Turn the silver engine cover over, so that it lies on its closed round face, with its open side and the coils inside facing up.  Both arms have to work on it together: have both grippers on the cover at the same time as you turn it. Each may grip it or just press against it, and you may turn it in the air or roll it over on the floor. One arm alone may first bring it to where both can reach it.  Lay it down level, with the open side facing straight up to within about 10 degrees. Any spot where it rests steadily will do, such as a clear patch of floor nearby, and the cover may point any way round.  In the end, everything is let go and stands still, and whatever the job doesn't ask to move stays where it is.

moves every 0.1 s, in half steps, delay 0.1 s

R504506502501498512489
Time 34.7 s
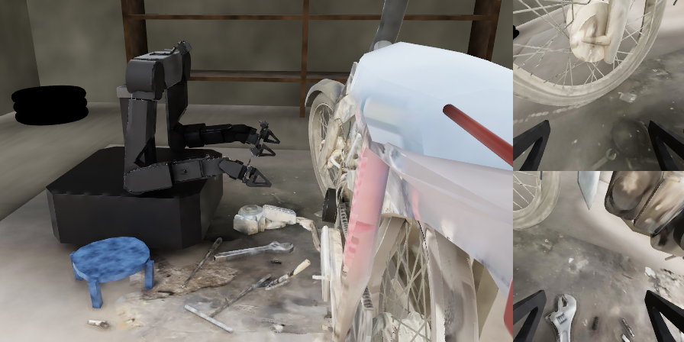C520 R515654638592539492505470405099e395647628 L526654748591539490477528407100e411647782

R508512501502496524489
R523512510505494526494
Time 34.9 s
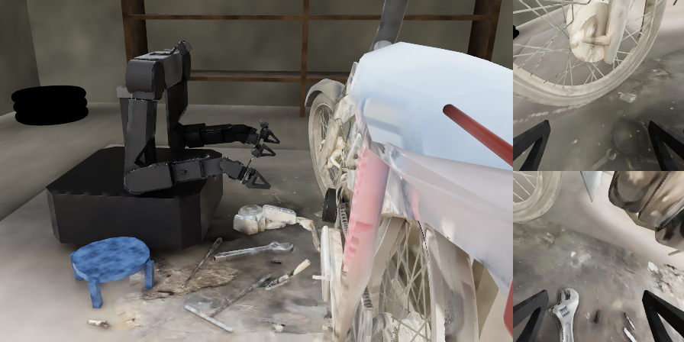C520 R514657639588547493508472404091e396647627 L526654748591539490477528407100e411647782

R531516511503494528500
R533540525504496534500
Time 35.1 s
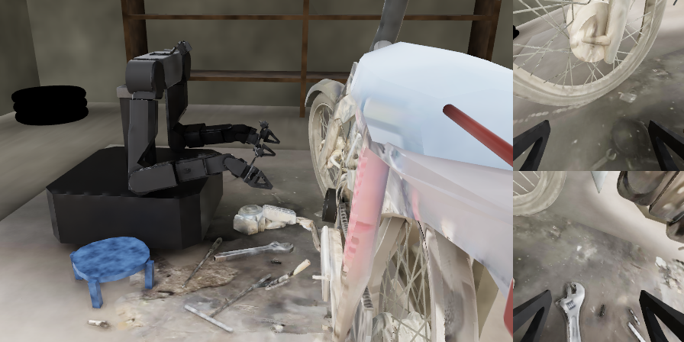C520 R516657640584555496512475404088e400647627 L526654748591539490477528407100e411647782

R535560545504494538500
R540576576506492540500
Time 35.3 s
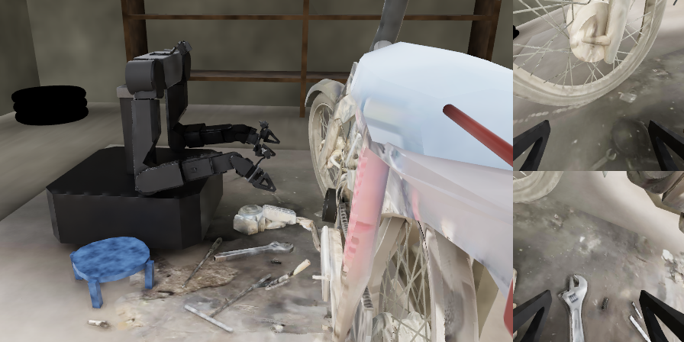C520 R518661641576565497516476404088e407647627 L526654748591539490477528407100e411647782

R547586602508492539500
R545598622508490539500
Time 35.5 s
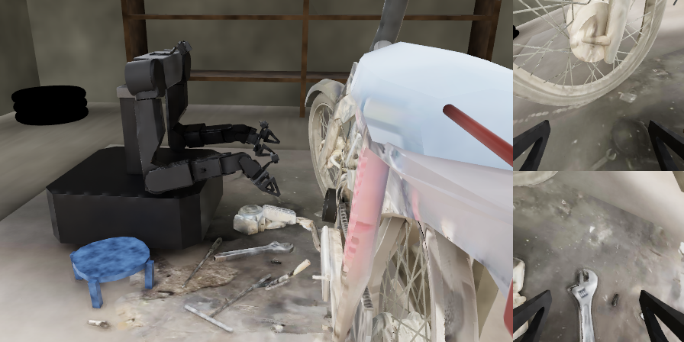C520 R522668648567574500521481404088e415647630 L526654748591539490477528407100e411647782

R541606622506492540500
R535612627506494538500
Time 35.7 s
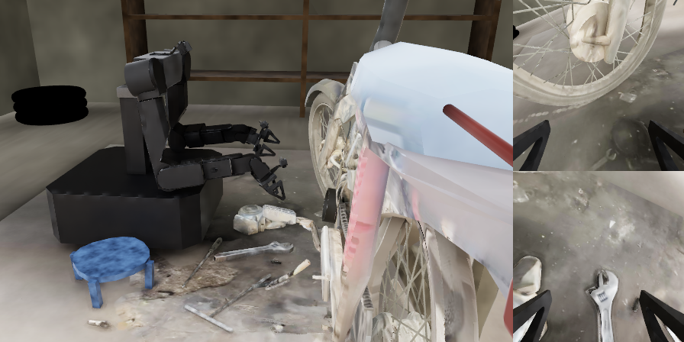C520 R527677660557582504526486404088e424647637 L526654748591539490477528407100e411647782

R530612630504494538500
R521604621504492536500
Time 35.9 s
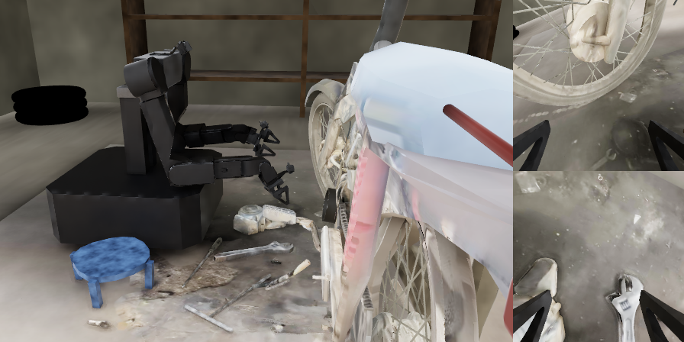C520 R531687672548588506529491405088e433645645 L526654748591539490477528407100e411647782

R516596611503494532500e601456558
R507580584501496526500
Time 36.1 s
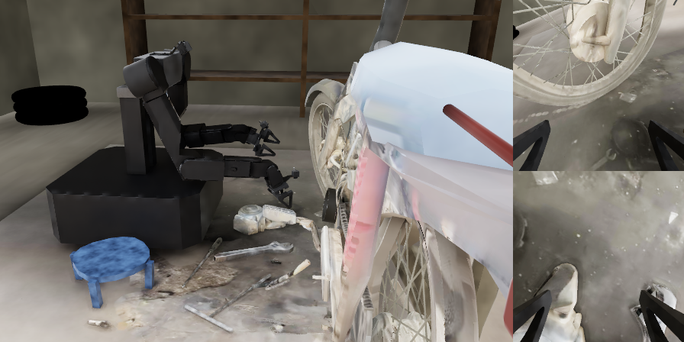C520 R534696684539592510531497405088e442642652 L526654748591539490477528407100e411647782

R499568566496494523500
R492544535498498516500
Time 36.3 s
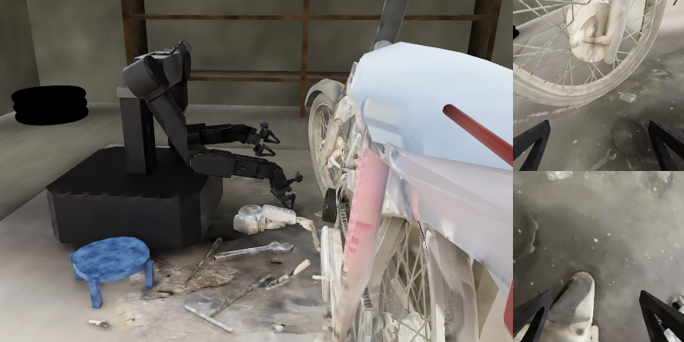C520 R536702692533594511533500405088e450638656 L526654748591539490477528407100e411647782

R489520513497498510500
R496506498
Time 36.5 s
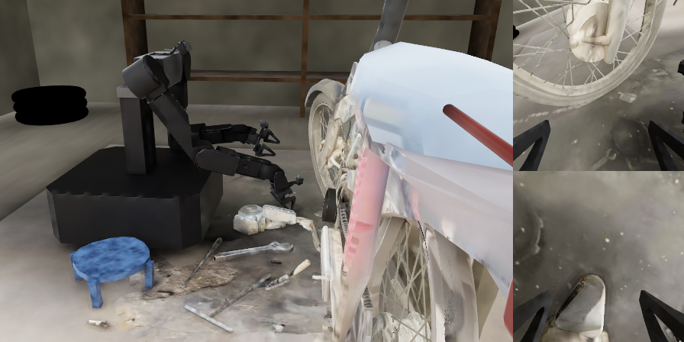C520 R535705696529595511533501406088e453635659 L526654748591539490477528407100e411647782

R498504496
R498504496
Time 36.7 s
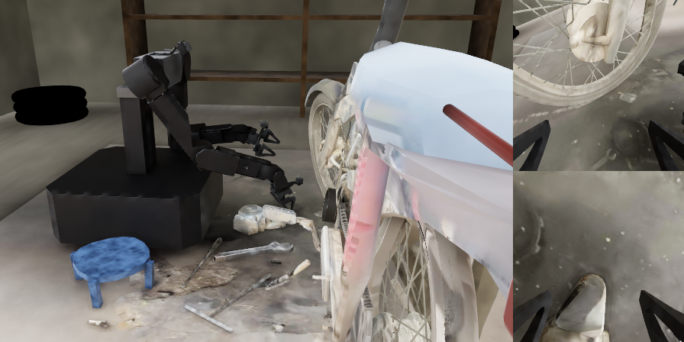C520 R535706696529595511533501406088e453635659 L526654748591539490477528407100e411647782

R498504496
R498504496
R498504496
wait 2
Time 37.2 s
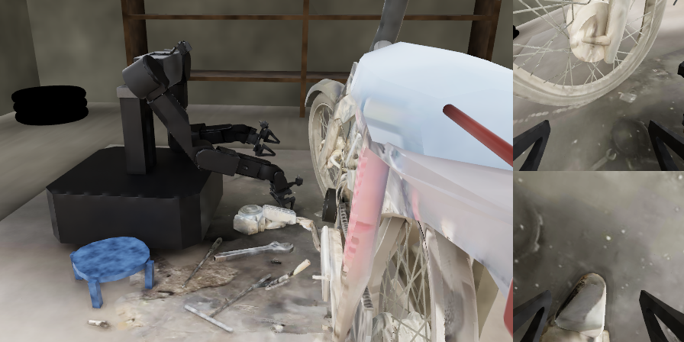C520 R534706696528595511534501406088e454635659 L526654748591539490477528407100e411647782

hold
hold
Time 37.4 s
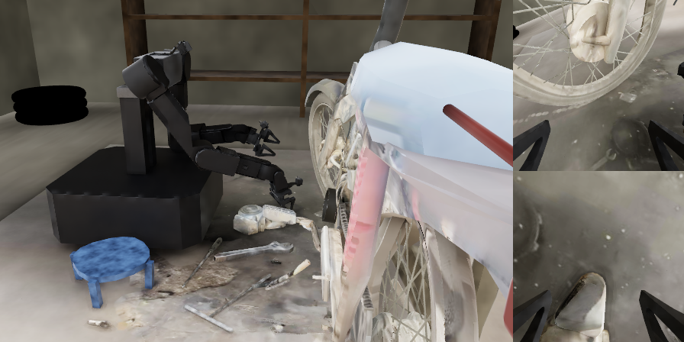C520 R534706695528595510534500406088e454635659 L526654748591539490477528407100e411647782

hold
hold
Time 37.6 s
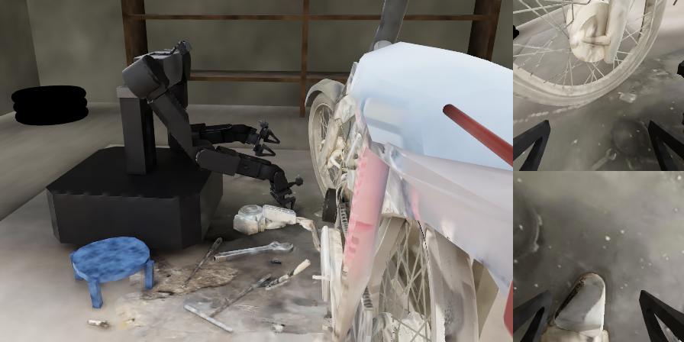C520 R535706695528595510534500406088e454635659 L526654748591539490477528407100e411647782

hold
R492520501504504498500
R486540499506508495500
R474558497506510499500
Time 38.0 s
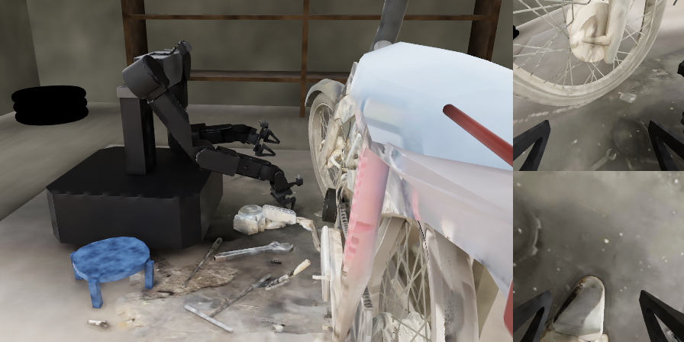C520 R536707695531594511532500405088e454635659 L526654748591539490477528407100e411647782

R466560500504508502500
R466548504504506504500
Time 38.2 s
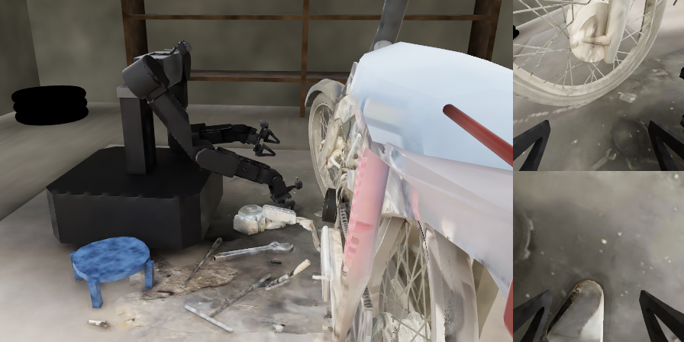C520 R535711694534593511530500405088e454635659 L526654748591539490477528407100e411647782

R471538511506506503500
R479532512506508501500e504496502
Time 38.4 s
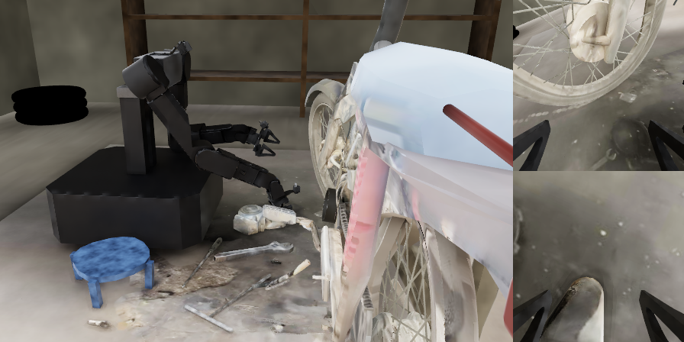C520 R533715693534593510528500404088e453636659 L526654748591539490477528407100e411647782

R479530514506506501500e506494503
R484526504
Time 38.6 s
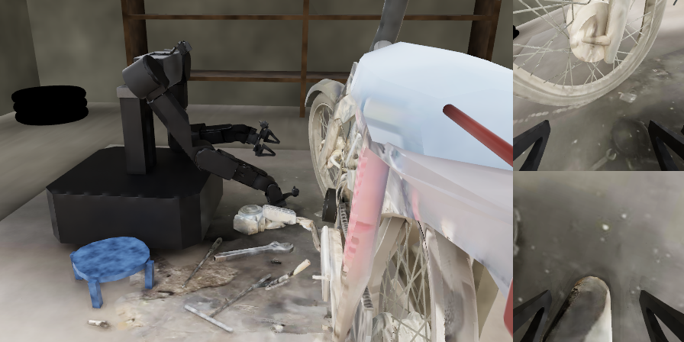C520 R531718695534593513524505403088e454635659 L526654748591539490477528407100e411647782

R494514499
R498510502502504500500
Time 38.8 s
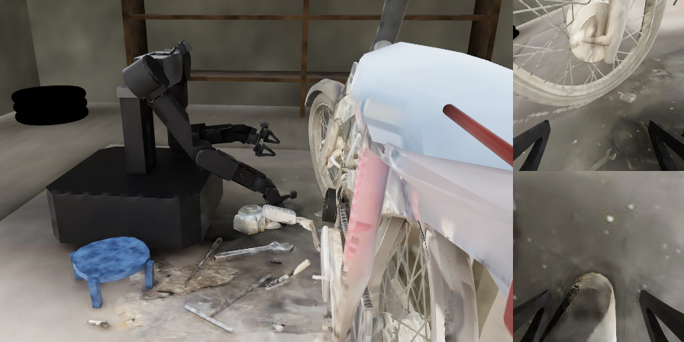C520 R530721695534593512524504403088e454635659 L526654748591539490477528407100e411647782

R498510504504506498500
R493514509506506497500
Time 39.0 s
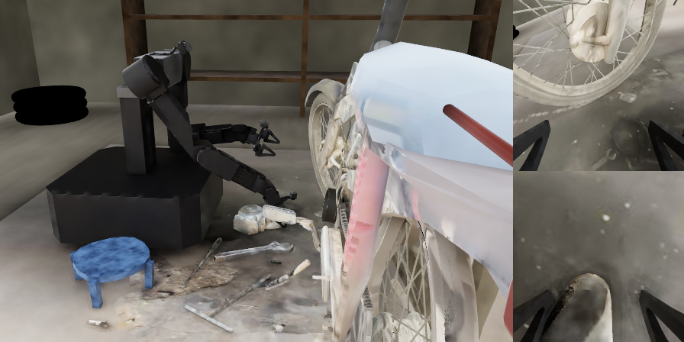C520 R530722694535593511524503403088e455635659 L526654748591539490477528407100e411647782

R492512515506506499500
R492508515
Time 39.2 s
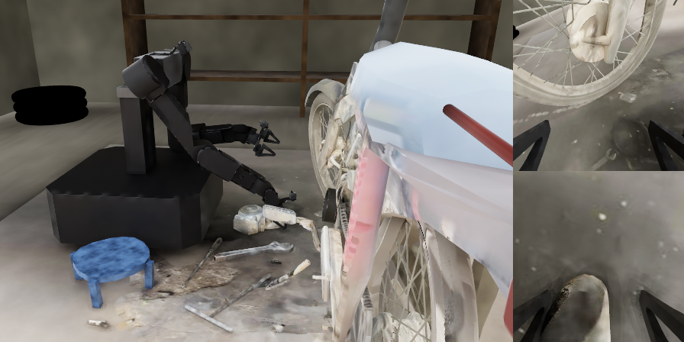C520 R530723693537592512522503403088e455635659 L526654748591539490477528407100e411647782

R498500516
R503496514
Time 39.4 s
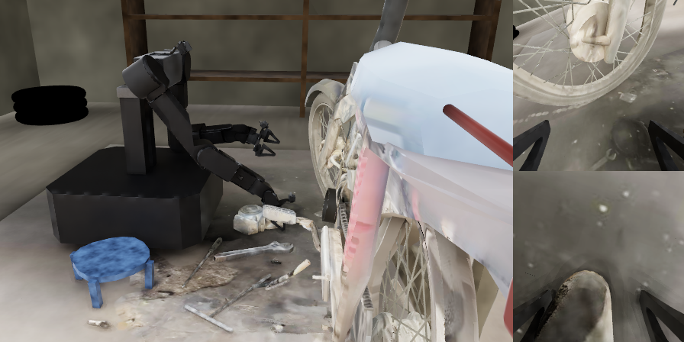C520 R529724693536593511521504402088e455634660 L526654748591539490477528407100e411647782

R503496514
R499498514
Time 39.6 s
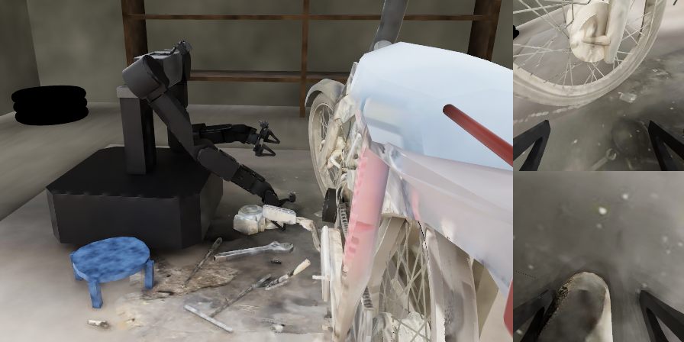C520 R529724693536592511521503402088e455634660 L526654748591539490477528407100e411647782

R498496516
R498496516
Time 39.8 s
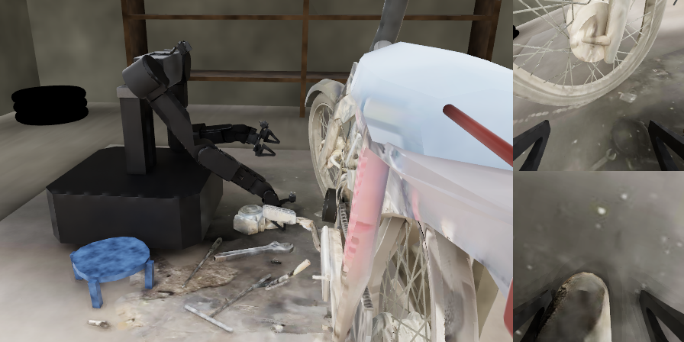C520 R529724693536593511521503402088e456634660 L526654748591539490477528407100e411647782

R500496516
R504494516
R502496516
R500496516
R500496516
R500496516
R500496516
R500496516
R500496516
R500496516
R501496514
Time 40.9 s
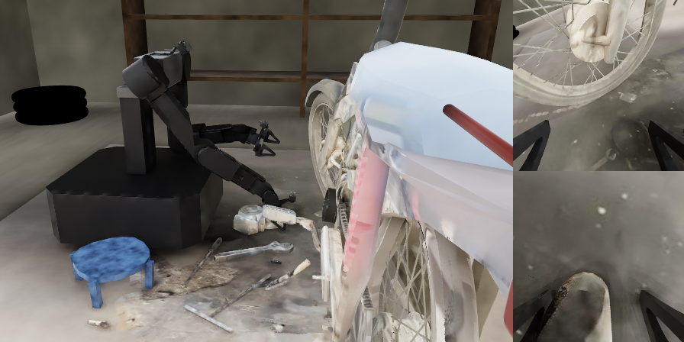C520 R529724693536593511521504402088e456634660 L526654748591539490477528407100e411647782

R503496510
R500498504
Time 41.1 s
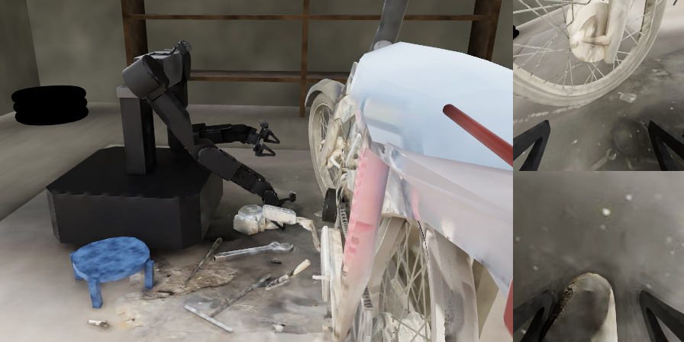C520 R529724694536592512521505402088e456634660 L526654748591539490477528407100e411647782

hold
hold
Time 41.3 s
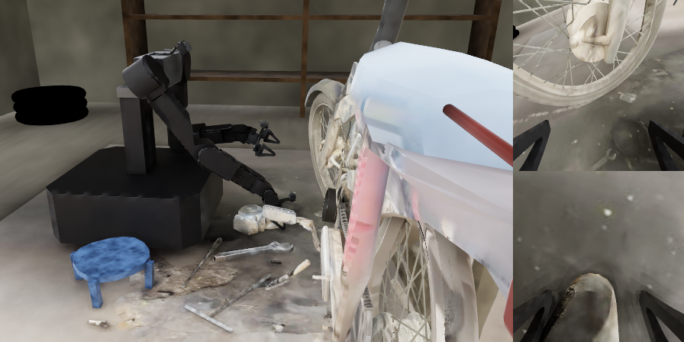C520 R529724695536592512521505402088e456634660 L526654748591539490477528407100e411647782

R502498502
R502498502
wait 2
R502498502502500498460
R502496502502500498460
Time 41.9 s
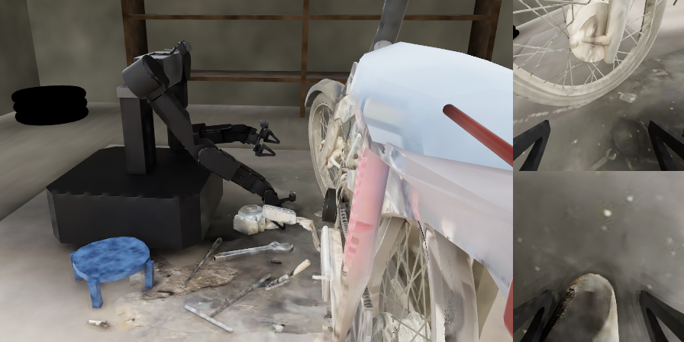C520 R530723695536592512521505402080e455634660 L526654748591539490477528407100e411647782

R498498502500500500460
R496502500500500500460
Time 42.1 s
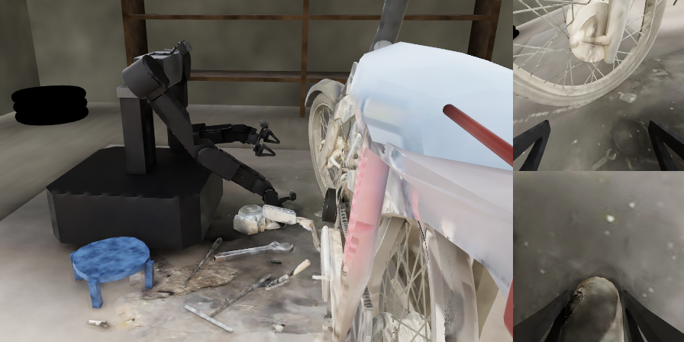C520 R530723696537592513521506402051e455634660 L526654748591539490477528407100e411647782

R498504500500500500460
R498502500498500500460
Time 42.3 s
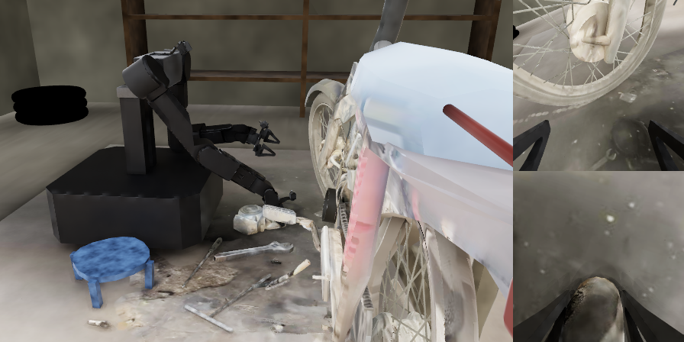C520 R530723696537592513521506402050e455634660 L526654748591539490477528407100e411647782

R497500506498494502460
R497496512498488500490
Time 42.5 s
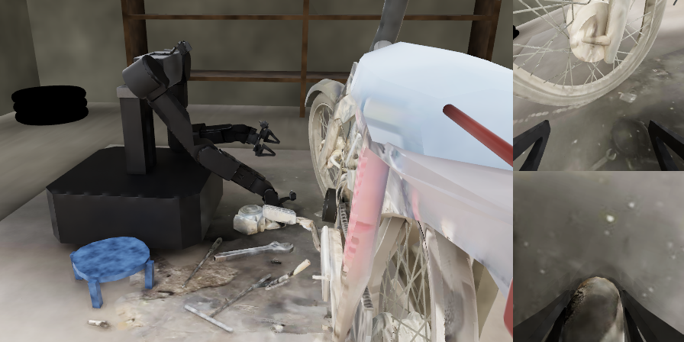C520 R530723696537592513521506402050e455634660 L526654748591539490477528407100e411647782

R498490516498484500490
R506482519496480496490
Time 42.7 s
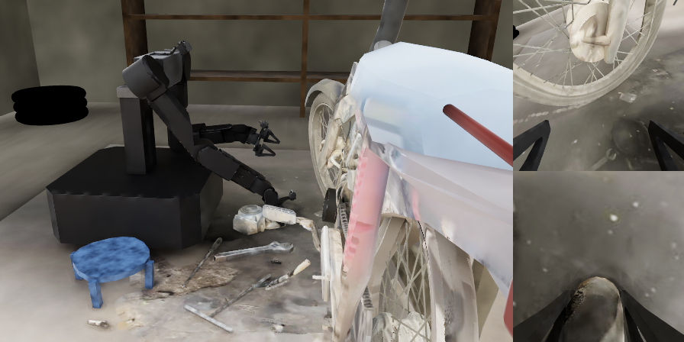C520 R529723697536592514524506403051e455634660 L526654748591539490477528407100e411647782

R516474518497476492490e511492487
R518472516495474492490e516490484
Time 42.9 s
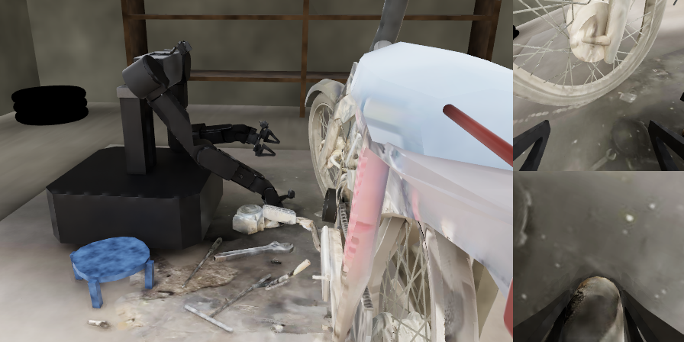C520 R528722700535592517531506405051e455634661 L526654748591539490477528407100e411647782

R518474516493468493490
R521476512495468490490
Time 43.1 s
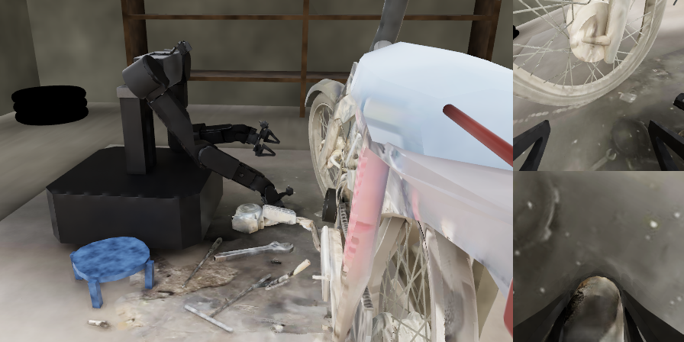C520 R527721705533592521540506409051e456634660 L526654748591539490477528407100e411647782

R521480508493468491490
R515484505493468493490
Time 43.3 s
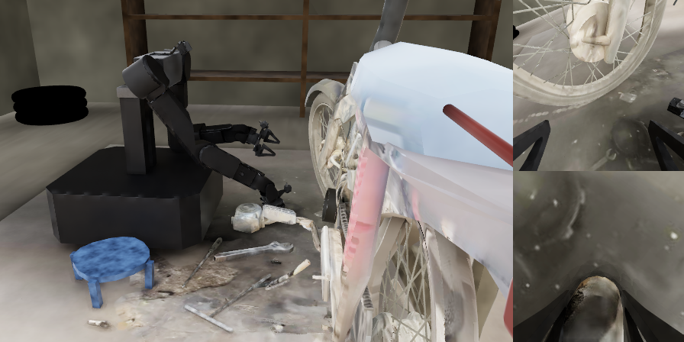C520 R526720708531592525551506414050e457633660 L526654748591539490477528407100e411647782

R509488505491466493490
R503490508491464495490
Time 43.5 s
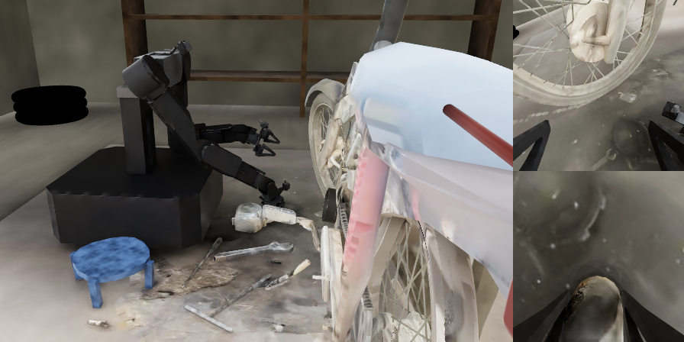C520 R525719712529591528561505421050e458632660 L526654748591539490477528407100e411647782

R497494506491464495490
R493494507493464495490
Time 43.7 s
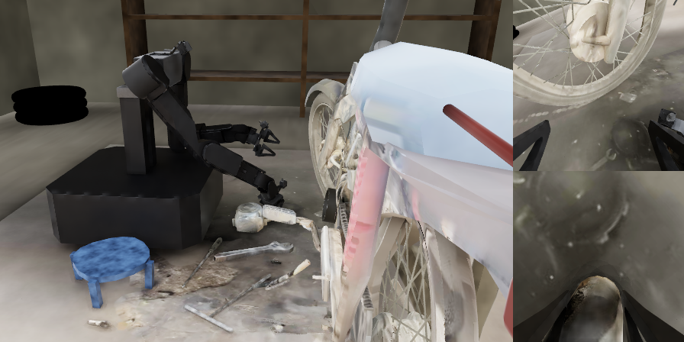C520 R524718715526591531571504429050e459631661 L526654748591539490477528407100e411647782

R485496510493462495490
R485498506491462495490
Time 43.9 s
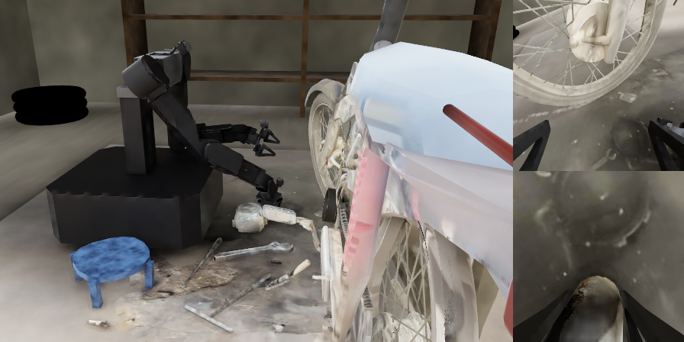C520 R521718718523591535580503440050e460630661 L526654748591539490477528407100e411647782

R486496505493462495490
R488494503493464495490
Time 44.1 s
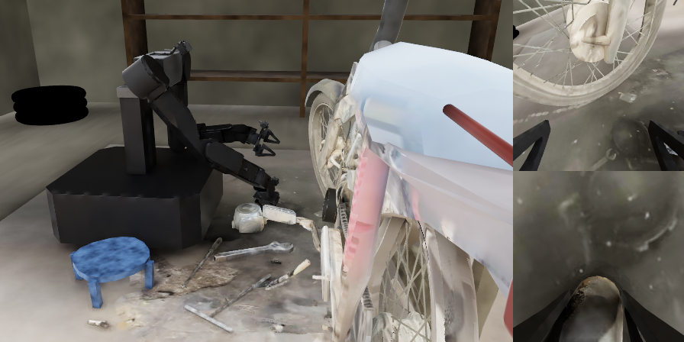C520 R517719721518591537587503451050e461630661 L526654748591539490477528407100e411647782

R488494499491466493490
R486492499493464493490
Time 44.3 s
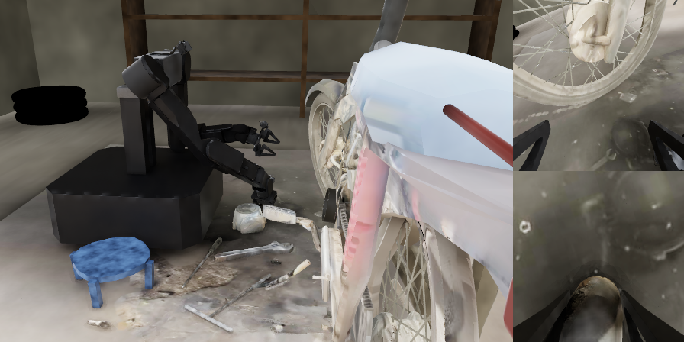C520 R513719722514591538593502462050e462629662 L526654748591539490477528407100e411647782

R484490502497466492490e515488486
R489494493495470492490
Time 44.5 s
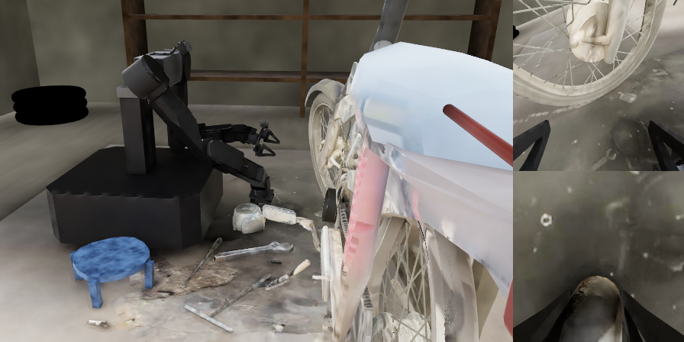C520 R509718725509591539597501474050e462628662 L526654748591539490477528407100e411647782

R490496485495470492490
R492496485495472492490
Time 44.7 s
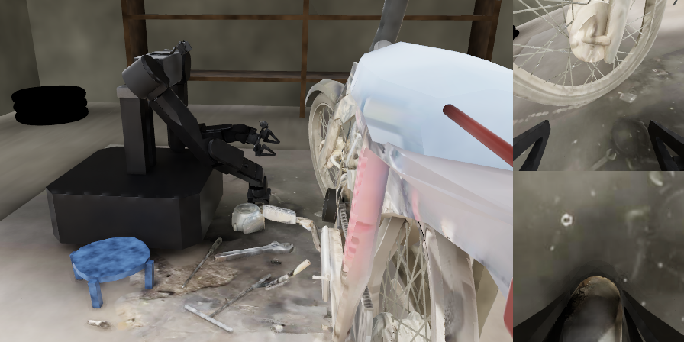C520 R506718726506591541599501485050e463628661 L526654748591539490477528407100e411647782

R496494482495476492490
R500496480493480493490
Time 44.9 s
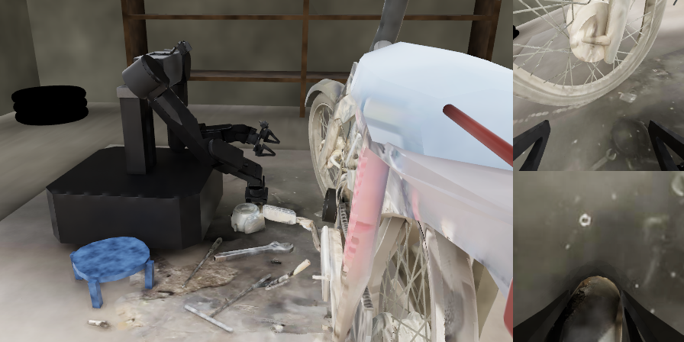C520 R503718727502591541600500494050e463628661 L526654748591539490477528407100e411647782

R500500480495482492490
R496506480495484494490
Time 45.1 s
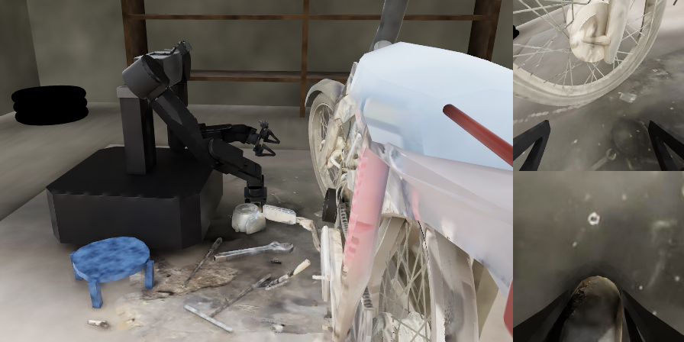C520 R501718727501591541600499501050e463628661 L526654748591539490477528407100e411647782

R498514476494492497490
R499524472494496499490
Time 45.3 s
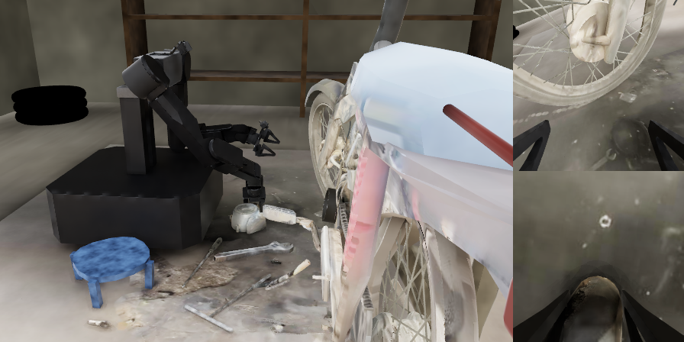C520 R499718728499591541600499505050e463628661 L526654748591539490477528407100e411647782

R497530470494498501490
R494536462488500501490
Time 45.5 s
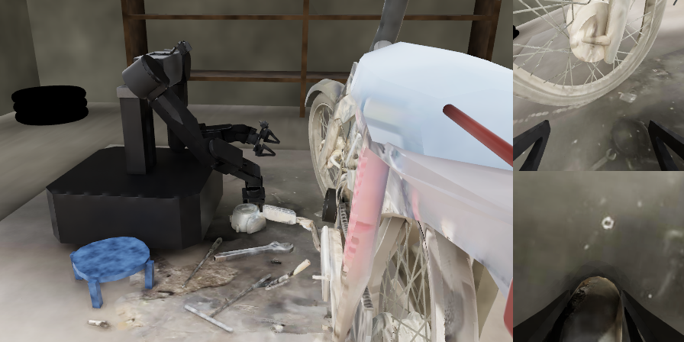C520 R499719728499591543600498507050e464627661 L526654748591539490477528407100e411647782

R496528464488500501490
R496522466490500501490
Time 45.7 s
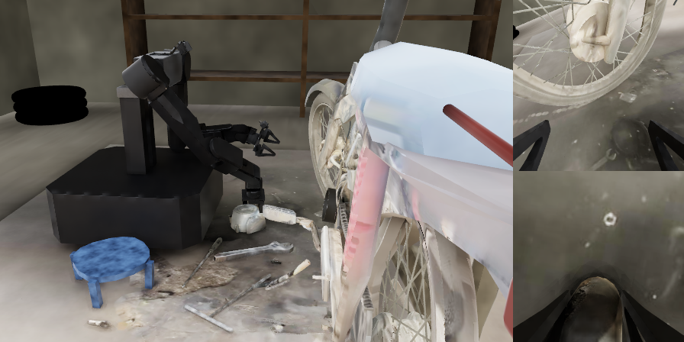C520 R498721728499591542600498507050e464627663 L526654748591539490477528407100e411647782

R499518468492502501490
R499518468492500501490
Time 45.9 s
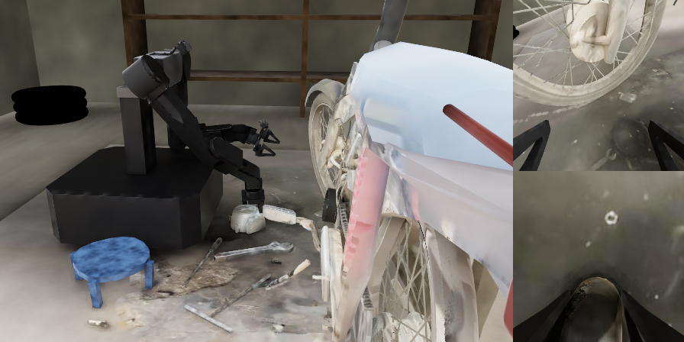C520 R498721728498591541600499507050e464627663 L526654748591539490477528407100e411647782

R499514472492500501490
R499516470492500501490
R499516472492500501490
R499516472492500501490
R499516470492500501490
R499516470492500501490
R501516470492502501490
R499516470492500501490
R499516470492500501490
R501516470492502501490
R499516470492500501490
R499516470492500501490
R501516470494500501490
R499516470494500501490
R501518468492500499490
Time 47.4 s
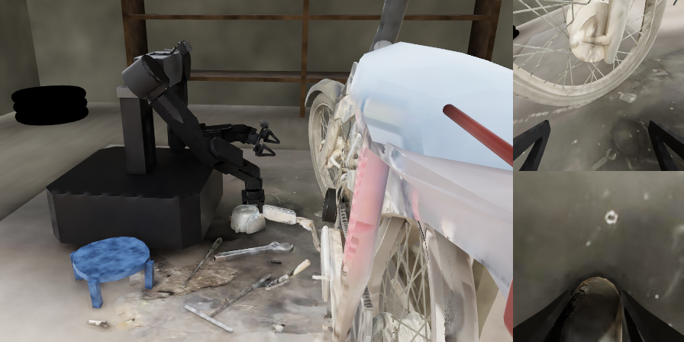C520 R498721727498591541600499507050e464627663 L526654748591539490477528407100e411647782

R499516472492500501490
R499514474492500501490
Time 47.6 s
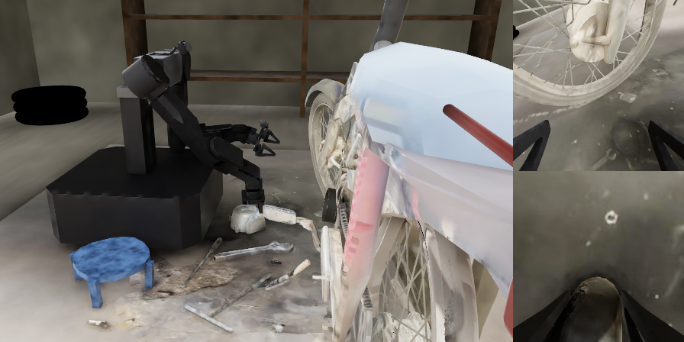C520 R498721727498591542600499507050e464627663 L526654748591539490477528407100e411647782

R499516472492500501490
R499516470492500501490
R499516470492500501490
R499516470492500499490
R499510470492500499527 L501502506502512504489
R500502476494500501527 L501504510505522506489
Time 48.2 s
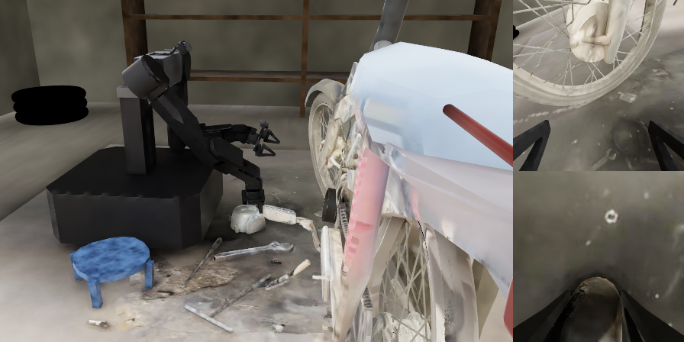C520 R498721727498592540600499507051e464627663 L526654747591540487475527407097e411646784

R504482477498500500523 L503504530511528507495
R501470472496502500505 L505506530509534509500
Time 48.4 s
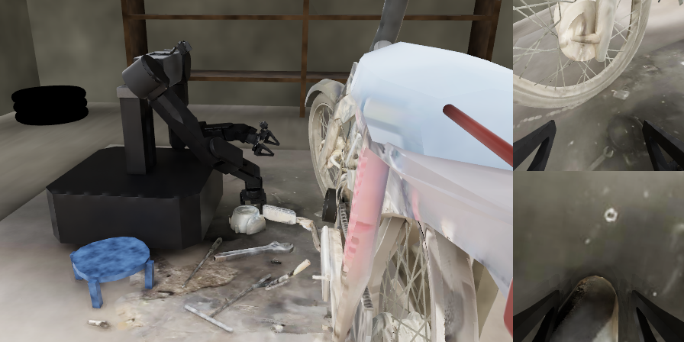C520 R498720727499592538600498508072e464627662 L525655747588543479465528411088e412644789

R501452470 L506514536511536509500
R495442470504500500500 L502522536511538511500
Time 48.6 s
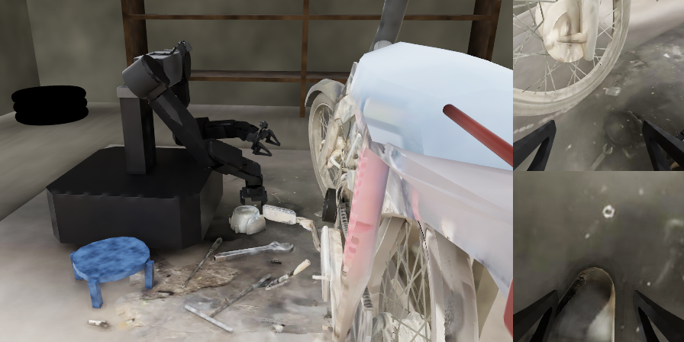C520 R499716725498593537600499507074e462629657 L524656748582546467451528417088e415640798

R492434463510498499500 L495534529513542513500
R491432449512500499500 L492540523514546515500
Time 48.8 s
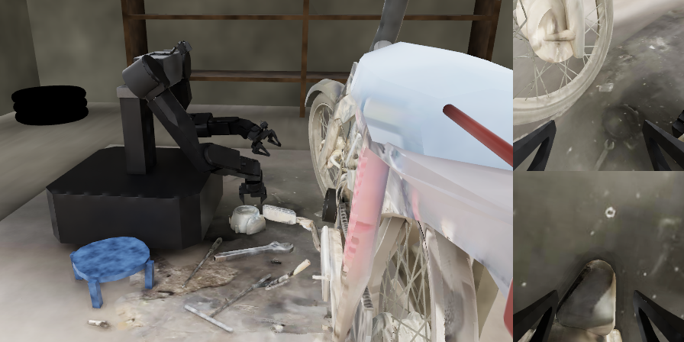C520 R498710723497592538600500507074e460631650 L524658751575550456438529427088e419635806

R484442421516500502500 L485554510512548517500
R476452406521498504500 L483560506514548517500
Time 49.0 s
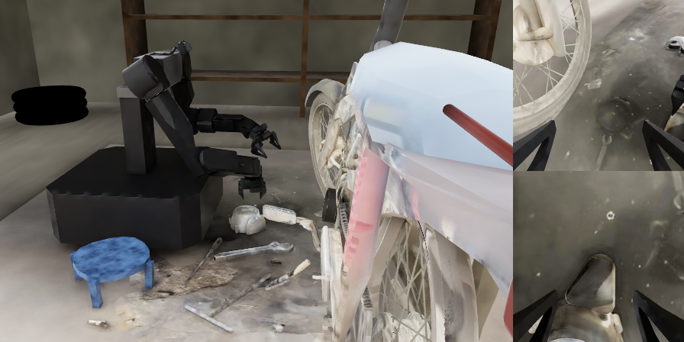C520 R496702719496590544600500508074e456632641 L522661751563555445424528441088e424629812

R471472380521500506500 L473570495514548519500
R464484371523500508500 L473574489514548519500
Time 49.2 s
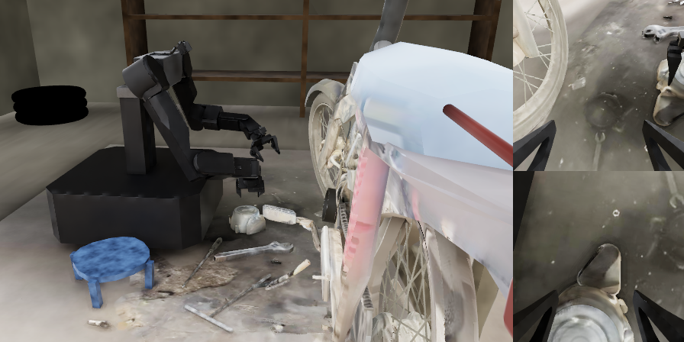C520 R494697710494585552600502509074e452632630 L519667749548560436413525458088e430625815

R457506362521500510500 L468578479512546519500
R455520360521498510500 L467578473512546517500
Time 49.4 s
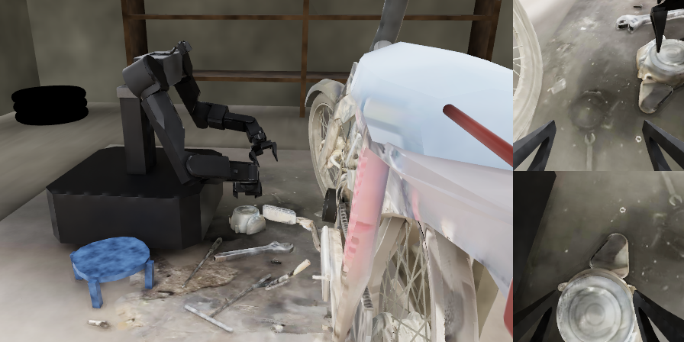C520 R490695699491578562599504510074e448630619 L515674747531565431405521477088e438623816

R456534370515498508500 L462578462512544517500
R457544380509500509500 L462574448510542517500
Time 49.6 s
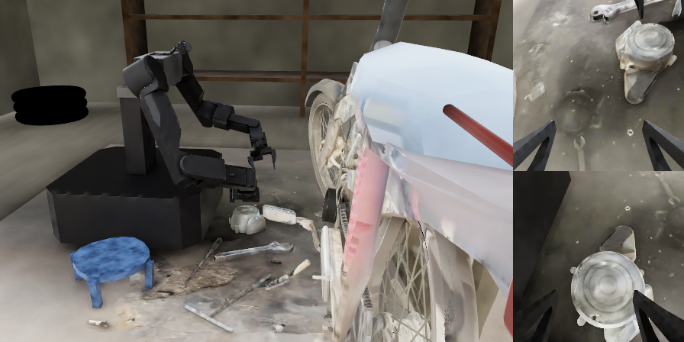C520 R487695688489571570599505511074e445627611 L511682745516570431402517495088e445621814

R462550403503500510500 L459568436506542515500
R471552417497502508500 L461566438505538514500
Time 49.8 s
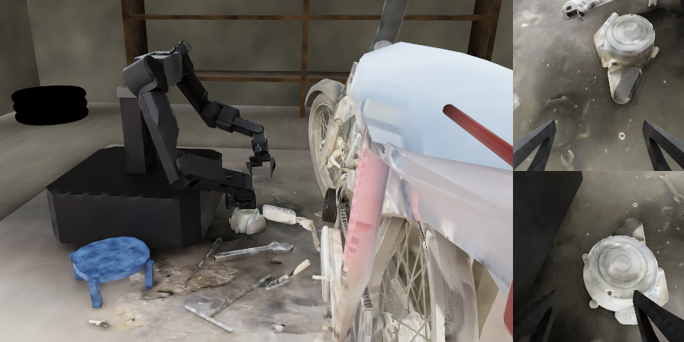C520 R483697680486566574599506513074e444625606 L507689739501573431401512511088e452621809

R482544440494502505500 L466560447507532511500
R489536451492502503500 L467554449507530511500
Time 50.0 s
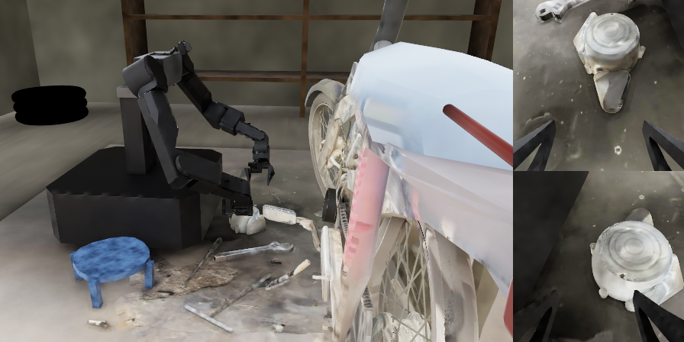C520 R480701676485564575599508513074e443624604 L503695733489573433403508524088e459621803

R496522460494502503500 L474542459507524509500
R498516464492502503500 L480534464507518507500
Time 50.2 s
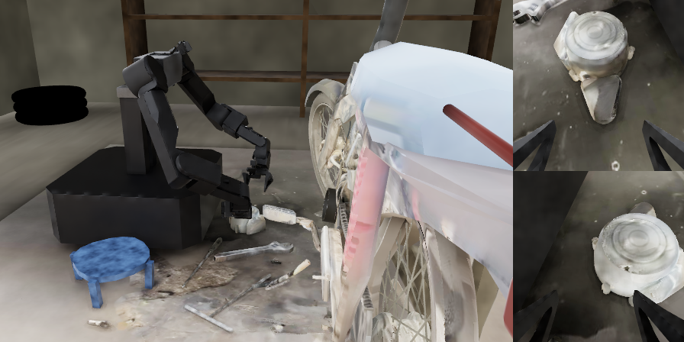C520 R479703674484564576599508513075e443624604 L500700728480574436406504534088e464622798

R501512468492502501500 L492520483504510504500
R501510470494500501500 L499508494
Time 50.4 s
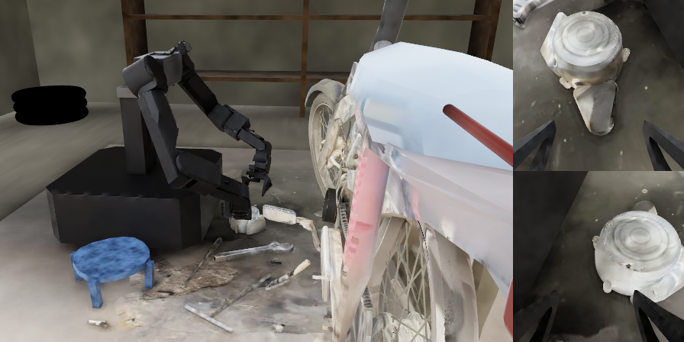C520 R479703674484563576599509513075e443624604 L498703725475575438408501539088e467622794

R499510470494500501500 L504502504
R501512470492502501500 L504502502
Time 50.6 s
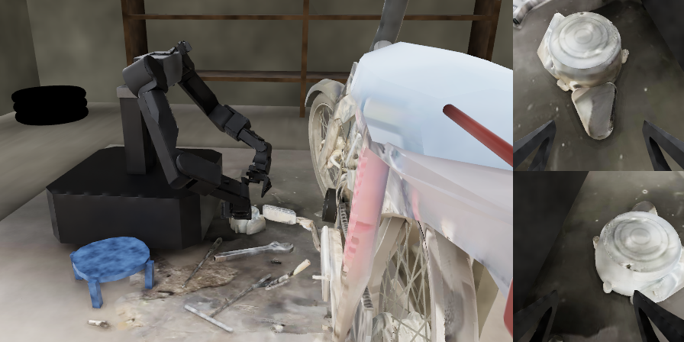C520 R479703674484563576599509514075e444623604 L497703724474574439408501540088e467622793

R499512470492502501500 L504502502
R499510470492502501500
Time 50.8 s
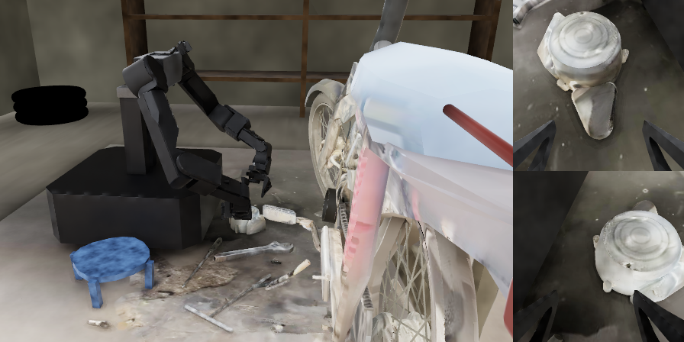C520 R479704674484564575599509514075e444623604 L497703724474575439408501540088e467622793

R499510472494502501500
R499508474
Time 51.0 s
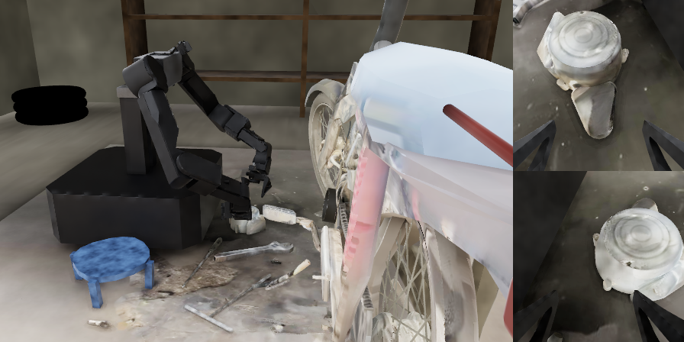C520 R479704673484564575599509514075e444623604 L497703725474575439408500540088e467622793

R499508472494502501500
R499510472494502503500
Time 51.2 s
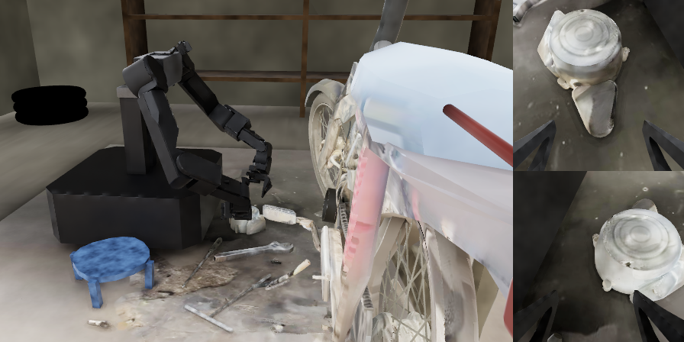C520 R479704673484564575599508514075e444623604 L498703725474575439408501540088e468622793

R499508472494502503500
R499510472494502501500
R501508474494502501500
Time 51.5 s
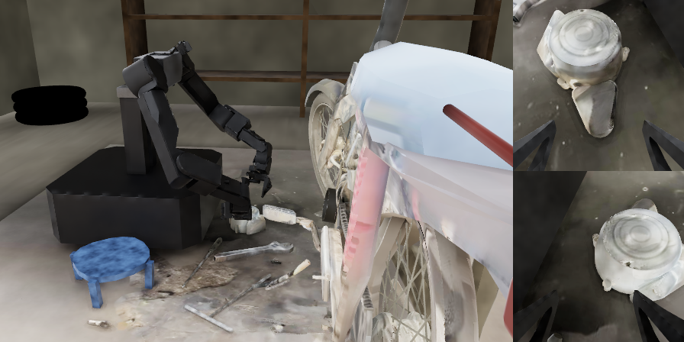C520 R479704673484564575599509514075e444623604 L498703725474575439408500540088e468622793

R499508472494502501500
R501508474
R499508472
R499508472494502501500
R499508472494502501500
R497508474
R497508474
R497508472
R497508472
R497508472494502503500
R497508474
R499508474
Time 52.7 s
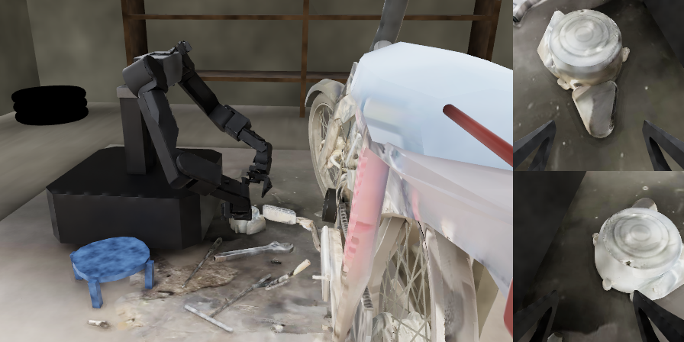C520 R479704673484565575599509514075e444623604 L498703725474575439408501540088e468622792

R500520482496502500460 L492526497
R503534490494502501460 L487550493
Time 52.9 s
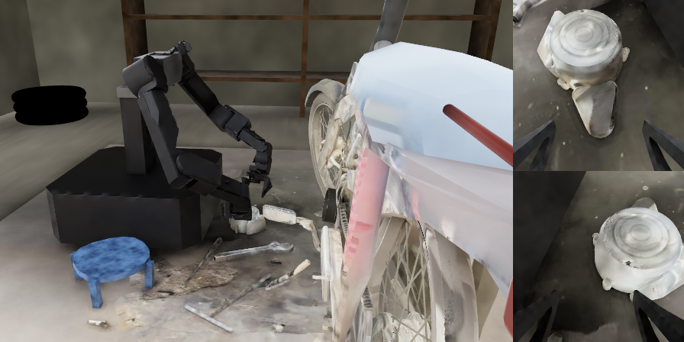C520 R480704673485564575599508513067e444623604 L498704725474575439408501540088e468622792

R501546492492500503460 L477562492504500504500
R501540508496500504460 L480556498
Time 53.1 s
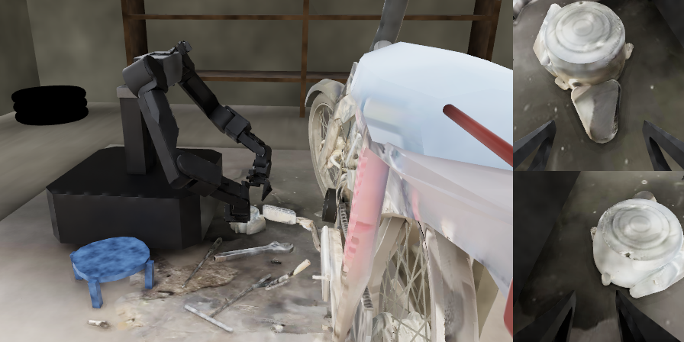C520 R480707672485565574599509512032e444624605 L497709723475575439409502541088e468623789

R503528506494500503476 L482538504
R504528496494500501495 L485534508
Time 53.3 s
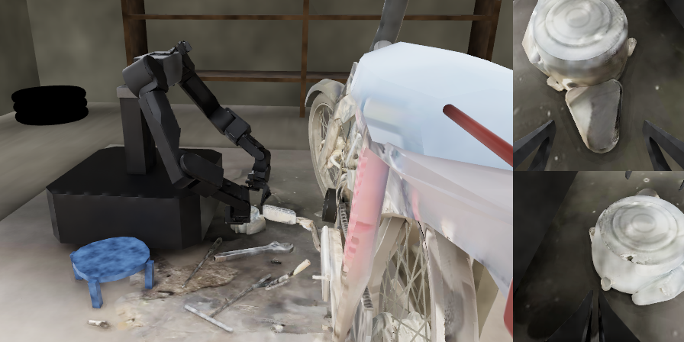C520 R480710675484564575599510512003e446625608 L497713722474576440409501541088e469624786

R503532490 L486534505
R499530494494500503500 L484532500502498502500
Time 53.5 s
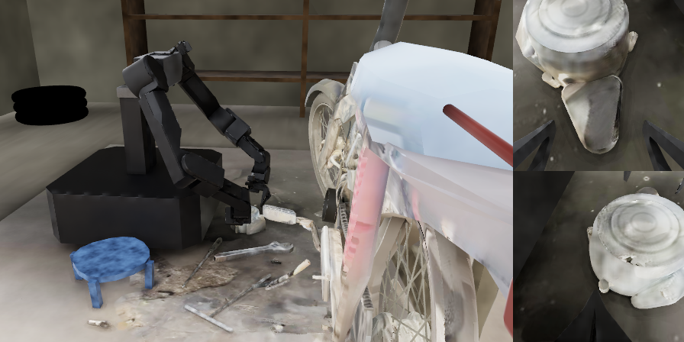C520 R480711675485565575599509512000e447626610 L496715723475576440409501540088e469625784

R500526498494500503500 L486526499
R504524496 L484522504
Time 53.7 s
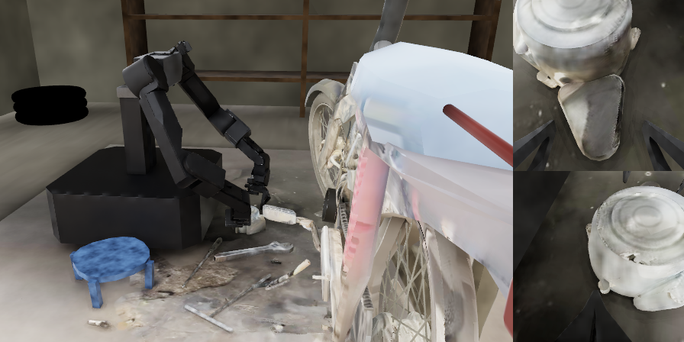C520 R480714676484565574599510512000e448626612 L496718722475576440408502540088e470626783

R503524492 L483524506
R501520490 L484520504
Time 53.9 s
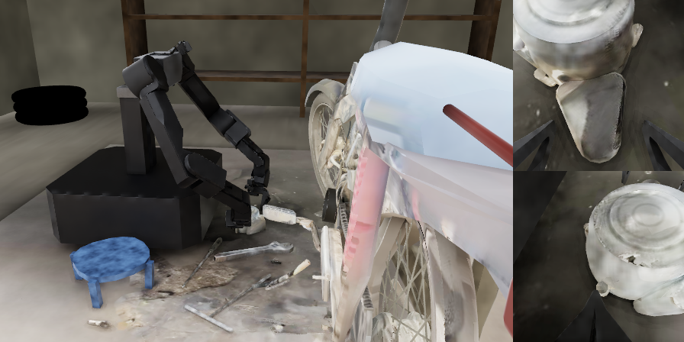C520 R481715677485565574599510512000e449627613 L496719722475576440408502540088e470626781

R499518490 L484520504
R501518492 L484520504
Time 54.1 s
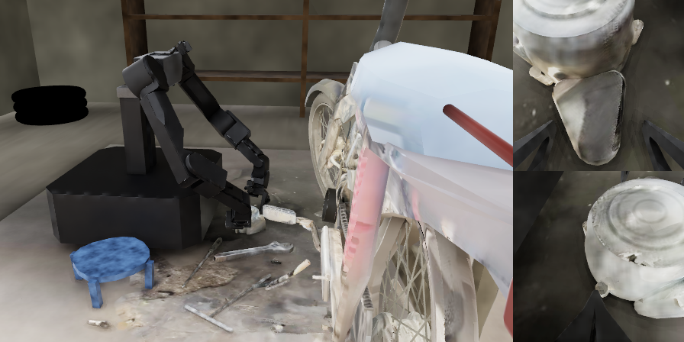C520 R481716677485565574599510512000e449627615 L496720722475576440408502540088e470626780

R501518494496498502500 L483520506
R501514492 L485514506
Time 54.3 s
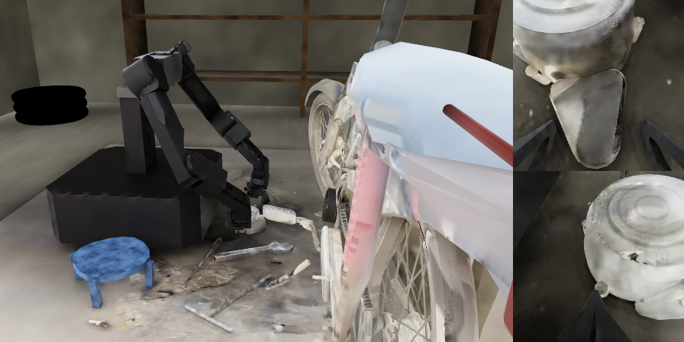C520 R480717677484565575599510512000e450627616 L496722722475576440408502540088e470626780

R503512488494500501500 L484510504
R500510484 L486508503
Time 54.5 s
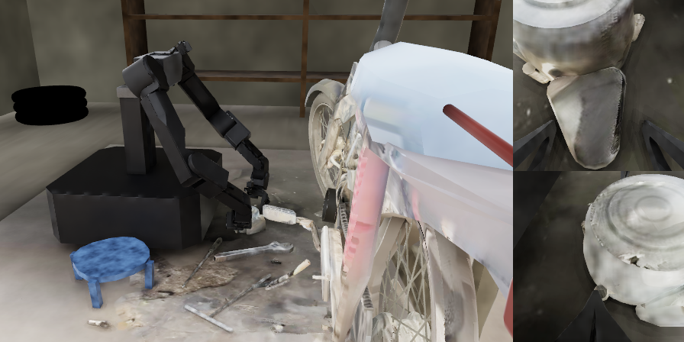C520 R481718678484565575599511512000e451627617 L495722723475576440408501540088e470627779

R501508486 L486508501
R499508486 L486508501
R499508486 L486508501
R499508486 L486508501
R499508486 L486508501
R499508486 L486508501
R499508486 L486506501
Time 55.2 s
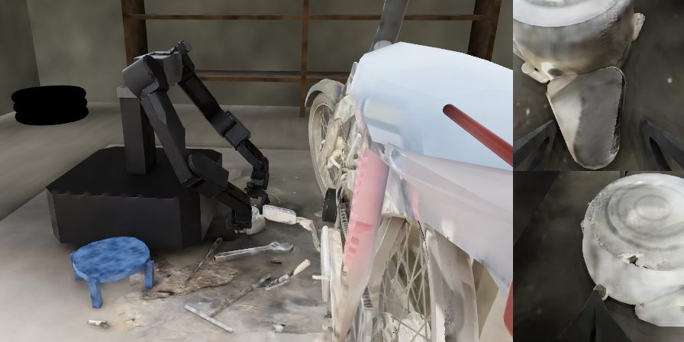C520 R481718678484565574599511512000e451627617 L495722723475576440408501540088e470627779

R499508486 L488506503
R499506488 L496502502
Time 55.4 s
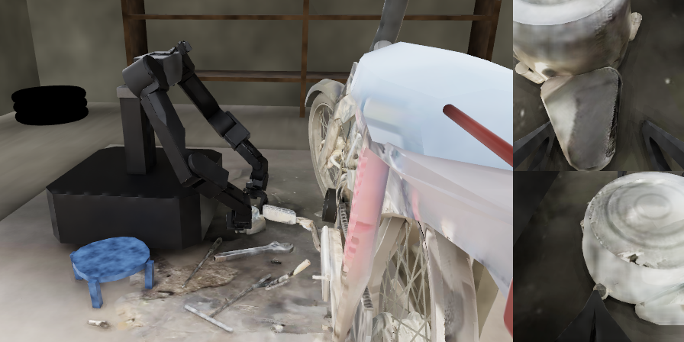C520 R481718678484565574599511512000e451627617 L494723723475576440408501540088e469627779

R499504490
R501502492
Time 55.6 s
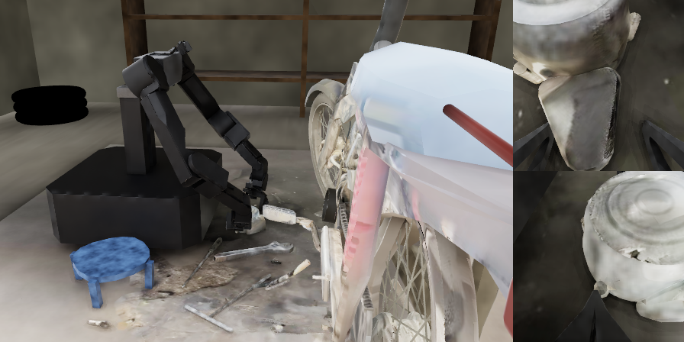C520 R481718677484566574599511512000e451627617 L494723723475576440408500540088e469627779

R501502492
R501502492
R501502494
R501502494
R501500494
R501500494
R502500496
R502500496
R502500496
R502500496
R502500496
R502500496
R500500496
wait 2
R497498512 L498502502502502500460
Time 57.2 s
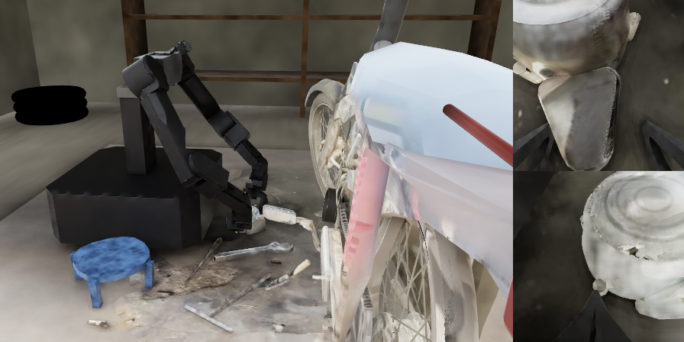C520 R481718677484566573599511512000e451627617 L494723723475576440408500540088e469627779

R496496523502498500500 L501504506502504500460
R499494526 L502502504500502500460
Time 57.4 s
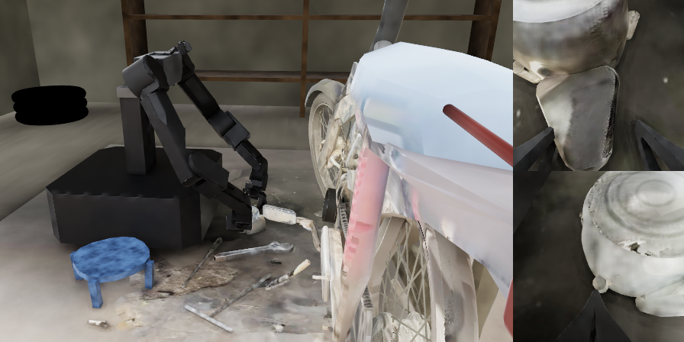C520 R481719676484567572599511512000e451627617 L494723723474576441409501541063e469627779

R499496530 L502502504502500500460
R502494536 L504502502502500500460
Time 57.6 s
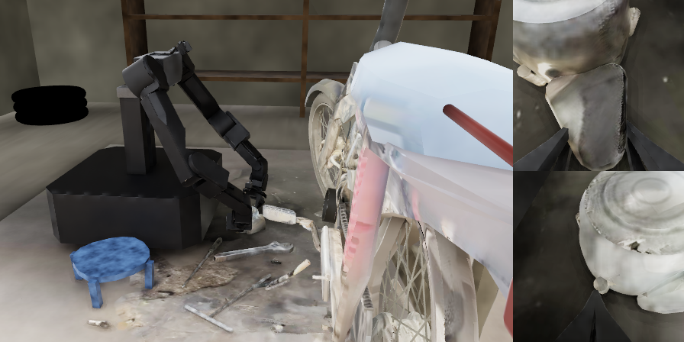C520 R481719677484567572599511512000e451627617 L494723723474576440409501541049e469627779

R504494536 L502500500500500502460
R505492532506500499500 L501498488498500502460
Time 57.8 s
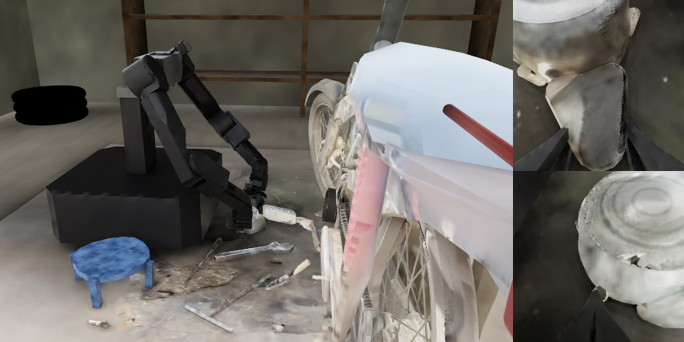C520 R481719679483567572599511513000e451628618 L494723723474576440409501541049e470627779

R507488531508500499500 L500494478496500500490
R509484527510500497500 L496488466492502497490
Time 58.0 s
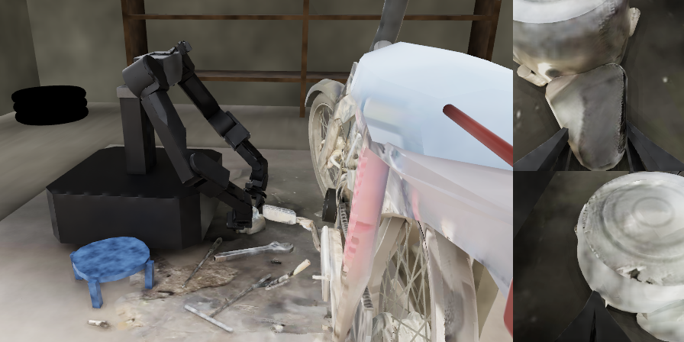C520 R481719681483566573599511514000e452628619 L494723723474576440409501541049e470627779

R509478527512498495500 L493482452487502495490
R507472533519492490500 L484468447484502484490
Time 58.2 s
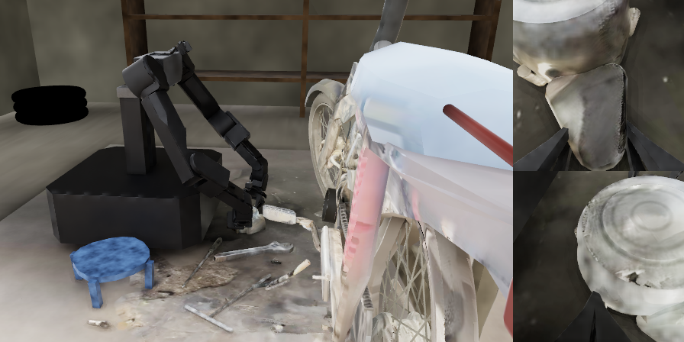C520 R481718681483565574599511514000e452628619 L494723723474576440409502541049e469627780

R506462542524488483500 L478458440479504472490
R511454551530484477500 L477438430472510461490
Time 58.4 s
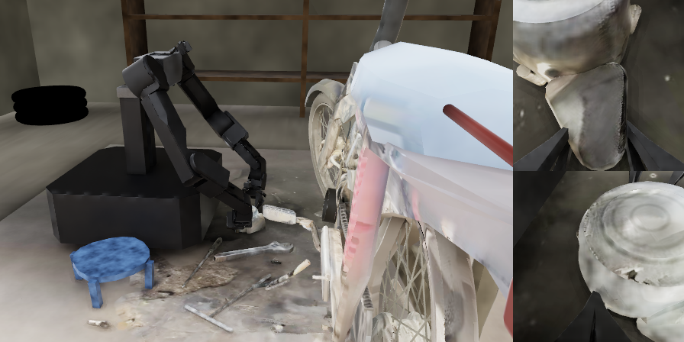C520 R481717681483562576598507516000e452628619 L494723723481578440409509540049e466628784

R512448559535480472500 L482422421469516451490
R527434568537484470500 L498406420466526447490
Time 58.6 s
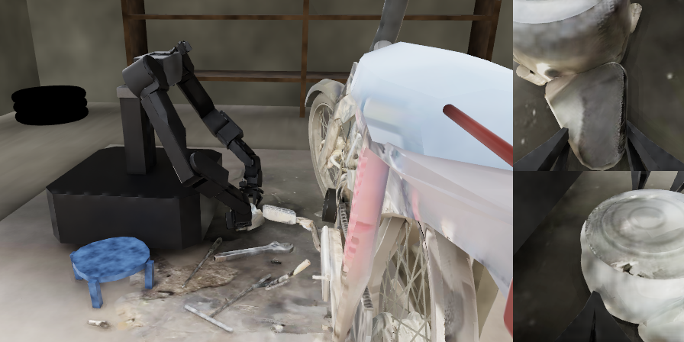C520 R479716682482558580597499523000e452627618 L494720723492578438412524541049e460629791

R544420576537486468500 L508396421467534449490
R558406578537488468500 L526390423466538447490
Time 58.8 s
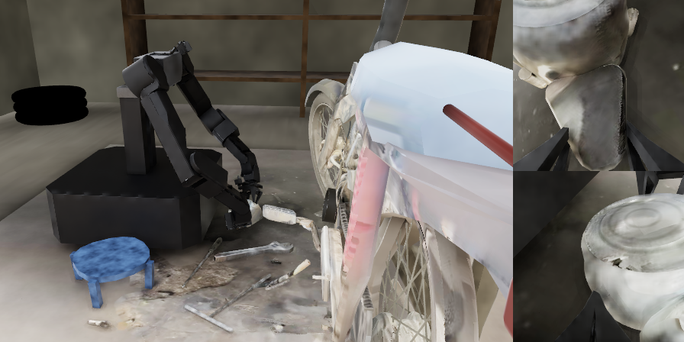C520 R480714683482553583596490527000e452627617 L496715724503576435422542546049e456628797

R568400577537486466500 L530388424466542447490
R576400575536488464500 L531394426468540447490
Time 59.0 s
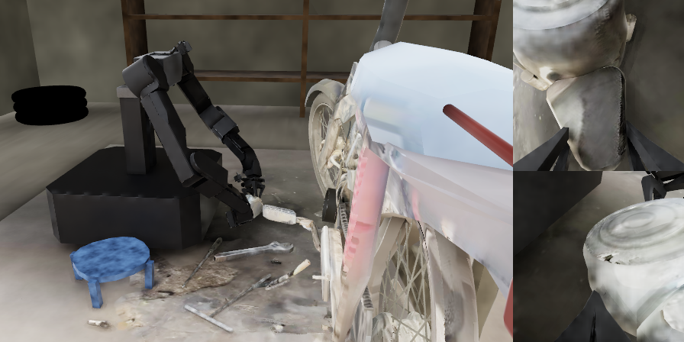C520 R482710685483548586594481529000e452626617 L501709724510571431438559552049e456625801

R580404572532492464500 L525400429468536447490
R568418571531492469500 L501418436471526449490
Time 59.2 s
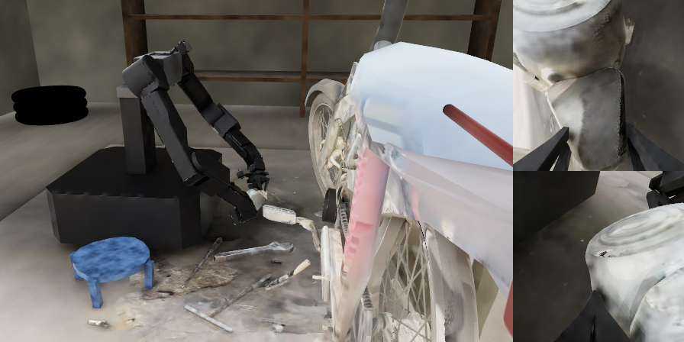C520 R487706687485544588591470530000e454625617 L508701724517565426457573554049e457623803

R556430571531492471500 L484432441473520449490
R552444571529494473500 L468448445473516451490
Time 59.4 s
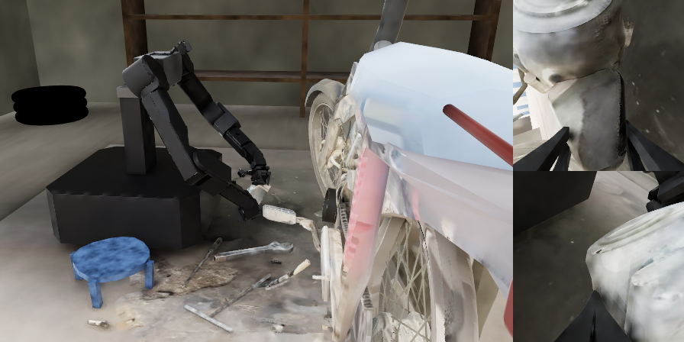C520 R490703687487541590587461530000e454624617 L512695723525557422477582552049e456622805

R550452575527496473500 L463458454473514453490
R548458577525496471500 L461470456473518457490
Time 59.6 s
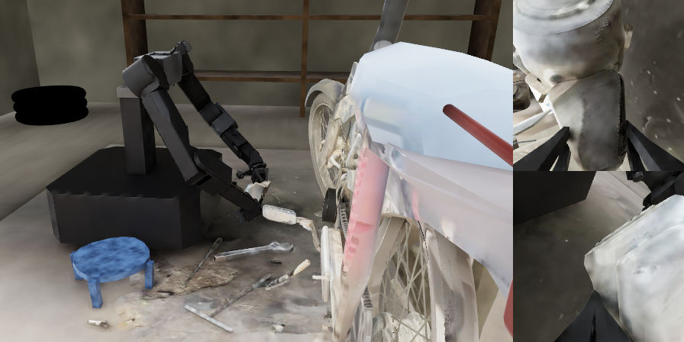C520 R493703687488538592584454530000e455625618 L512692724533547418496587548049e454622807

R546462580525496471500 L463476458476522458490
R543462580524496475500 L469480455480528466490
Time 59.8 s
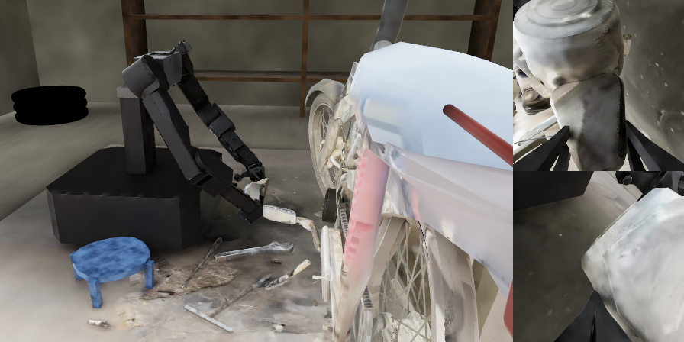C520 R495704688490536593579446529000e456626621 L510691725536537414514589544049e451624807

R538462576520498478500 L469482451485534473490
R536456575520498476500 L475474448489538473490
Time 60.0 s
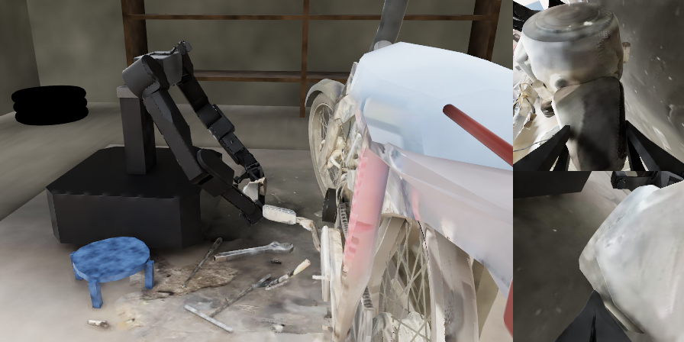C520 R497705689492535593576441528000e457626624 L508691727533531411528587540049e452625806

R534450575520496476500 L482468448491538473490
R532452575518496478500 L481466450495538472490
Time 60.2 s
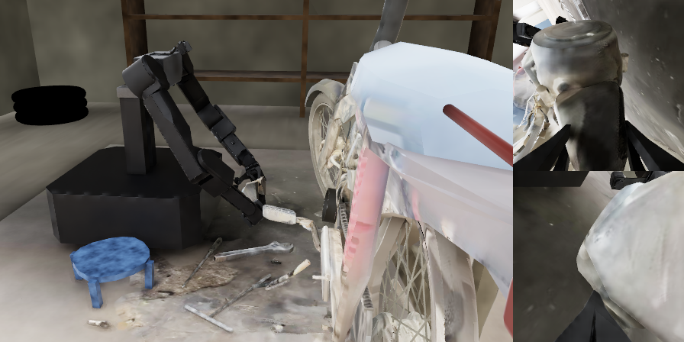C520 R498706689494535594572436528000e457627625 L507691728526529408540584538049e453624804

R532452573516496478500 L477468448497536474490
R530452571514496478500 L475468448500536476490
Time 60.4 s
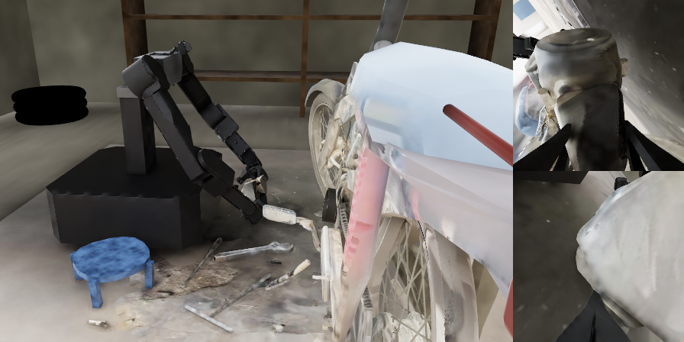C520 R499706690495535594568433529000e457627626 L507690728519531407551578536049e456623804

R530450571514496476500 L471468451500536476490
R528448574516494476500 L469468455501536474490
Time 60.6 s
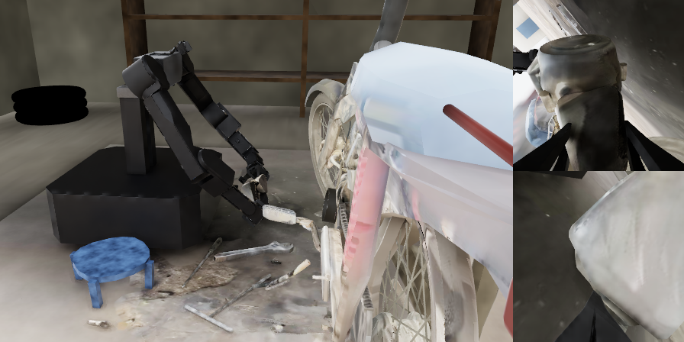C520 R500706691496537593565430530000e457627626 L507690728514534407561571535049e458622804

R526446576514492476500 L465472457503536476490
R526446576512492477500 L469470457503534476490
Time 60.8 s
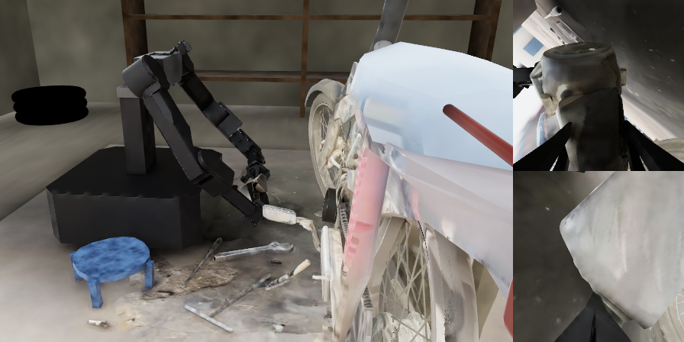C520 R501707691498538592561427532000e457627626 L505690728508538408570564533049e460620804

R524444576514492476500 L473470457505532473490
R526442576513492474500 L469474457505530473490
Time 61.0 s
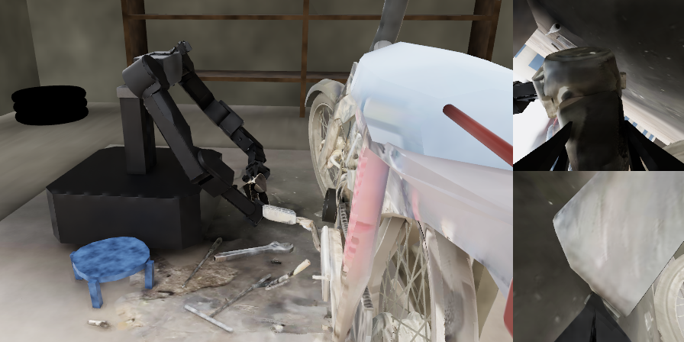C520 R501708691499541591557425534000e457627626 L504690729504544410578555530049e460619805

R524442574513490474500 L467478457507528473490
R522440574514490476500 L467482455507526473490
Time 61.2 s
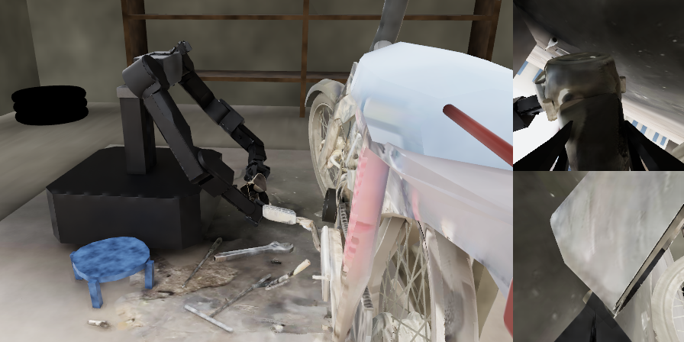C520 R502709692500544590552423537000e457627627 L504691729502550414585545528049e461617807

R522438574512490477500 L469484453507524473490e527472505
R518434577512488477500 L465490457509522473490e558444500
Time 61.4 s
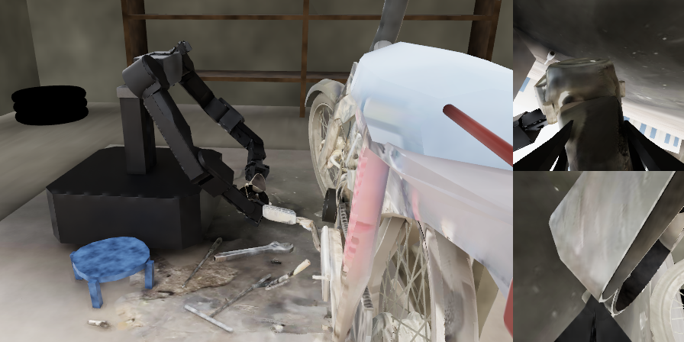C520 R502710691501547588549423541000e457627626 L503692729503555417590534526049e461615808

R515428583514484476500 L462494464515524472490
R515426589514482476500 L464498468515522472490
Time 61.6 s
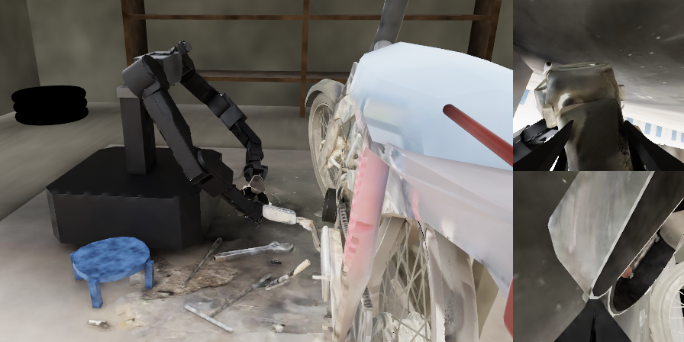C520 R502711691503551586545422544000e457627625 L502693728506561421594523525049e467610809

R511426587514482478500 L466500463513518472490e571444466
R507424590514482480500 L472496463511518473490
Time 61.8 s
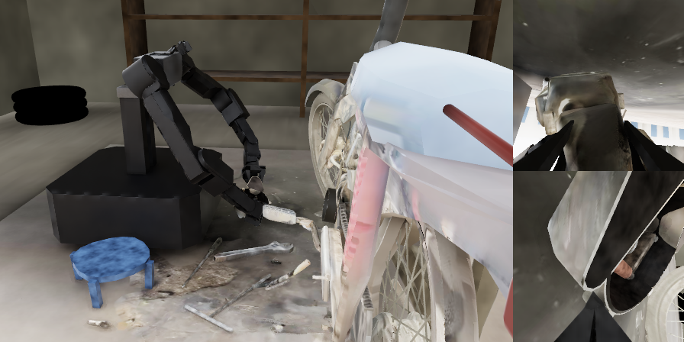C520 R502711691503554584540422548000e457626624 L500696730510567427597510523049e472604808

R503424590514482482500 L474492461509514475490
R503424586516484484500 L477490454504512479490
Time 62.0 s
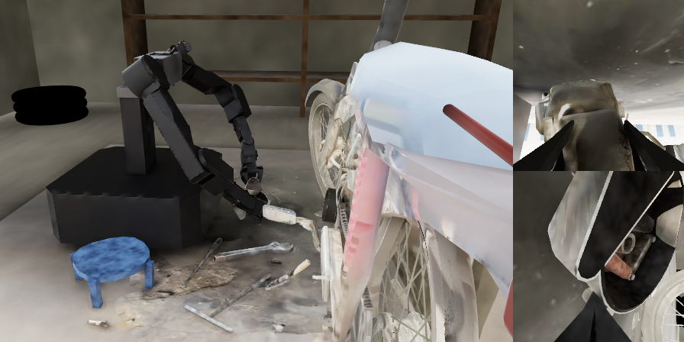C520 R503710692503556583536422551000e458625623 L499698731516572432598498521049e477600805

R499424583517484486500 L482482446501512486490
R503438582519486488500 L488494443493508495490
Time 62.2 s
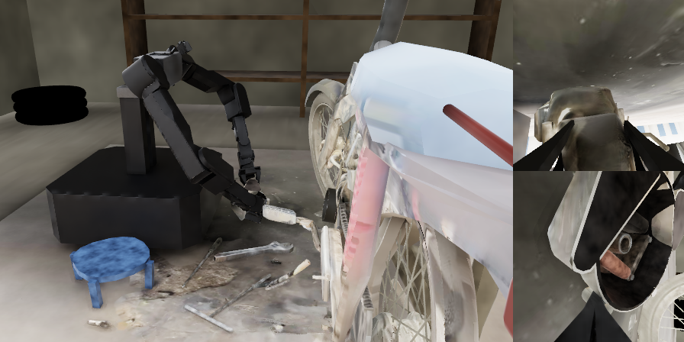C520 R502709692502558582534423554000e458624622 L498700732521574436598489519049e480598803

R505448582521488490500 L488506441488508501490
R507456586521490492500 L494518444488506503490e521520448
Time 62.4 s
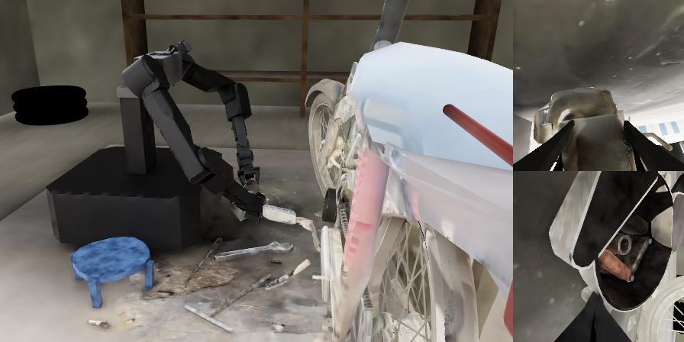C520 R502709691502558581532423555000e458624621 L498701732521574436598487518049e481598801

R504460594521490494500 L492524446490504505490e520522444
R500460599521490494500 L496522458496504500490
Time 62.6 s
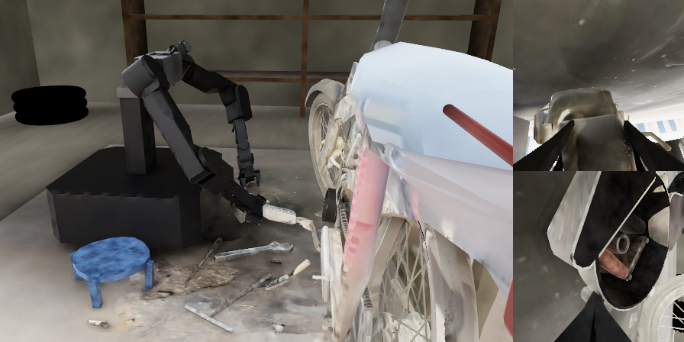C520 R502710690502559581532423555000e458624622 L498704731521573435598489519049e482600798

R500460599521490494500 L494516466496502502490
R502468578515492494500 L493516475496502504490
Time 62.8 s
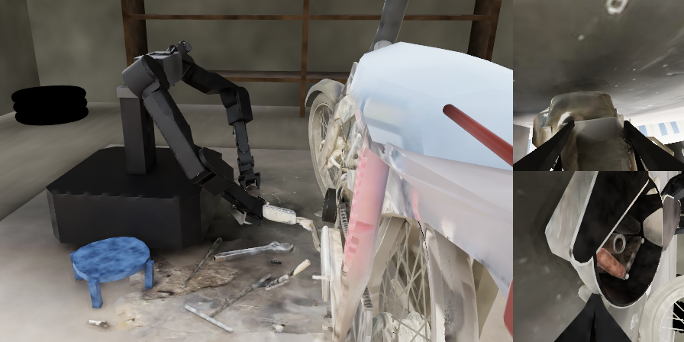C520 R502711690502558581531422555000e458625623 L498707732521574436598489519049e483602795

R502482558512496497500 L494518483498502502490
R502490540506498497500 L495514490500500502490
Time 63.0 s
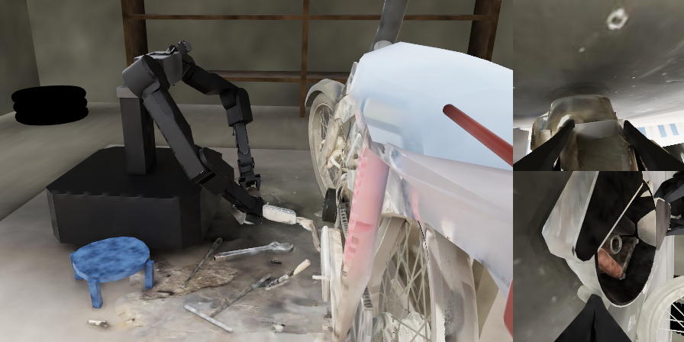C520 R502711691502557582530421554000e458625624 L498710733521575437598489519049e483603794

R500500520502500500500 L494512501502500502490
R499502506500500502500 L499508506504500502490
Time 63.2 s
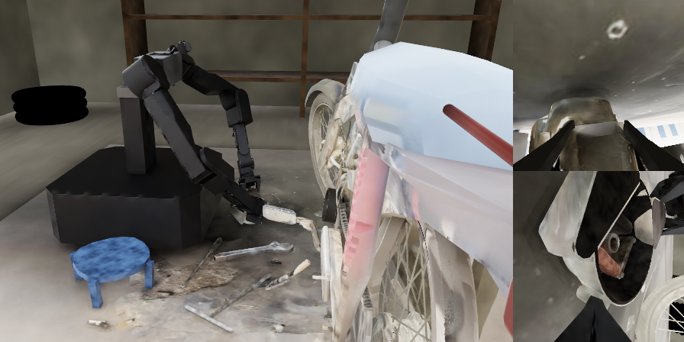C520 R503711692503557582530421554000e458625625 L498711733521575437597489520049e482604794

R499508494498502502500 L495512513506498501490
R500506496e492508499 L497512512
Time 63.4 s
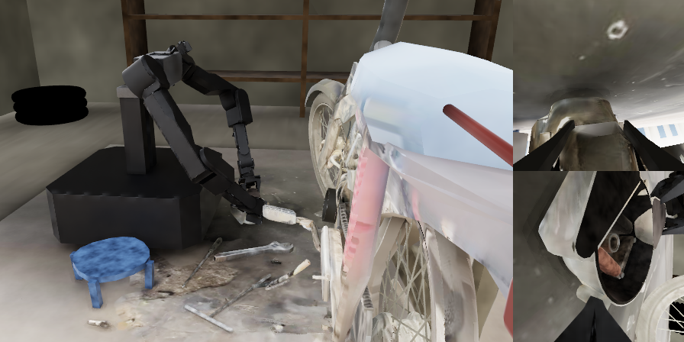C520 R503711692503557582530421554000e458625625 L498711734521575438597489520049e482604794

L495510511
R503498508 L497508510
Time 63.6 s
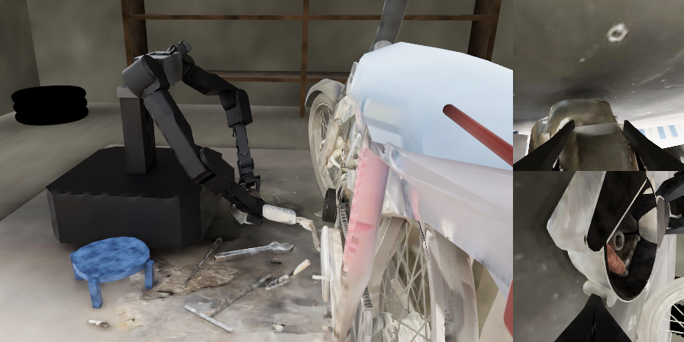C520 R504711690503559581529422556000e458625624 L498711734521576438597489520049e482604794

R493504509 L497508510
R491504509 L497508510
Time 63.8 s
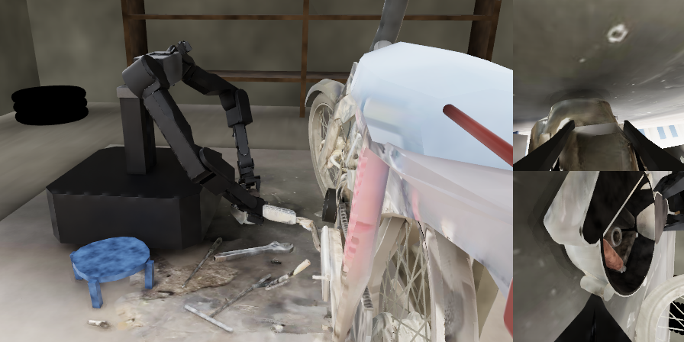C520 R504711690503559581529422555000e458625624 L498711734521576438597489520049e482604794

R491502511 L497508510
R491502511 L497508508
R491502511 L497506508
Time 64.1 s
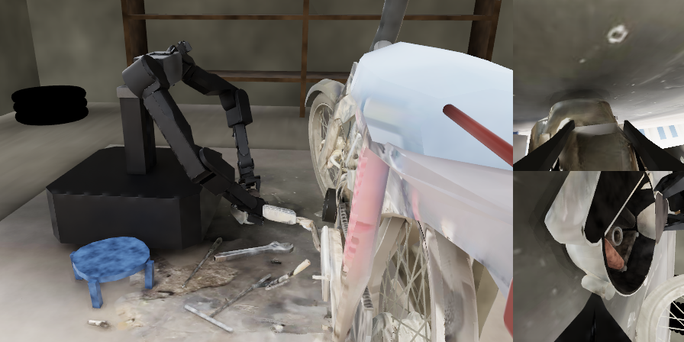C520 R504711690503559581529422555000e458625624 L498712734521576438597489520049e482604794

R491502511 L497504506
R491502511 L496502504
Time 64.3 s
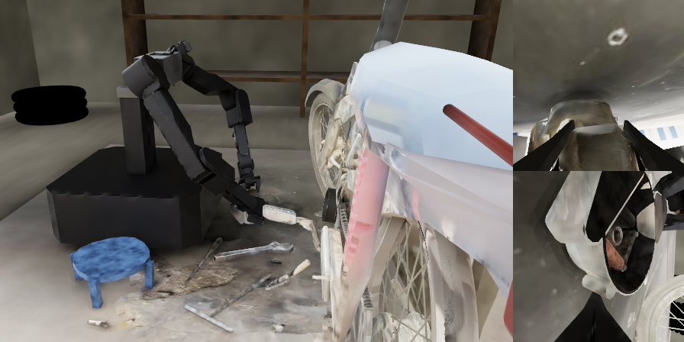C520 R504711690503559581529422555000e458625624 L498712734521576439597489520049e482604794

R493502511 L496502504
R497498510 L496502504
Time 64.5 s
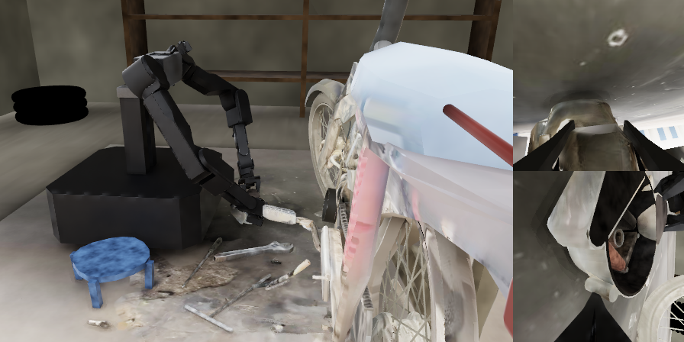C520 R503712690503558581530422555000e458626624 L498712734521576439597489520049e482604794

R501496506 L496502502
R500498504 L496502504
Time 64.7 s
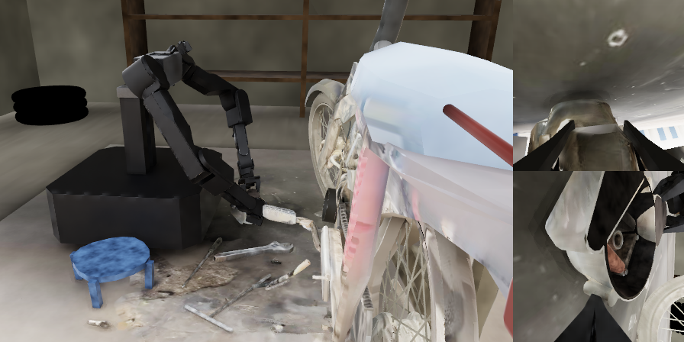C520 R503712691503558581530422555000e458626625 L498712734521576439597489520049e482604794

L496502504
R500498504 L496502504
R500498504 L496502504
R502498504 L496502502
L498502502
L498502504
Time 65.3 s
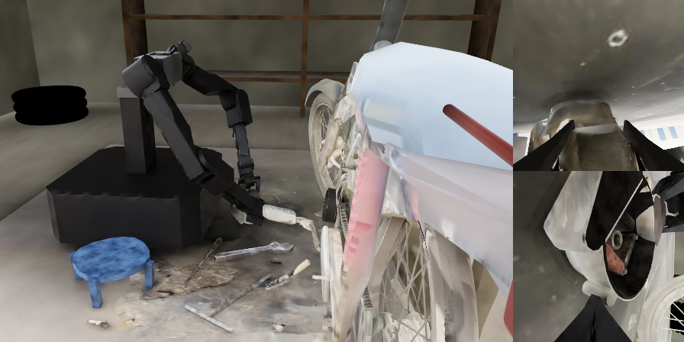C520 R503712691503558582530422554000e458626625 L498712734521576439597489520049e482604794

L496502502
L498502502
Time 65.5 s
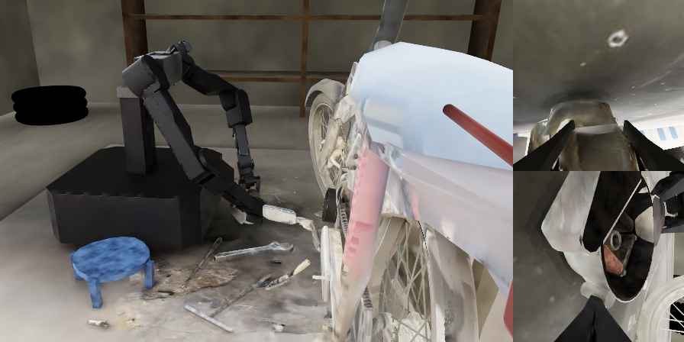C520 R503712692503558582530422554000e458626625 L498712734521576439597489520049e482604794

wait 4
R500498498 L496500502500500500540
R500496496 L496498504500500500540
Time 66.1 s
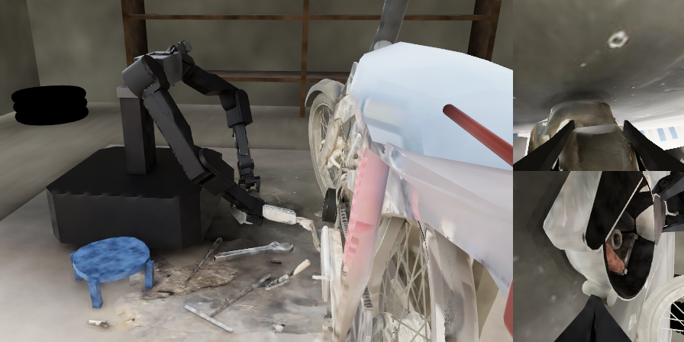C520 R503712691503558582530422554000e458626625 L498712735521577439597489520051e482604794

R499488486 L497486508498500500536
R500480476 L505470512498500498515
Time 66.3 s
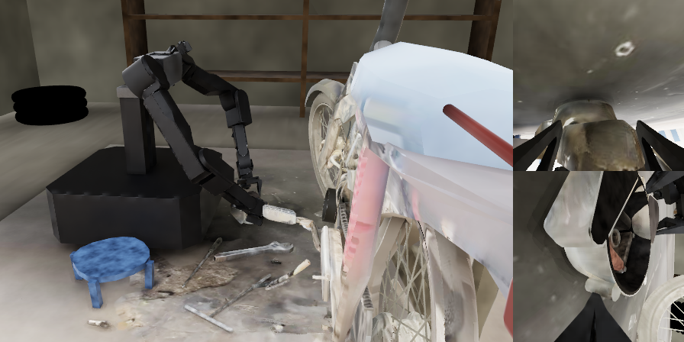C520 R503712692503558582531422554000e458626625 L496713736520578440598490520081e482604794

R498460458 L502446522
R501448434 L504422522494500497500
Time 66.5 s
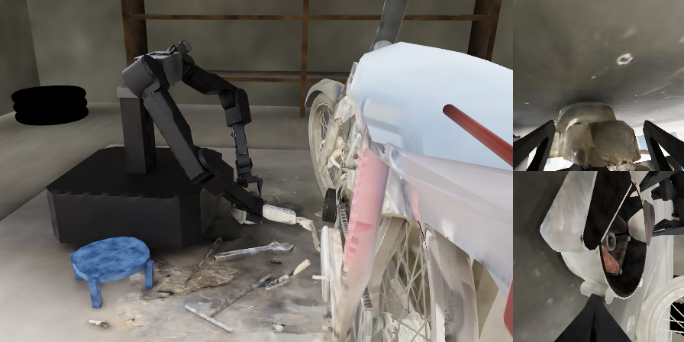C520 R502710691502557582531422554000e457625622 L495712739519579442598491520089e481602797

R502430427 L504404522494500497500
R508416439 L498398520494500497500
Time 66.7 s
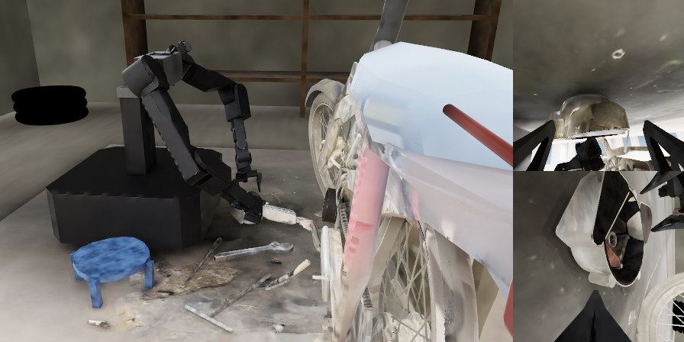C520 R501706684502558581533423554000e455623615 L494706744519579442598491520089e480597803

R510412461503498494500 L499400506492502497500
R505420471501496494500 L500408500492502497500
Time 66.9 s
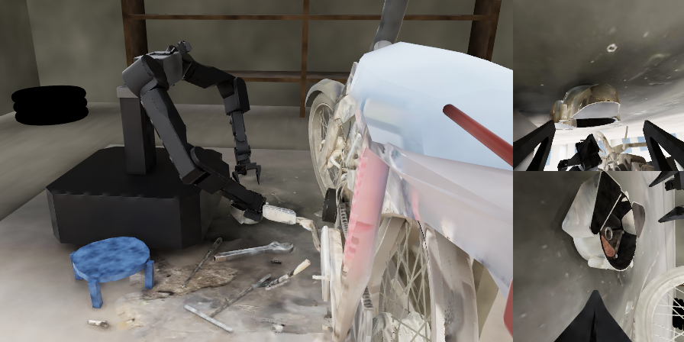C520 R501700679502558581533423554000e453619607 L493698748520579442597491521089e479591809

R502450484502496496500 L505440489491502495500
R503472492 L506466483493502495500
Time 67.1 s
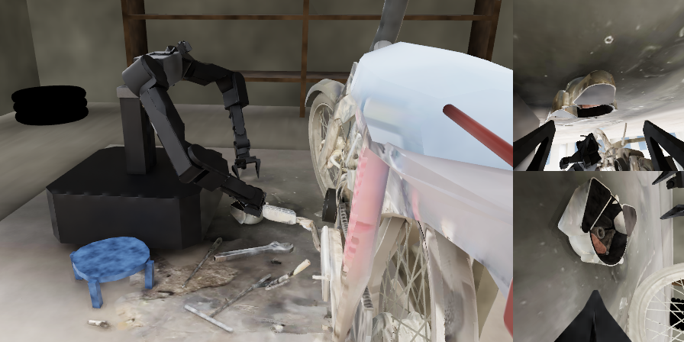C520 R502694676502558581532422554000e452616603 L493692749520579442597491521089e478586813

R504490496 L508482481
R502490496 L508482481494502497500
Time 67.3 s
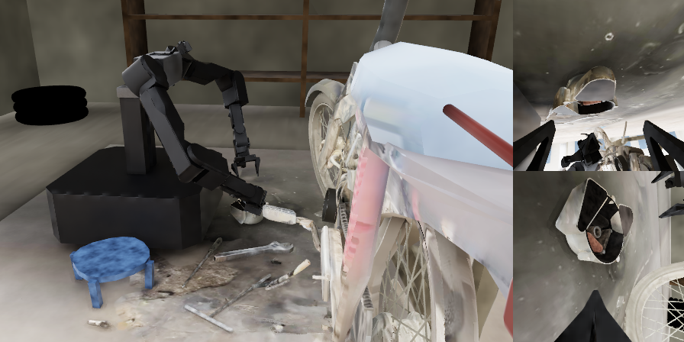C520 R502693676503558582531422554000e452615602 L492691749520579441597491520089e477585814

R502490496 L510482483494502497500
R502490496 L510484483
R502490496 L512484485
R502490496 L512484485
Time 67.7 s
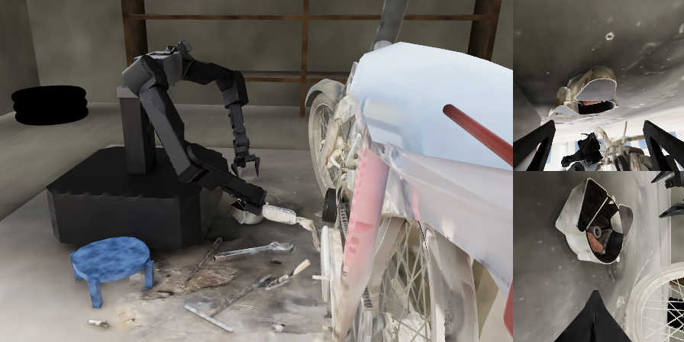C520 R502693676502557582531422554000e452615602 L492691749520579441597491520089e477585814

R503492492 L512484485
R503496490 L512484485
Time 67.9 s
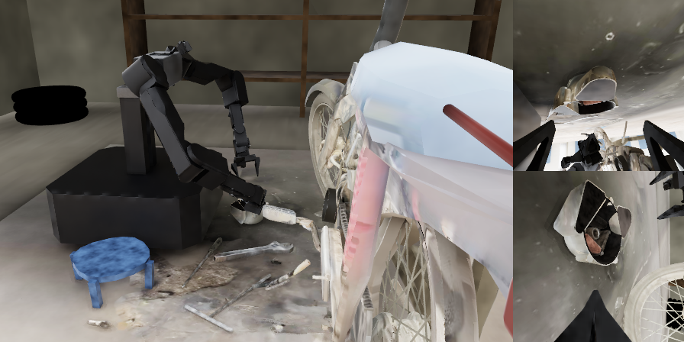C520 R502692677502557582531422554000e452615602 L492691749520579441597491520089e477585814

R501498494 L512484485
L510484485
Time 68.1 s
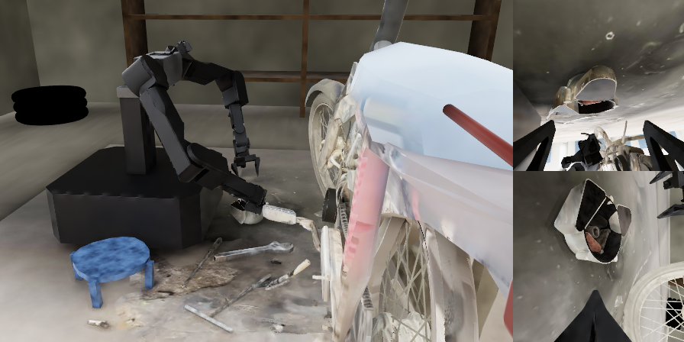C520 R502692676503557582531422554000e452614601 L492691749520578441597491520089e477585814

L509488489
R500500496 L505492493
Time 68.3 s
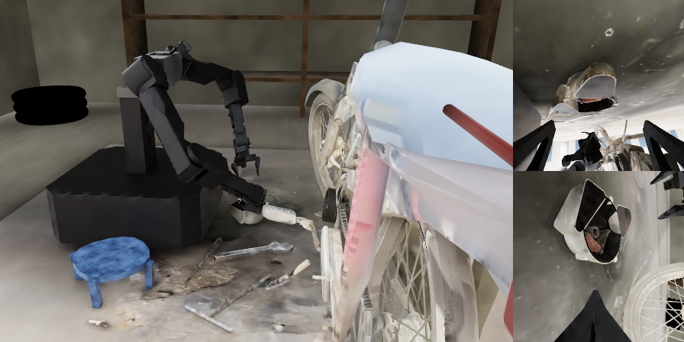C520 R502692676502557582531421554000e452614601 L493690748520578440598490520089e477584814

R500500496 L505494493
R502500496 L505494493
R500500496 L505494493
R502500496 L506494495
R500500496 L506494495
R502500496 L506494495
R500500496 L506494495
R502500496 L506494495
R500500496 L504496496
R500500496 L504496496
R500500496 L504496496
R500500496 L502496498
R500500496
R500500496
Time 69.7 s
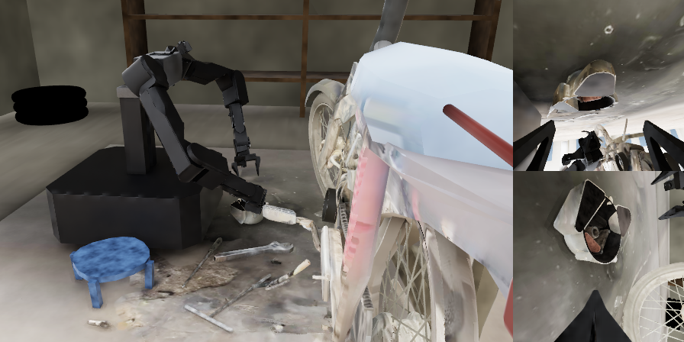C520 R502692676502557582530421554000e452614601 L493689748520577440598490520089e477584814

R500500496
R502500496
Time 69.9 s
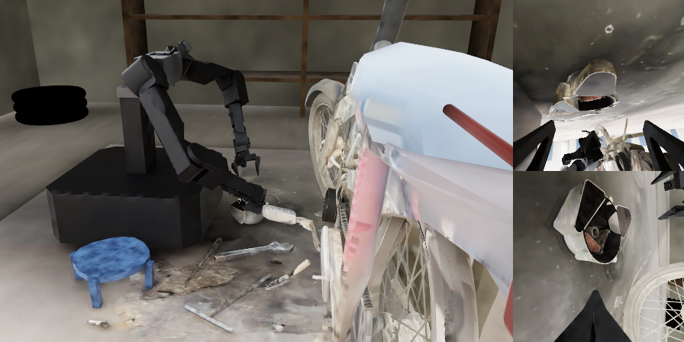C520 R502692676502557582530421554000e452614601 L493689748520577440598490520089e477584814

R502500496
R502500496
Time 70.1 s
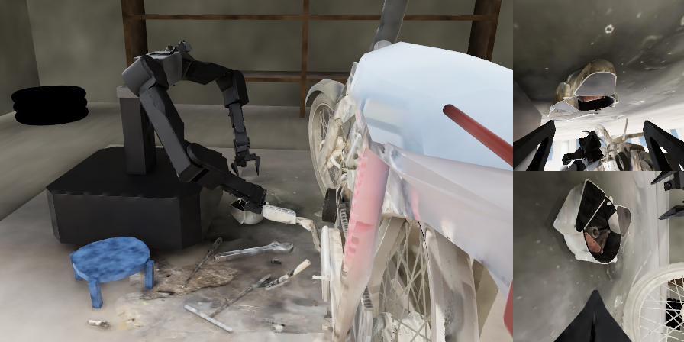C520 R502691676502557582530421554000e452614601 L493689748520577440598490520089e477584814

R502500496
R502500496
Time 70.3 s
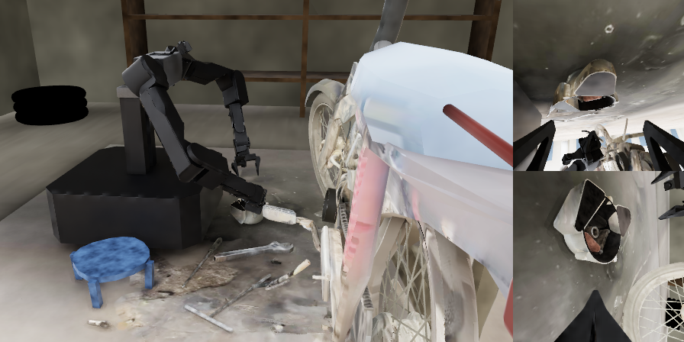C520 R502691676503557582530421554000e452614601 L493689748520577440598490520089e477584814

hold
hold
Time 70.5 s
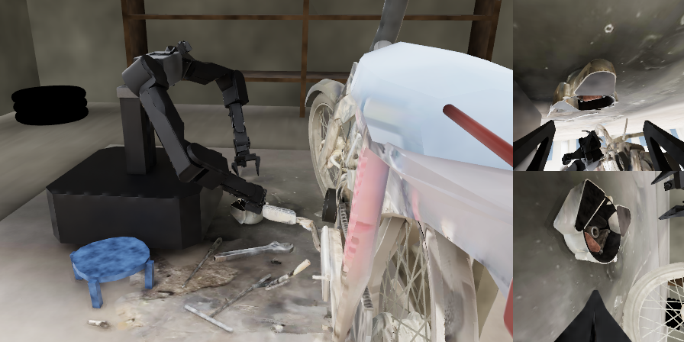C520 R502691676503557582530421554000e452614601 L493689748520577440598490520089e477584814

done
